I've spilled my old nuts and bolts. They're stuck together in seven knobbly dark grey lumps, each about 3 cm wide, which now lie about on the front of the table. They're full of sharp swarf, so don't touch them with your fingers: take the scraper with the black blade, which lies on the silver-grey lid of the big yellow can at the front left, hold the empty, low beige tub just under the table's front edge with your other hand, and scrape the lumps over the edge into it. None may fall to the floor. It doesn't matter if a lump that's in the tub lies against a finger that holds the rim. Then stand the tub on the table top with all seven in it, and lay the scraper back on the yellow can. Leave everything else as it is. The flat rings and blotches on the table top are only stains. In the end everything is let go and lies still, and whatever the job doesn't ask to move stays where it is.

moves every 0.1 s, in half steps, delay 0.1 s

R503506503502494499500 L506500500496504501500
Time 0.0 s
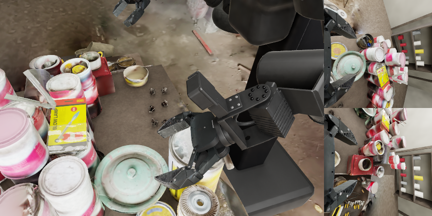C544 R455610481431560460451502587108e575595508 L494609323419559502504501600109e610597357

R509514504504488499500 L515500500491506504500
R517528513509480498490 L530504497483510504491
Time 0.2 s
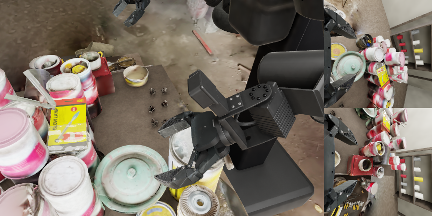C544 R455610481432560458449501586108e576594509 L495608323418558502506504600109e612596358

R525540515510472494490 L540506496476514504491
R530546522512468493484e516448576 L549508496474516506485e594442520
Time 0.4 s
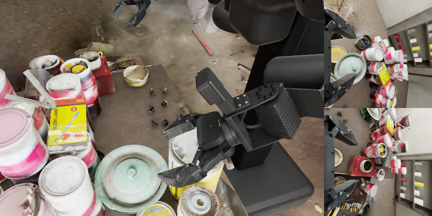C544 R457614481438562453439499579102e578590515 L498607323417555502512515598103e620592361

R529548524514466493488e512444575 L555510495472518505489e597430516
R531550524516466494485 L558512492470518503487
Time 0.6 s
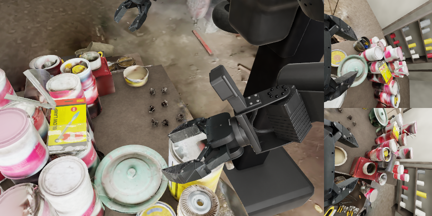C544 R460618483445565448429496570093e579585522 L503607323415552502518525595094e629586363

R531548522514468495490 L555512495470518503491
R531548522514466493486 L553510493472516505488e567424503
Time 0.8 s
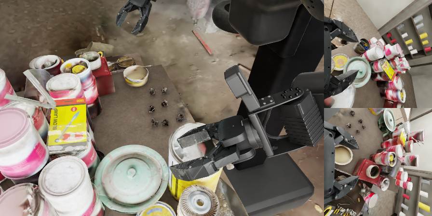C544 R463623485452568445421494561085e579580528 L507607323414550502524537590088e636579365

R529550524514466493490 L553510493472516505491e563418489
R528548521514466495485 L555512495470518503487
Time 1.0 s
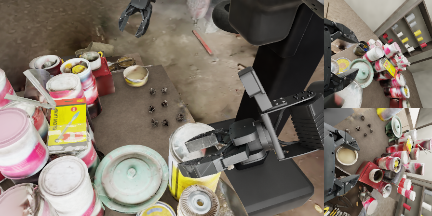C544 R465626486459571443415493553080e578578531 L511607322412548502526544586083e641574365

R532548520514466493489 L553510495472518505491
R532548520514466493485 L555512495472518505487e533438484
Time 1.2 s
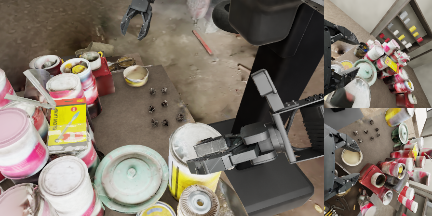C544 R469631489469575442408492538069e575574536 L517607322411545504532557576074e646566365

R531546518514466495490 L557516496472520505491e530436472
R531548518514466495486 L561524503472524503488
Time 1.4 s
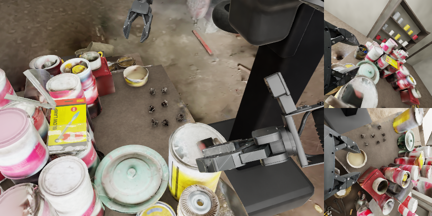C544 R472636491477578442404491526062e572571539 L522608322410543506535565567067e648561363

R531546518514464493490 L564528502474522504492
R528546519514466493485 L565532504476524504490e508472475
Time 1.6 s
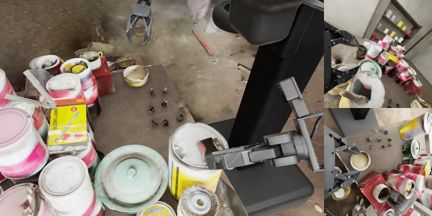C544 R475641492487582444401492513054e568569542 L528610323410542510539572557061e650558361

R526542519512466495490 L567534505479526503493e504476466
R518528511507480496493 L545526503488516499500
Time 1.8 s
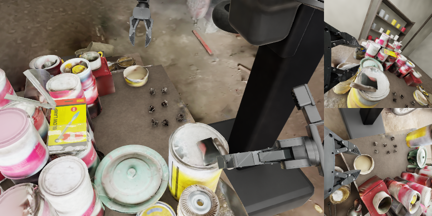C544 R477644494493584446400493503049e565567544 L533613324410541514542577549057e650556360

R515528508507482498490 L541526502489512501494
R519534505509474498492 L549530510484520504495
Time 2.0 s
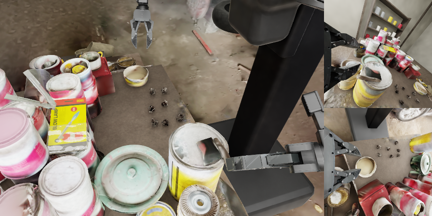C544 R479647495497585447400494496044e562566545 L538615324410541517544579543054e650555358

R516532508509478496494 L545530503487516501500e495500478
R511532497507482496494 L534522503489514501495e497498481
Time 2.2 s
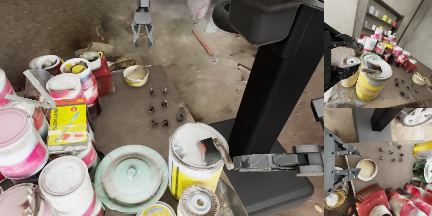C544 R481650496502587450401495487038e559565546 L543619326411541521546581536051e649556357

R509534488507484498500 L533520506491514502500
R507532487504486499500 L529518501494510500500
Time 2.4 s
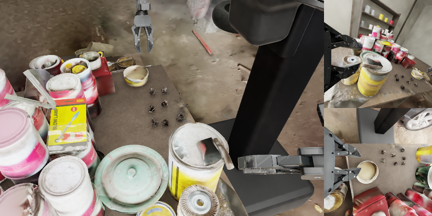C544 R482653495507588453402497481036e556565546 L547621327412541524547583530048e649556355

R505526489502488499500 L520514501494510500500
R502520492502490499500 L516510502493508502500
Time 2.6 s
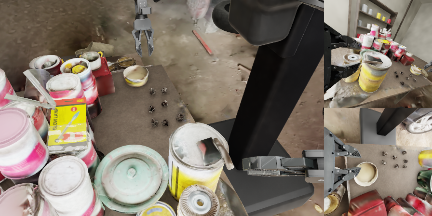C544 R483657494510589455403498475034e553566546 L550623327413542528549584525047e648557354

R502516492502492499500 L513508499496504501500
R501514494502494499500 L511506499496504501500
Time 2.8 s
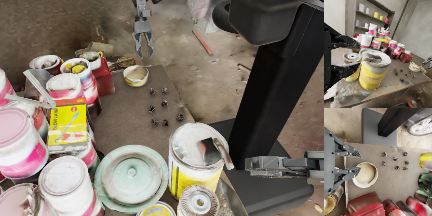C544 R483659493511589456404498472034e551566545 L551624328414542529549584523047e648558354

R501512494 L508504500
R501510496502496500500 L506504500498502501500
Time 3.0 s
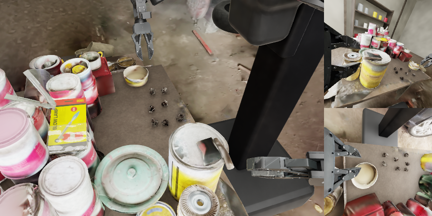C544 R483660493512589456404499471034e551567545 L552624328414542529549585521047e648558354

R503510495502494500500 L508506500498504501500
R501510494 L508504500e501492490
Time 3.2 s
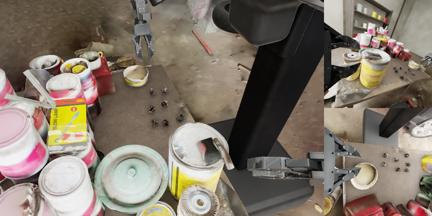C544 R483661492513589457405499470034e550567545 L553625328414542530549585520047e648559354

R501508496502496500500 L504502499e502486490
R500504498 L504504501
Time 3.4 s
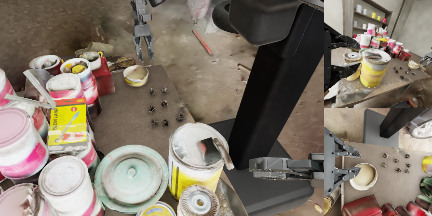C544 R483661492513590458405499468034e549567545 L554625328414541530548586519047e648558354

hold
hold
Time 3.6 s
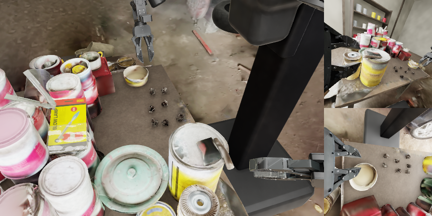C544 R483662492514590458405499468034e549568544 L554625328414542530548585519047e648558353

hold
R501508494 L498504501497502505500
R503516488 L495506503497504512500
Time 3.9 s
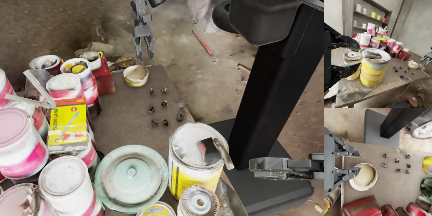C544 R483662492514590458405499467034e549568544 L554626328414541531548586518047e648558353

R506524483 L489506503496504524500
R507528481 L484510504495506530500
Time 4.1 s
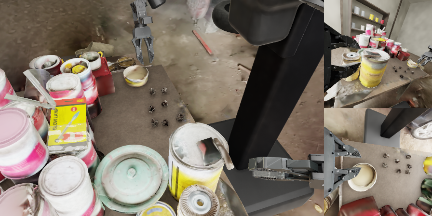C544 R484664490513590458406499467034e549569543 L554627329412535532542590515047e645564354

R507530479 L481512503495506536500e474540489
R506530477 L477510502493506537500e480520474
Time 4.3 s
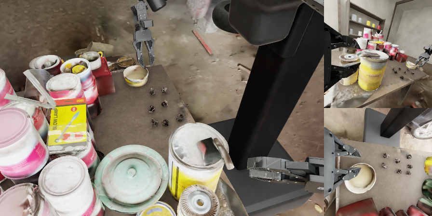C544 R484667488514590458406499467034e549571543 L552628330410527533533593514047e643568354

R505528479 L484518513493510535500
R504524484 L484518513496510534500
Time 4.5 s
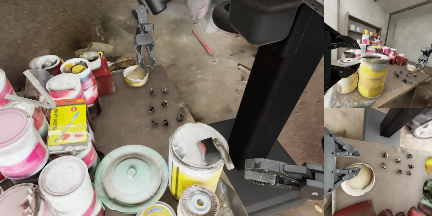C544 R485670486514590458406499467034e548572541 L551629330408516535520597510047e641570352

R503522488 L472514514496506524500
R503520488 L463510517497504514500
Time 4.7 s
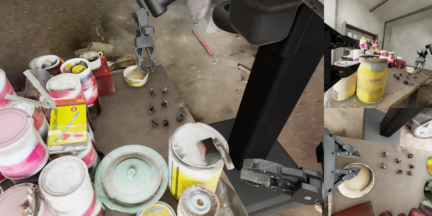C544 R485672485514590458406499467034e548574540 L549631331408506538510599508047e638573350

R505518489 L466502514498502508500
R505516489 L470500513
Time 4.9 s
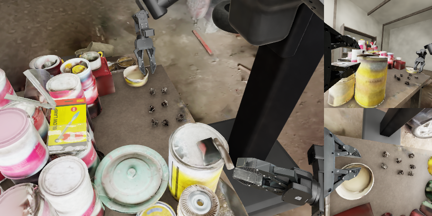C544 R486674484514590458406499467034e548575539 L545631333408503539506600506047e636575350

R502510492500500498466 L482500508502500500460
R501504496499500498466 L493498502502500500460
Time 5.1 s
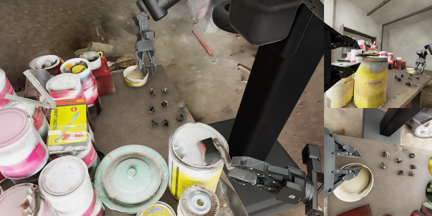C544 R486675483514590458406499467029e548576539 L543632334408503539505600506042e635576350

R498500500500500500477 L498500500500500500464
R502500499500500500493 L500500500500500500483
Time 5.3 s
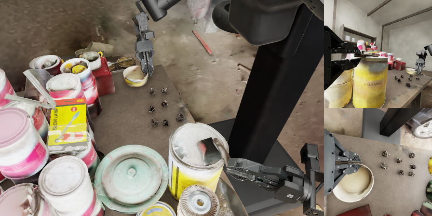C544 R486675483514590458406499467008e548576538 L542631334408502539505600507011e635577350

R502500499500500500493 L500504500500500500490
R502502500500502500493 L500504500500500500490
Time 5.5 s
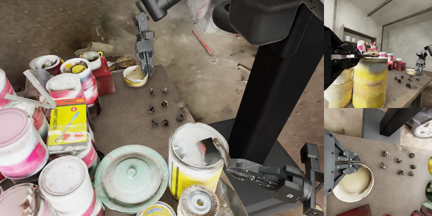C544 R486675483514590458406499467008e548576538 L542631334408502539505600507011e635577350

L500502500500500498490
R502486500 L500484500
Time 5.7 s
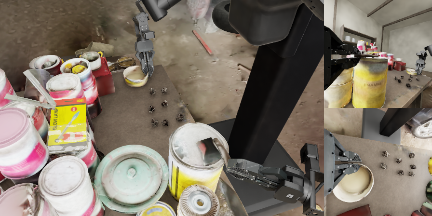C544 R486676483514590458406499467008e548576538 L542631334408501539505600507011e635577350

R502470500 L500464500
R507452504 L502444500e526472504
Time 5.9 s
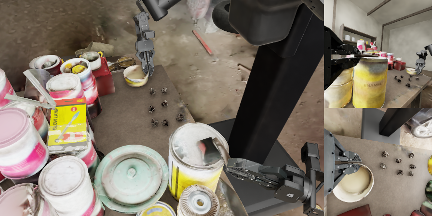C544 R486674483514590458405500468008e549575539 L542629334408503539506600507011e636576351

R515442508 L502436500e528466503
R516454508 L504462501
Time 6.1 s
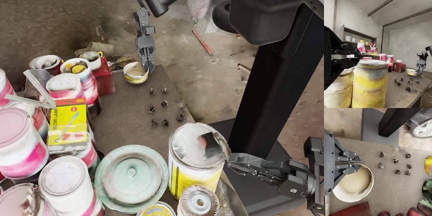C544 R488667483514590458405499468008e551572542 L542622334408503539506600507011e638573351

R513472507 L502486500
R509480504 L500496500
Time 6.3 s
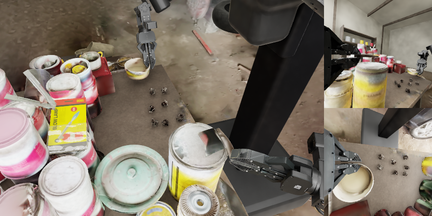C544 R489664484514590458405499468008e552570543 L542621334408503539506600507011e639572351

R505482503 L500496502
R503486503 L500496502
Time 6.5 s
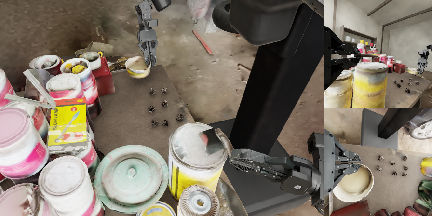C544 R490662484514590458405499468008e553569544 L542621334408503539506600507011e639572351

R503488503 L500496502
R503488503 L500496500
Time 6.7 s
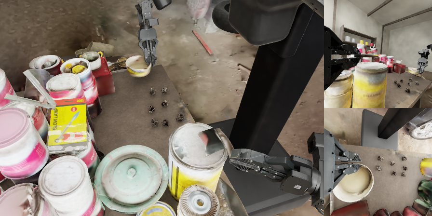C544 R490661484514590458405499468008e554568544 L542621334408503539506600507011e639572351

R503488503
R503488503
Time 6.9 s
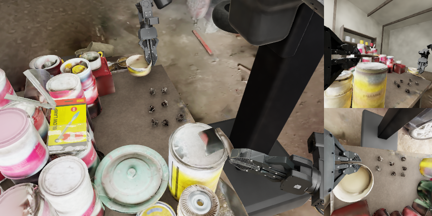C544 R491660484514590458405499468008e554567545 L542621334408502539506600507011e639571351

R501492502
hold
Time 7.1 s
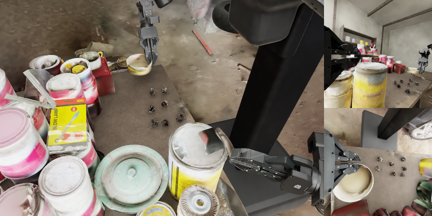C544 R491660485514590458405499468008e555567545 L542620334408502539506600507011e639571351

hold
hold
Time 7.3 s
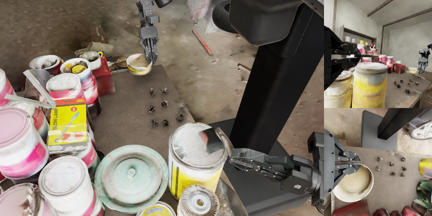C544 R491659485514590458405499468008e555567545 L542620334408502539505600507011e640571352

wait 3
R520502485 L506494526506500493490
R543502470 L510490550512502486490
R558504457 L516488566515502483490
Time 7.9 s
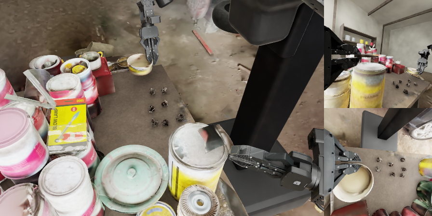C544 R495660482514590459405499468008e557566545 L543619339408505540510599511011e641570354

R562504458 L516486568515502481490e535448517
R560504459 L517488564515502483490e534442504
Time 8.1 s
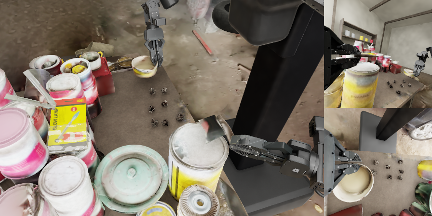C544 R499660479513590459405499468008e560566545 L544618344409507540515598515011e644567356

R562504460 L514498567516506479490
R563504456 L505498569516506477490
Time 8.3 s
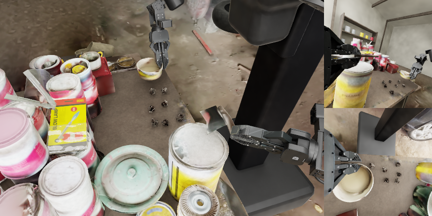C544 R504660475513590459405499468008e564566545 L545616350410511542521596520011e647561357

R560504457 L502496565515504481490
R562504458 L493502560515504481490
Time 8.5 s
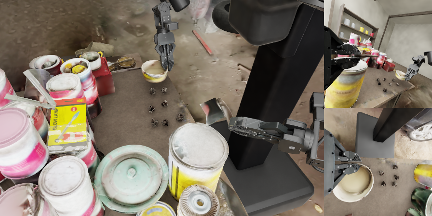C544 R510660471513590459405499468008e567566544 L545616357412516544529592525011e649558358

R563504456 L483508560514504479490e508470484
R563502456 L479508559513506481490e505474479
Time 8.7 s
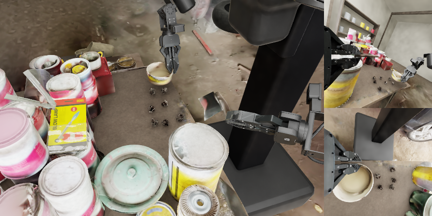C544 R517661467513590459405499468008e571566543 L543616364414521546537588530011e650554357

R561502456 L471514557514506479490
R563504456 L460520552512506476490
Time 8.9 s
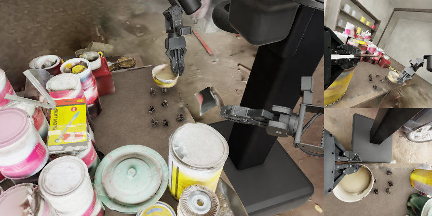C544 R523661463513590459405499468008e574566542 L540618369417525549545583534011e650553354

R563502456 L459518549511506480490
R563502456 L455518546511506482490
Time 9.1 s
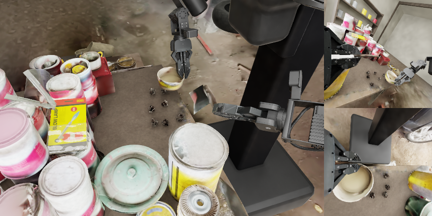C544 R529662459513590459405499468008e576566541 L536620374420530552552577536011e649554352

R563502454 L451522547512506478490
R561502456 L451520545511506480490
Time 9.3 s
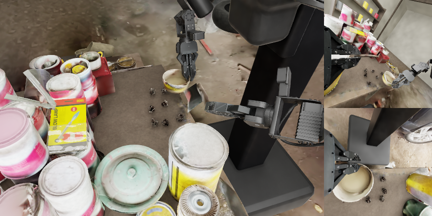C544 R533662456513590459405499468008e578566540 L533622377423534554558573537011e647556349

R561502456 L452518544509506482490
R563502454 L448522541508504477490
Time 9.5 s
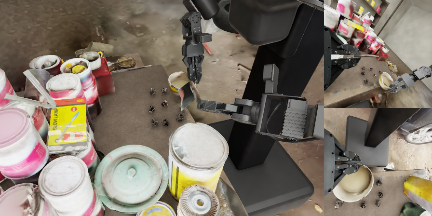C544 R540662451513590459405499468008e582567538 L527626382428539557565565539011e644561347

R563500454 L451518539509504480490
R561500454 L454518534507504481490
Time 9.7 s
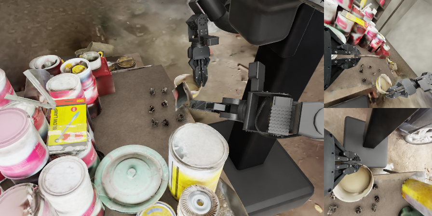C544 R545663448513590459405499468008e584567536 L523628385431542558570559540011e642564345

R561500454 L454522528504502476490
R561500456 L454518528503502478490
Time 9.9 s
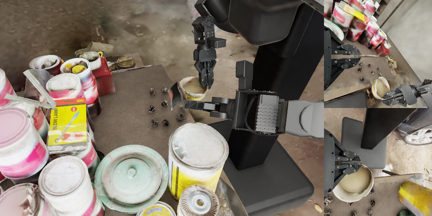C544 R550663444513590459405499468008e587568534 L519631388435547560575552540011e638569344

R563510456 L457516524501502480490
R563518456 L458520518500500475490
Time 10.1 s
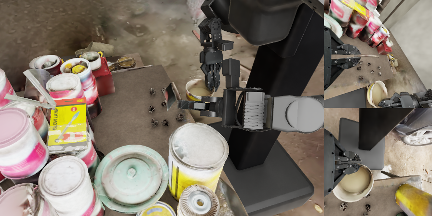C544 R556663439513590459405499468008e590568532 L515633390440552561580545540011e634574344

R558518459 L459514514501498480490
R540538473 L460514511499498481490
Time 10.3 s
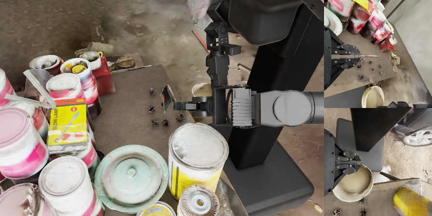C544 R562665436513590459405499468008e593569529 L511636392445558560584537540011e630579344

R525560482 L465520510496500476490
R515562489 L465514510497500479490
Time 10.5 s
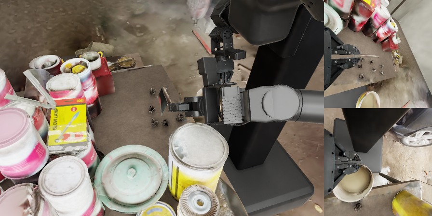C544 R566672433514590459405500468008e594571526 L508639392452565559587528540011e623585344

R506562491 L463514509497498481490
R501568494 L463518507498498477490
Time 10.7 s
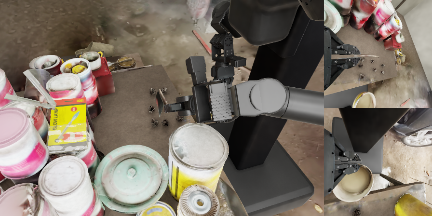C544 R567676433514590459405500468008e594573524 L505641393456568558589523540011e618588344

R496568499 L465518510497498479490
R494568499 L463518507495498478490
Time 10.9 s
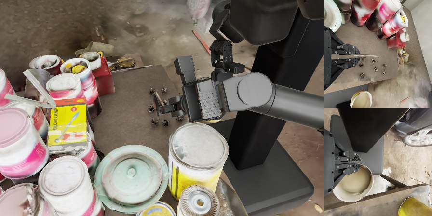C544 R568685433514590458405500468008e592577522 L501643393463574556590514541011e609593345

R494570499 L465520510496500474490
R494564499 L463516507497500479490
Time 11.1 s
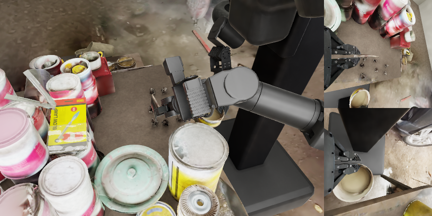C544 R568690433514590458405500468008e591579520 L500646394469577555591507541011e603595345

R491538496 L459522508496498476490
R485516492 L456530510494498467490
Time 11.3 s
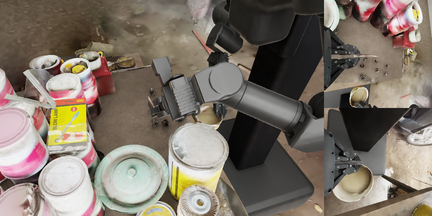C544 R567696433514590459405500468008e589582519 L497648394475580554591500542011e594598345

R485508488 L450534510494498467490
R484508490 L449540508495498470490
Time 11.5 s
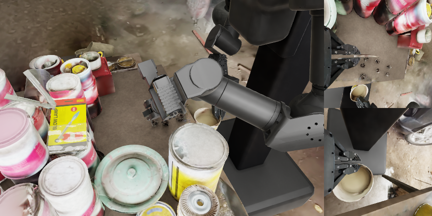C544 R566697433514590459405500468008e588583518 L493652395485584552590489542011e583600346

R484508490 L467552506497498481490
R484508490 L483560504498500493490e470498505
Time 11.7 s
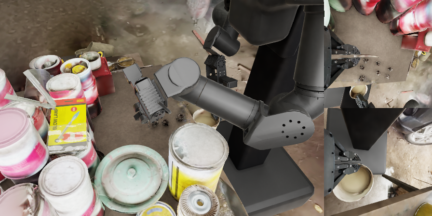C544 R564698432514590459405500468008e588584517 L488656395493586551588482543011e573600348

R484504490 L522546512e511500497
R484500490 L546524514
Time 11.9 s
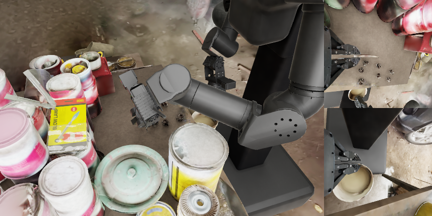C544 R563699432514590459405500468008e587585516 L488662396494586551588480544011e571600348

R484498492 L561510521
R482498491 L566504525
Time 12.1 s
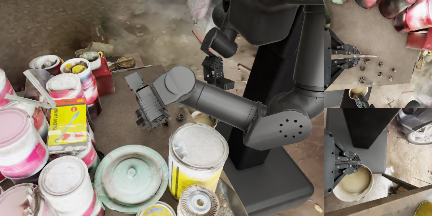C544 R561699431514590459405500468008e586586516 L494664398495586550588480543011e577600348

R482498491 L566502523
R482498491 L562502524
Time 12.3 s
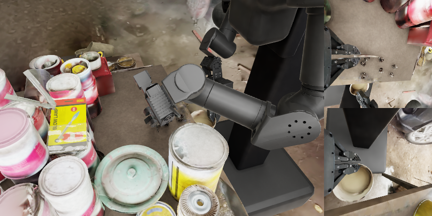C544 R560699431514590459405500467008e586586516 L499664400494586550588480543011e581600348

R487498493 L540502514
R489498493 L534500513
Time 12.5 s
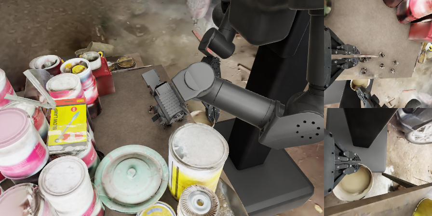C544 R559699430514590459405500468008e585587515 L504664402495586550588480543011e585600348

R489498493 L532500510
R487498493 L534502513
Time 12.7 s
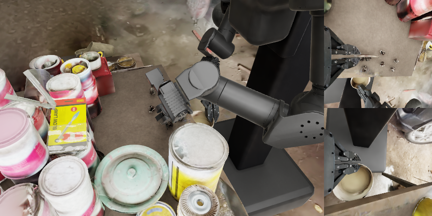C544 R558699430514590459405500467008e585587515 L507664402495586550588480543011e588600348

R489498493 L529502509
R493498494 L519500507
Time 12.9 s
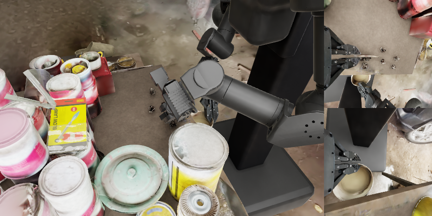C544 R557699430514590459405500467008e584587515 L510664404495586550588480543011e590600348

R493498494 L515500506
R493498494 L513500505
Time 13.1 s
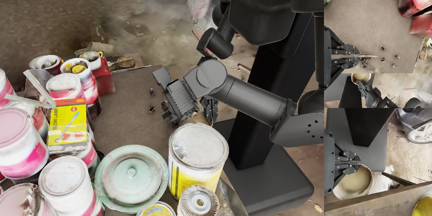C544 R557699429514590459405500467008e584587515 L512664404495586550588480543011e592600349

R491498494 L515502506
R491498494 L514502503
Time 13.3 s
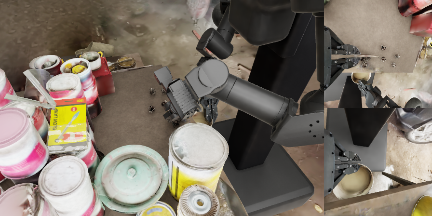C544 R556699429514590459405500467008e584588515 L513664405495586550588480543011e593600349

R491498494 L514500503
R493498494 L513500505
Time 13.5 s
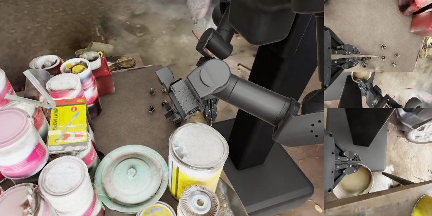C544 R556698429514590459405500467008e584588515 L514664405495586550588480543011e594599349

R493500494 L511500505
R495500495 L508502502
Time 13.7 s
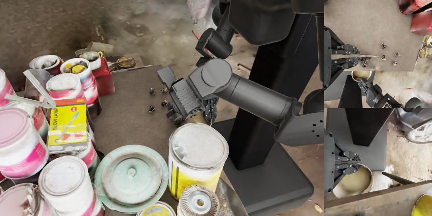C544 R555698429514590459405500468008e584588514 L515664406495586551588480543011e595599349

R497500497
hold
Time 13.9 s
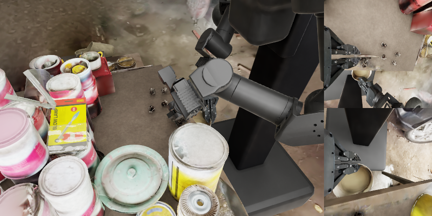C544 R555698429514590458405499468008e584588514 L516664405495586550588480543011e595599349

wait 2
R500500494 L514500503
R500500492498498500493 L527500509
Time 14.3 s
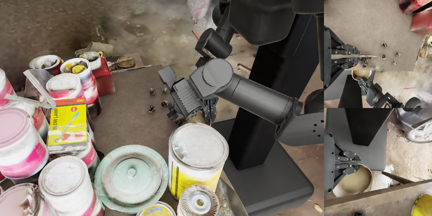C544 R555698428514590458405499468008e583588514 L516664406495586550588480543011e596599349

R502500492 L534500511
R504500493 L536500511
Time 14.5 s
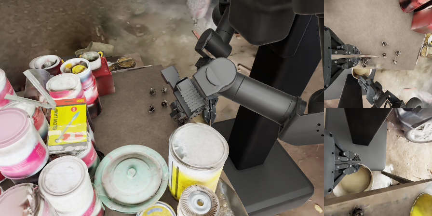C544 R554698428514590458405499468008e583588514 L519664406495586550588480543011e598599349

R504500493 L536500511
R503500497 L538500512
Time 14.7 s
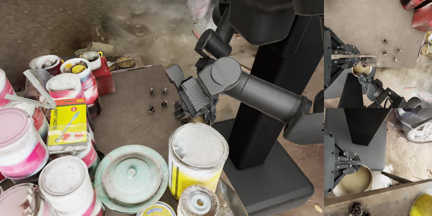C544 R555698427514590458405499467008e583589514 L522664407495586550588480543011e601598349

L538500512
L536500511
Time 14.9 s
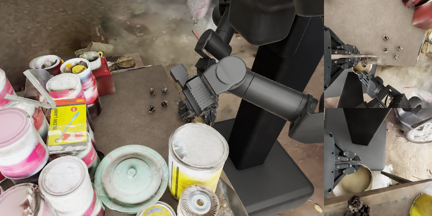C544 R555698427514589458405499467008e583589513 L526664408495586550588480543011e604597349

L536498513
L536498513
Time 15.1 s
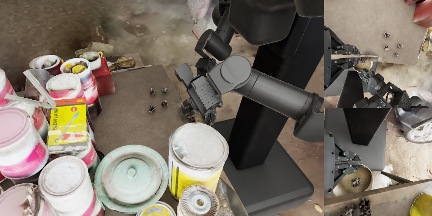C544 R555699427514589458405499467008e583589513 L529664409495586550588480543011e607596349

L536500511
L536500511
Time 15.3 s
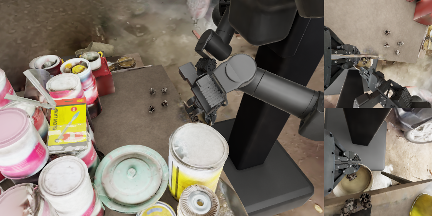C544 R555699427514590458406500467008e583589513 L533664410495586550588480543011e609595349

L513470505
L492442498
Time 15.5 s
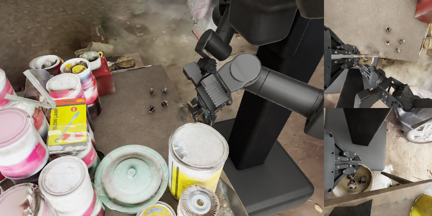C544 R555699427514590458406500467008e583589513 L536663411495586550588479543011e611594349

L454448501501500502490
L435468506503500503490
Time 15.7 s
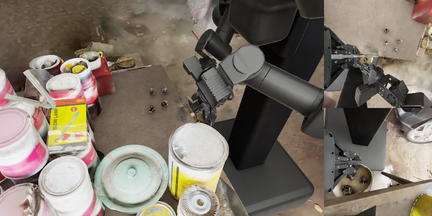C544 R555699427514590458406500467008e583589513 L533657411496586551588479543011e607595348

L433480506
R498500508 L433490506
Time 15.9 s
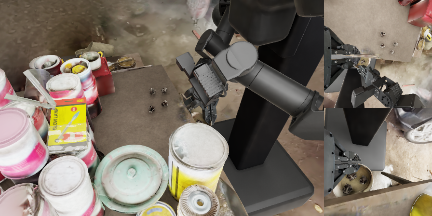C544 R555699427514590458406500467008e583589513 L528655411495586551588479543011e603597348

R496500517 L427496511504498501490
R495500521 L427498511
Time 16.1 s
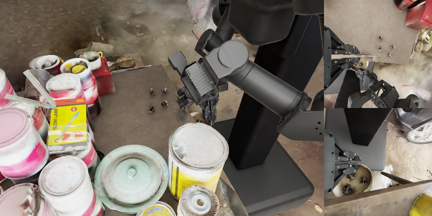C544 R555699428514589458406499467008e583588514 L522655412495585552588479543011e597599349

R492500531 L428500507
R491498537 L425498510503500503490
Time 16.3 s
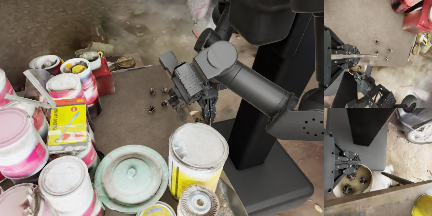C544 R555698430515589457406499467008e582587516 L513655413495585553587478544011e590601352

R490500541 L429498511
R493500527 L428498507
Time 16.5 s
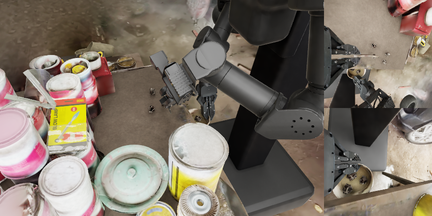C544 R554698434515589458406500467008e582586518 L508655414494584554588479543011e585602353

R496502517 L425498510502500500490
R497500512e491496512 L427496511503500503490
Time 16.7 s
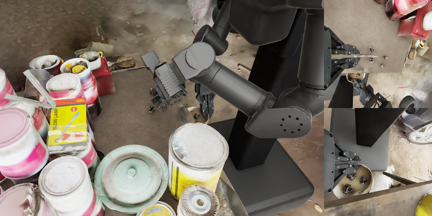C544 R553698436514590458406500467008e582586520 L501655415494584554588478543011e579602355

R494500515 L428504509e439496505
R496500517 L426512508504498501490e437492505
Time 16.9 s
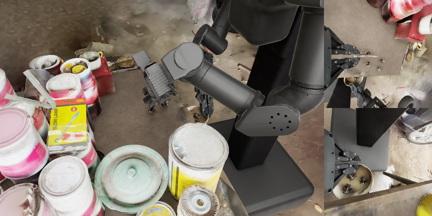C544 R553698437514590458406500467008e581585521 L494655416494583555588478543011e573602356

R495500511 L439508505
R494500515 L466528504
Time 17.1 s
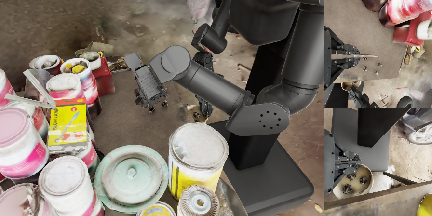C544 R553698439515590458406500467008e580585522 L487657416493583556588478543011e568602356

R494500517 L484552504
R495500521 L522544512
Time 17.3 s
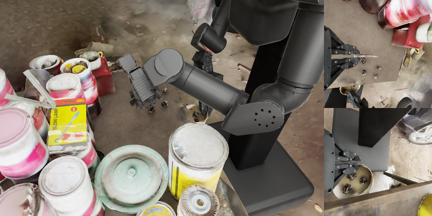C544 R553698440515589458406500467008e580584523 L484660417492583556588479543011e566602358

R495500521 L549522519e532504487
R495500519 L562506526e540502481
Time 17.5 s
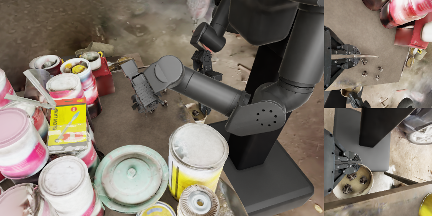C544 R552698442515589458406500467008e580583524 L487664418493582556587478543011e568602358

R493500519 L563502520
R493500519 L563498526
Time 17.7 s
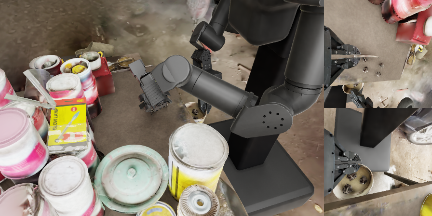C544 R552698444515589458406500467008e579583525 L494665421493582556587478543011e573602356

R495500519 L561500521
R497502514 L540500514
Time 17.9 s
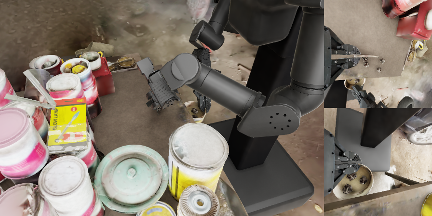C544 R552698445515589458406500467008e579582526 L499665422493582556588478543011e577603356

R497500512 L534500513
R495500511 L532500512
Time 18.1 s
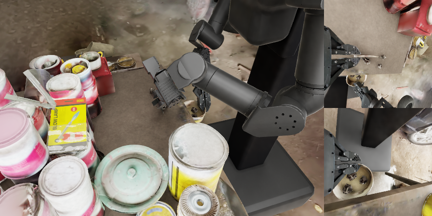C544 R551698446515589458406500467008e579582527 L503665423493582556588478543011e580603356

R495500513 L534500513e517498488
R496500509 L526500511e512496486
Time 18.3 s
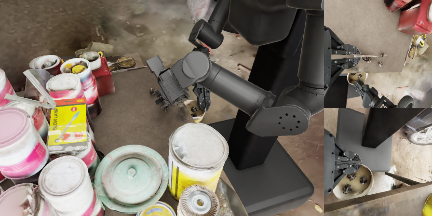C544 R551698448515590458406500467008e579581527 L507665425493582556587478543011e583603356

R499502506 L515500506
R497500505 L513498505
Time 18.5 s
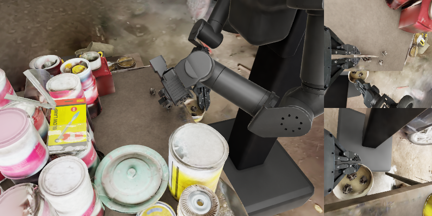C544 R551698448514590458406499467008e579581528 L508665425493582556587478543011e583602355

R498500508 L515500506
R496502509 L513500505
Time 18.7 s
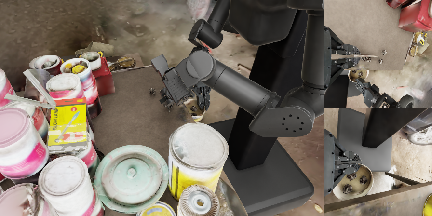C544 R551698448514590458406500467008e579581528 L509665426493582556588478543011e584602355

R496500507 L513500505
R496500507 L512500503
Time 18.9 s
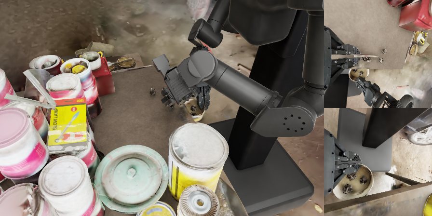C544 R551698449515589458406500467008e578581528 L511665426493582556588478543011e585602355

R498500508 L513500505
R497500505 L509500504
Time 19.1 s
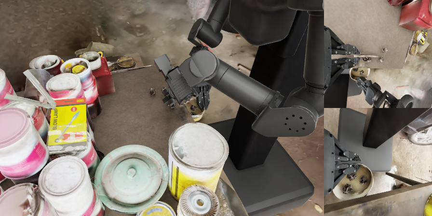C544 R551698450515590458406500467008e578580528 L512665427493582556588478543011e586602355

R497500503 L506500501
Le496498491
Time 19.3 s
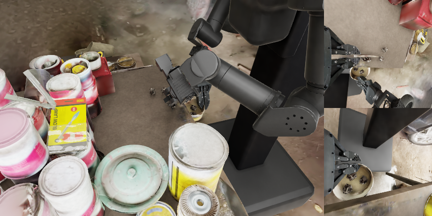C544 R551698450515590458406500467008e578580529 L513665427493582556588478543011e587602355

Le494498490
hold
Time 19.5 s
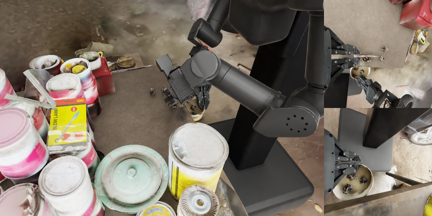C544 R551698450515590458406500467008e578580529 L513665427493582556587478543011e587602354

hold
hold
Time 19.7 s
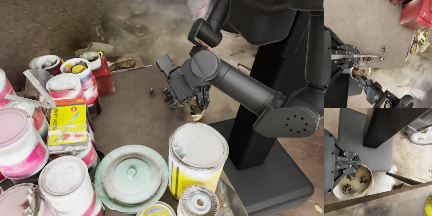C544 R551698450514590458406500467008e578580529 L513665427493583556587478543011e586602354

hold
R499502506 L513498507
R498502510 L524500510
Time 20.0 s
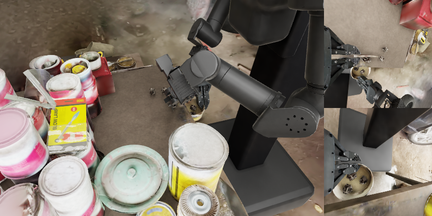C544 R550698450514589458406499467008e578580529 L513665427493582556588478543011e587602354

R498502510 L534502511
R501500504 L537502509
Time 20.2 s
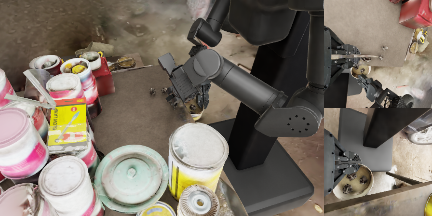C544 R550698451514590458406499467008e578580529 L516664429493582556588478543011e589602354

L538502512
L538502512
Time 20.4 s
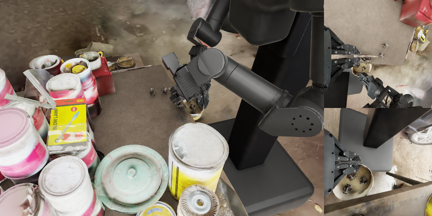C544 R550698451514590458406500467008e578580529 L519664430492582556588479543011e592601354

L538502512
L536502511
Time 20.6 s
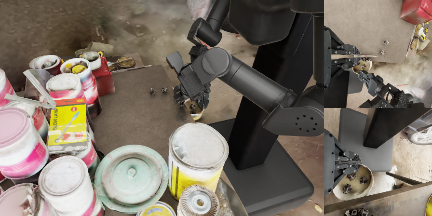C544 R550698451514590458406500467008e578580529 L523664431492582556588479543011e594601355

L536502511
L536502511
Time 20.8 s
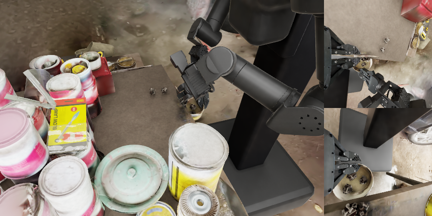C544 R550698451514590458406500467008e578580529 L525664432493582556588478543011e596601355

L516474504
L495444497
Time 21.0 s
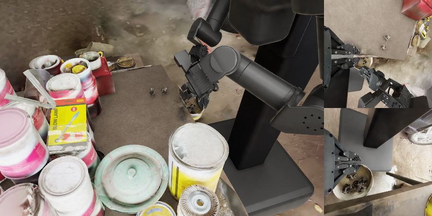C544 R550698451514590458406500467008e578580529 L529664433493582556587478543011e598600355

L484456496
L464478503
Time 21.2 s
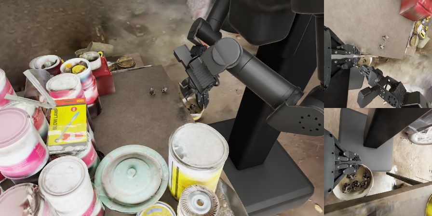C544 R550698451514590458406500467008e578580529 L527658433493582556587478543011e595601354

L446486509
L435480511
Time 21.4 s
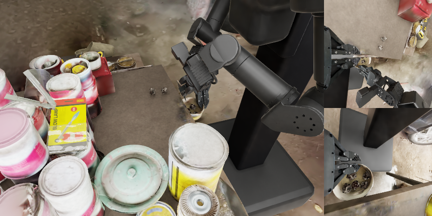C544 R550698451514590458406500467008e578580529 L524656433494582556587477543011e591601354

R493500511 L435488512
R488500522 L430498515
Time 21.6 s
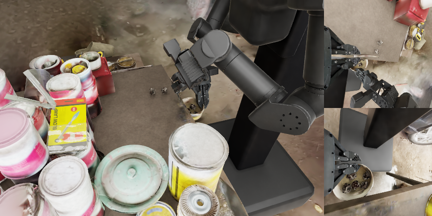C544 R550698452515589457406500467008e578579530 L516654435493582556587478543011e583603357

R486502530 L430500515
R486502530 L431500513
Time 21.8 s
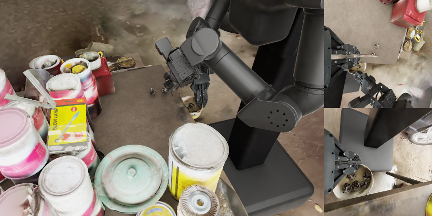C544 R548698454514589458406499467008e577579531 L509654436493582556587478543011e577603359

R486500531 L428498515e445500529
R486502531 L431498513e447496530
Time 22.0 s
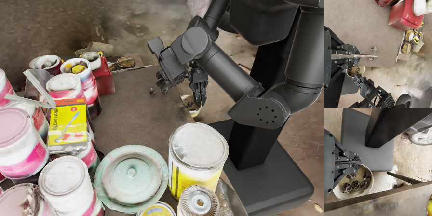C544 R547698457514589457406499467008e576578532 L502654438493582556588478543011e571603362

R489502526 L431500513
R493500519 L429500513
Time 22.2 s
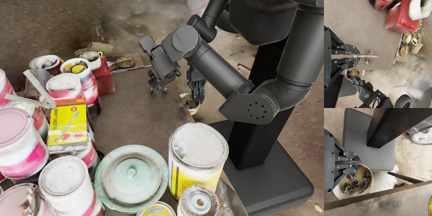C544 R546698459514589458406499467008e575577533 L497654439493582556588478543011e567603364

R494500517 L433498514
R491502518 L450526510
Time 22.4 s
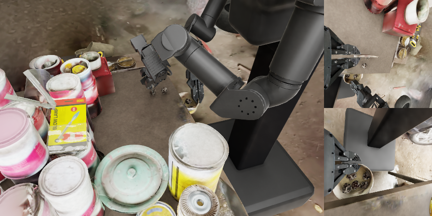C544 R545698461514589458406499467008e574577534 L490654441493582556588478543011e562602367

R491502520 L465552508
R488502522 L502554507
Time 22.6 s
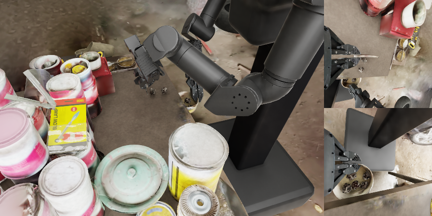C544 R544698463514589458406500467008e574576535 L484659442493582556588479543011e559601370

R488500524 L530538512e515504489
R490500524 L553520520e525506482
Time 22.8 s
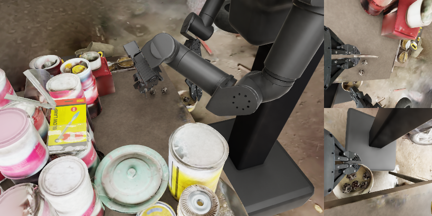C544 R544698464514589458406499467008e573575535 L486662443493582556588478543011e560601370

R491502520 L556508514
R495502513 L540502514
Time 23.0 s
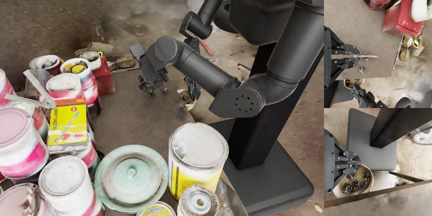C544 R543698466514589458406499467008e572575536 L491664445492582556587478543011e562602369

R495500511 L534502511
R495500511 L532502506
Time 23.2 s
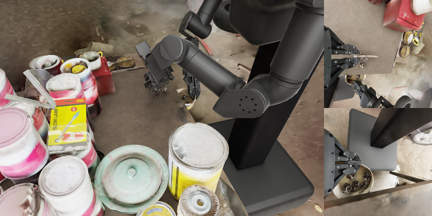C544 R542698467514589458406500467008e572575537 L495664446493582556588478543011e565603369

R495502513 L536502511
R495502511 L529504507e512502486
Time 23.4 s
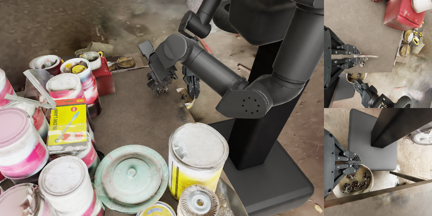C544 R542698468514589458406499467008e571574537 L499663447493582556588478543011e567603368

R496502507 L519504505e502500484
R496500507 L513502499
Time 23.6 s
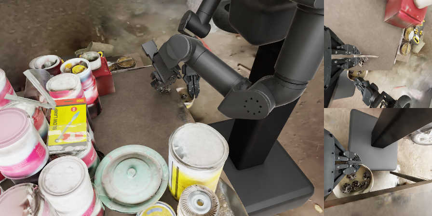C544 R541698469515590458406500467008e571574537 L501664448493582557587478543011e568603368

R496500507 L512500501
R496500509 L514502503
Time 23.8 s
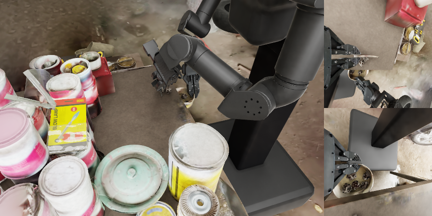C544 R541698469514589458406500467008e571574537 L501664448493582556588478543011e568603367

R496502507 L514504501
R496502509 L514502501
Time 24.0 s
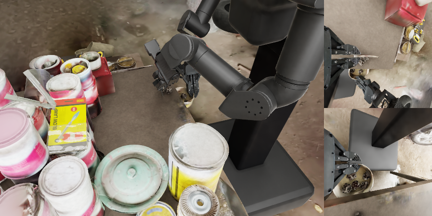C544 R541698470514589458406500467008e571574538 L503664449493582556588478543011e569603367

R496500507 L514502501
R494500507 L512502501
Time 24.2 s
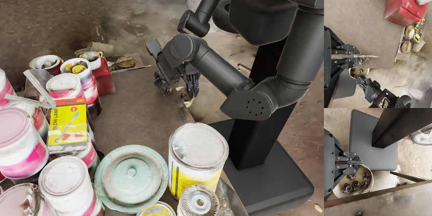C544 R541698471515589458406500467008e571574538 L504663449493582556588478543011e570603367

R497500503 L506504500e499498489
L502504499e494498490
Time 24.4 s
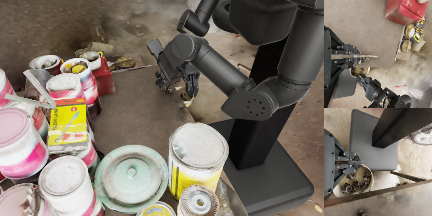C544 R540697471514590458406500467008e570573538 L505664450493582557588478543011e570603367

L499502496
hold
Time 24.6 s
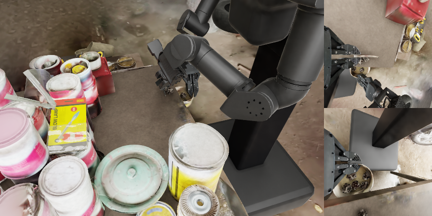C544 R540697471514590458406500467008e570573538 L505664450493582556588478543011e570603366

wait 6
R501500494 L512500503
R503500488 L526500504
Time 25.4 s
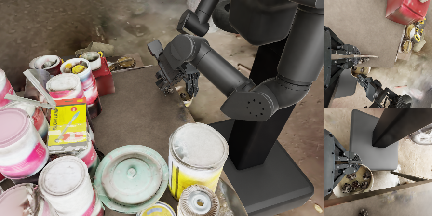C544 R540698471514590458406500467008e570573538 L505664449493582556588478543011e570603366

R505500489 L537502507
R504500491 L539502508
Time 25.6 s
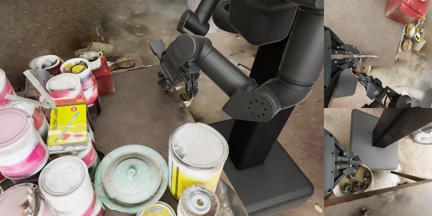C544 R540698471514590458405499467008e571574538 L508664450493582556588478543011e572604366

R503500497 L537502509
L537502509500502500490
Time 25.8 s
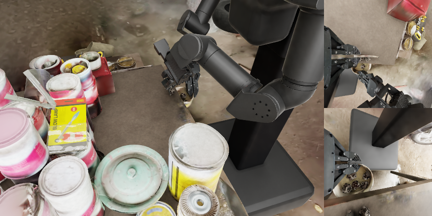C544 R540698470514590458406499467008e571574538 L512664451493582556588478543011e575604366

L537502507
L539500508
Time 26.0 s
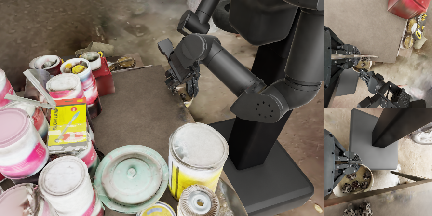C544 R540698470514590458406499467008e571574538 L515664451493582556588479543011e577604366

L537500509
L537502509
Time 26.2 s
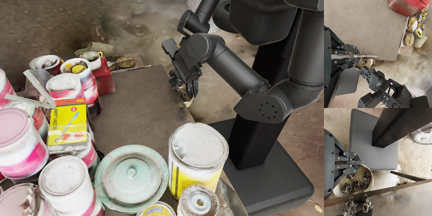C544 R540698470514590458406499467008e571574538 L519664452493582556588479543011e580604366

L525494484503500511490
L513484458507502522490
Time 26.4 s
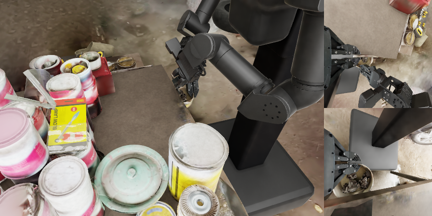C544 R541698470514590458406500467008e571574538 L521664452491582557588480542011e583604364

L509480438507502529490e573476413
L508478434508502533490
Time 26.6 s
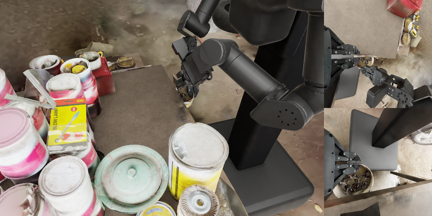C544 R541698470515590458406500467008e571574538 L522661446481578559591490541011e592601355

L511486455505502520490
R510500502 L512486453506500518490
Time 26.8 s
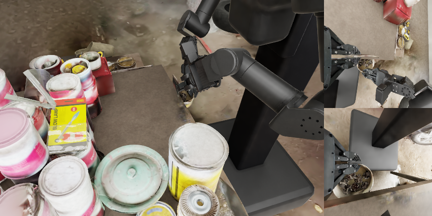C544 R541698470515590458406500467008e571574538 L523660440476576561592497540011e598598347

R521500507 L505474446509502529490
R523502508 L511490447503502519490
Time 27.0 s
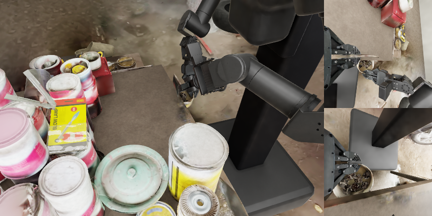C544 R542698470514589458406499467008e571573538 L523657435468570564592506540011e603594341

R526502511 L512486452501500519490
R531502514 L507470446503500528490
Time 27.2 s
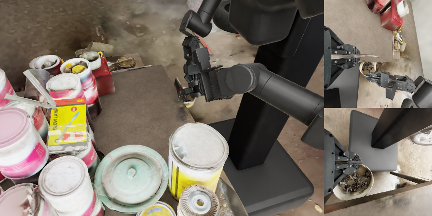C544 R544698471514589457405499467008e572572538 L523654431462567565591513540011e608588334

R535502515 L514482446501502521490
R530492514 L511480447499502520490
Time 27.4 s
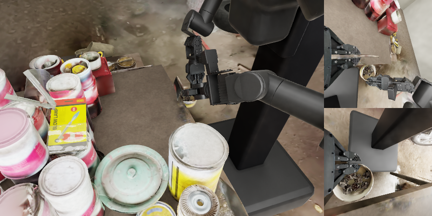C544 R548698472514589458406499467008e573571539 L525652425457563565590520539011e611583329

R528482513 L511472441498502526490
R524480512 L515476442497502522490
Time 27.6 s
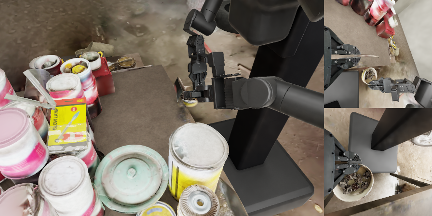C544 R549697472514589457406499467008e574570539 L524650420453560565588527539011e612578324

R520462511 L517466434494500525490
R515440508 L518452420492500533490
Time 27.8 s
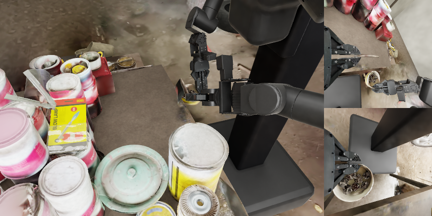C544 R552694473514589458406499467008e575567541 L525647414447556564585536539011e613571318

R511424505 L525450416488502532490
R508420502 L525452416486502531490
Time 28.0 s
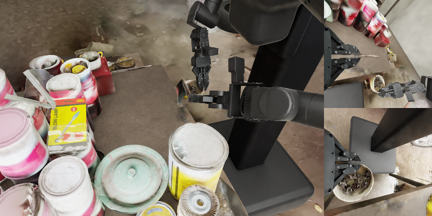C544 R552685473514590458405499467008e576560545 L527640402438550561578551537011e611558309

R500420500 L524448420486502531490
R495422497 L527450418484502529490
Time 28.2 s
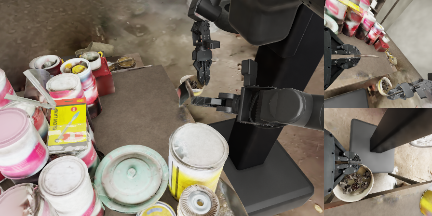C544 R552679473514590458405499467008e576555547 L528635396433546559572560535011e607550304

R482444491 L525456432487502526490
R472466487 L522464444490502522490
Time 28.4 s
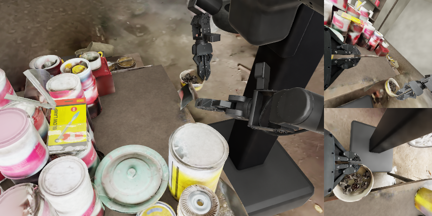C544 R551671472514589458406500467008e575550549 L530628385427539556562571531011e597538299

R466476487 L521470448491500518490
R457484483 L521472443489500518490e440452491
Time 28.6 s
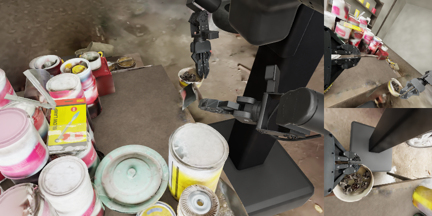C544 R548669471515589458406500467008e575550549 L531625381424536555558576530011e593533297

R448492479 L519472441489500520490e446458495
R446494476 L520476445489502520490
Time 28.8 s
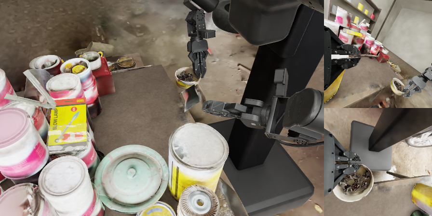C544 R543667469515590458406500467008e573553549 L533620374421530553549583527011e586527296

R447496474 L521484439489498520490
R447498474 L521490433487496519490
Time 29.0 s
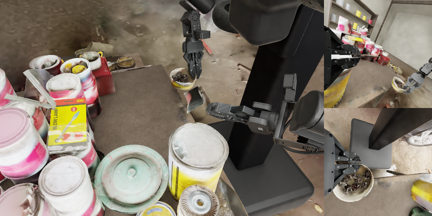C544 R539667467515590458406500467008e572555548 L534618369419527552544586525011e584525296

R447500474 L521494435487498519490
R447500474 L521500435489496520490
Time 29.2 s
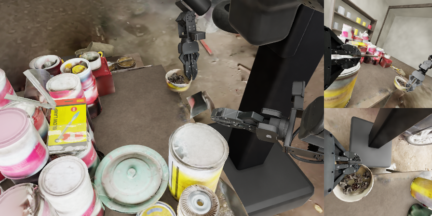C544 R534667464515590458406500467008e570559547 L536617363416522550537590522011e583524296

R445500474 L523508432489494520490
R444500476 L522512436489494518490
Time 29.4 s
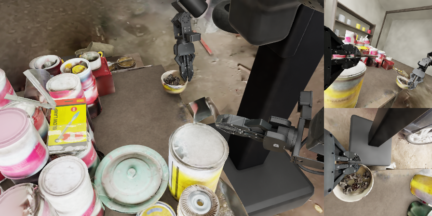C544 R529667462515590458406500467008e567563546 L538616356414517547529594519011e584525296

R446502476 L522516436487494517490
R448504477 L523516434489494520490
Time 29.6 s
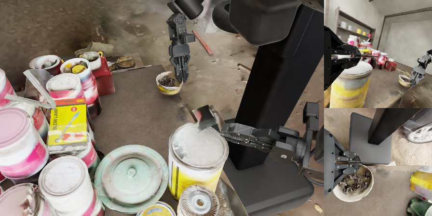C544 R524667460515590458406500467008e565567544 L540617349412513545522596516011e587527296

R450504477 L524518436489494518490
R457510481 L519526443490494514490
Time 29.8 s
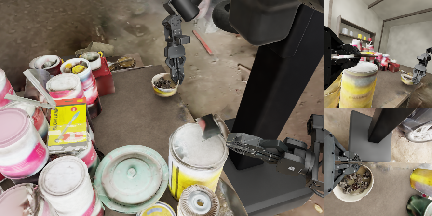C544 R519667457515590458406500467008e563571542 L542619342410508542515598512011e591530297

R467514485 L512528453493494513490
R476514490 L508526461493496513490
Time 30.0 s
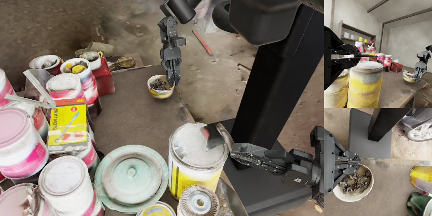C544 R514669455514590458406500467008e560574540 L544622336408505540509599509011e596534298

R485508494 L503516478496498507490
R492514498 L496516493
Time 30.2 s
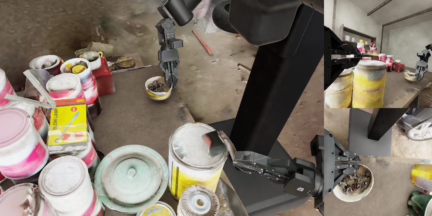C544 R513670455514590458406499467008e559575539 L545624333408503539506600507011e598536299

R496520499 L492520500
R496520499 L492522500
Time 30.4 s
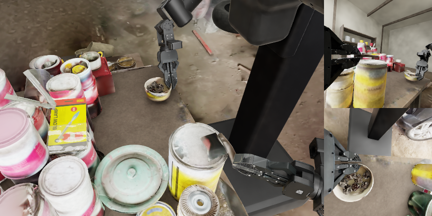C544 R512671454514590458406500467008e559576538 L545625333408502539506600507011e600538299

R494514499 L494516499
R496512501 L496514499
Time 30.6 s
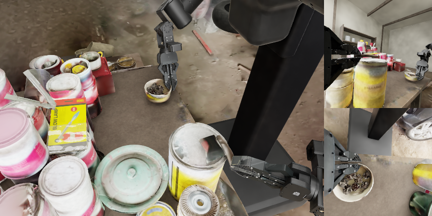C544 R512673454515590458406500467008e558577537 L544627333408502539505600507011e602540300

R498512501 L496512501
R498512501 L496512501
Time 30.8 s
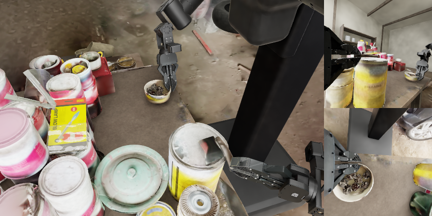C544 R512674454514590458406500467008e558578537 L544629333408502539505600507011e603541301

R498510500 L496512501
R498510500 L496512501
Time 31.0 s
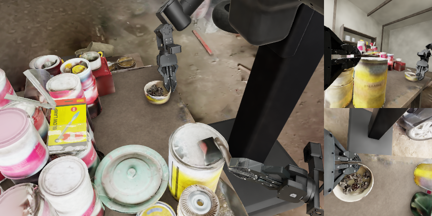C544 R512675454515590458406500467008e558578536 L543630333408502539505600507011e604543301

R500508502 L496510501
R500504502 L498506500
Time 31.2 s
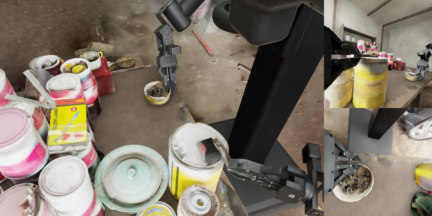C544 R512676454514589458406499467008e558579536 L543631334408502539505600507011e605544302

R500504502
R500504502
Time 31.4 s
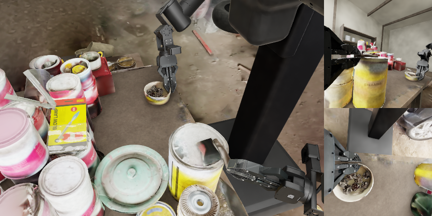C544 R512676454514589458406499467008e558579536 L543631333408502539505600507011e605544302

R500504502
R501504502
R501502502
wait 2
R503502503502502500514 L500500500500500500530
R507502504502502500507 L500500500500500500530
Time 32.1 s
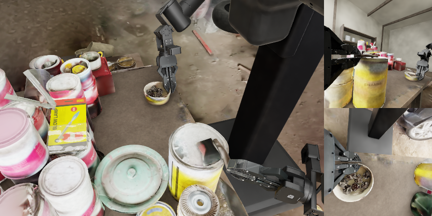C544 R511676454514590458406499467008e558579536 L543631333408502539505600507012e605544302

R509484504500500498511 L518500492497500495525
R505466503500500498506 L537500485494500490510
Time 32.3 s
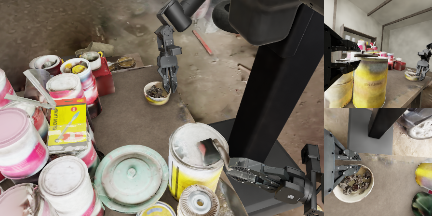C544 R513676454514590458405500468015e559578537 L543631332408503539506600506037e604543301

R497448512500500500509 L552480482492500482500
R494436517500498500506 L558462484492500475500
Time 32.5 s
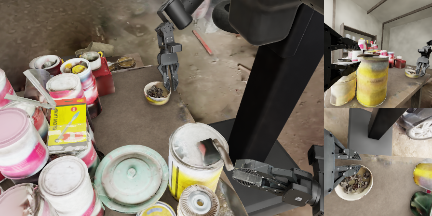C544 R512672454514590458405500468019e559577538 L547631330408508538510599504039e601540300

R491428527502498500507 L549454492493504478500
R491424529500500500505 L538452497495502480500
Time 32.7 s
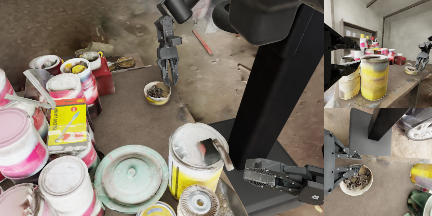C544 R512665456514590458405500468023e559573541 L552626328409516538518598500039e593532297

R495448521500500500506 L518472501499500489500
R496474516 L507490504e504484501
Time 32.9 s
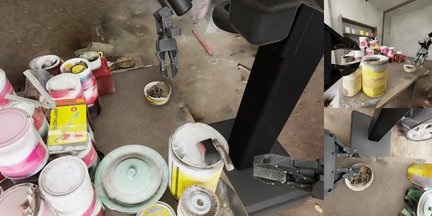C544 R510657459514590458405499468027e559569544 L555622328410523538524597499039e587526296

R502484509 Le520492503
R500486506
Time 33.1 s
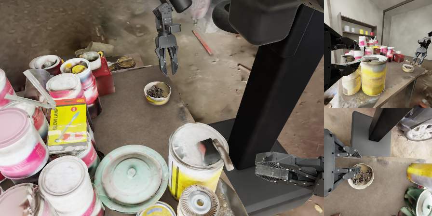C544 R510656460514590458405499468029e560567544 L556621328410523538524597499039e587525296

R501486504
R499486504
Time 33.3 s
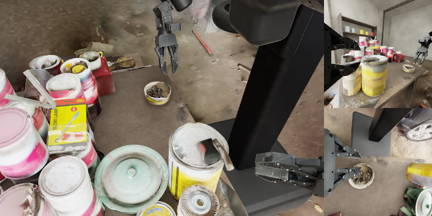C544 R510655460514590458405500468029e560567545 L555621328410523538524597499039e588525297

R499488504
R501490504 Le516494502
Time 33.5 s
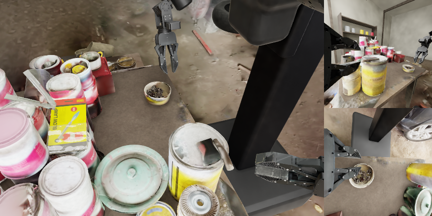C544 R510654461514590458405500468029e560566545 L555621328410523538524597499039e588525297

R501494502 Le516494502
hold
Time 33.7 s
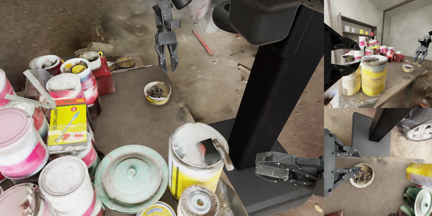C544 R510653461514590458405499468029e560566545 L555621328410523538524597499039e589525297

hold
hold
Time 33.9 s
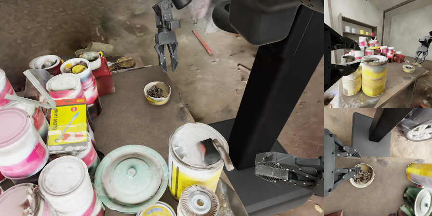C544 R510653461514590458405500468029e560566545 L555621328410522538524597499039e589524297

hold
hold
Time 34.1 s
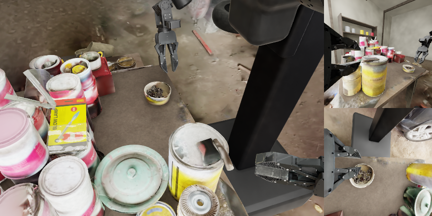C544 R510653461514590458405500468029e560566545 L555621328410522538524597499039e590524297

hold
hold
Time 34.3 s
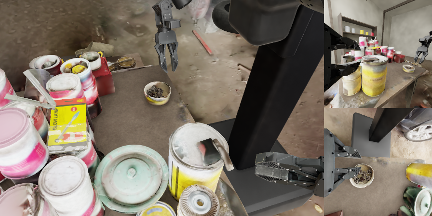C544 R510653461514590458405500468029e560566545 L555621328410522538524597499039e590524297

hold
hold
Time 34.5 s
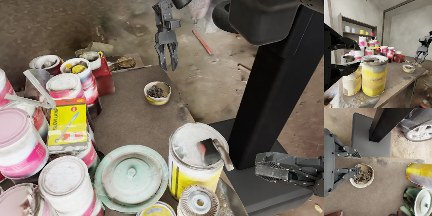C544 R510653461514590458405500468029e560566545 L555621328410522538524597499039e590524297

hold
hold
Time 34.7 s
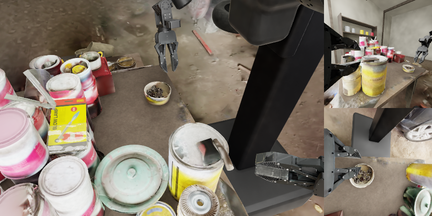C544 R510653461514590458405500467029e560566545 L555621328410522538524597499039e590524297

hold
hold
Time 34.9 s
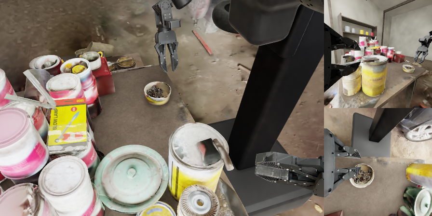C544 R510653461514590458405500467029e560566545 L555621328410522538524597499039e590524297

hold
hold
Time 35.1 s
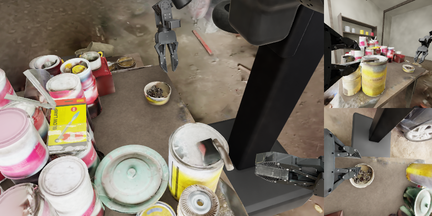C544 R510653461514590458405500467029e560566545 L555621328410522538524597499039e590524297

hold
hold
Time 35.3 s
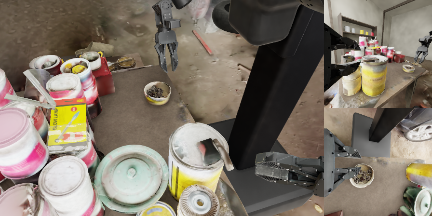C544 R510653461514590458405500467029e560566545 L555621328410522538524597499039e590524297

hold
hold
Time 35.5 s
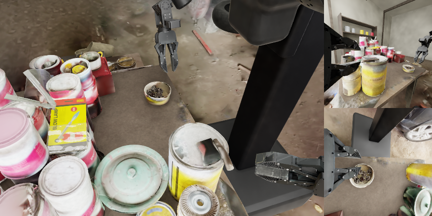C544 R510653461514590458405500467029e560566545 L555621328410522538524597499039e590524297

done
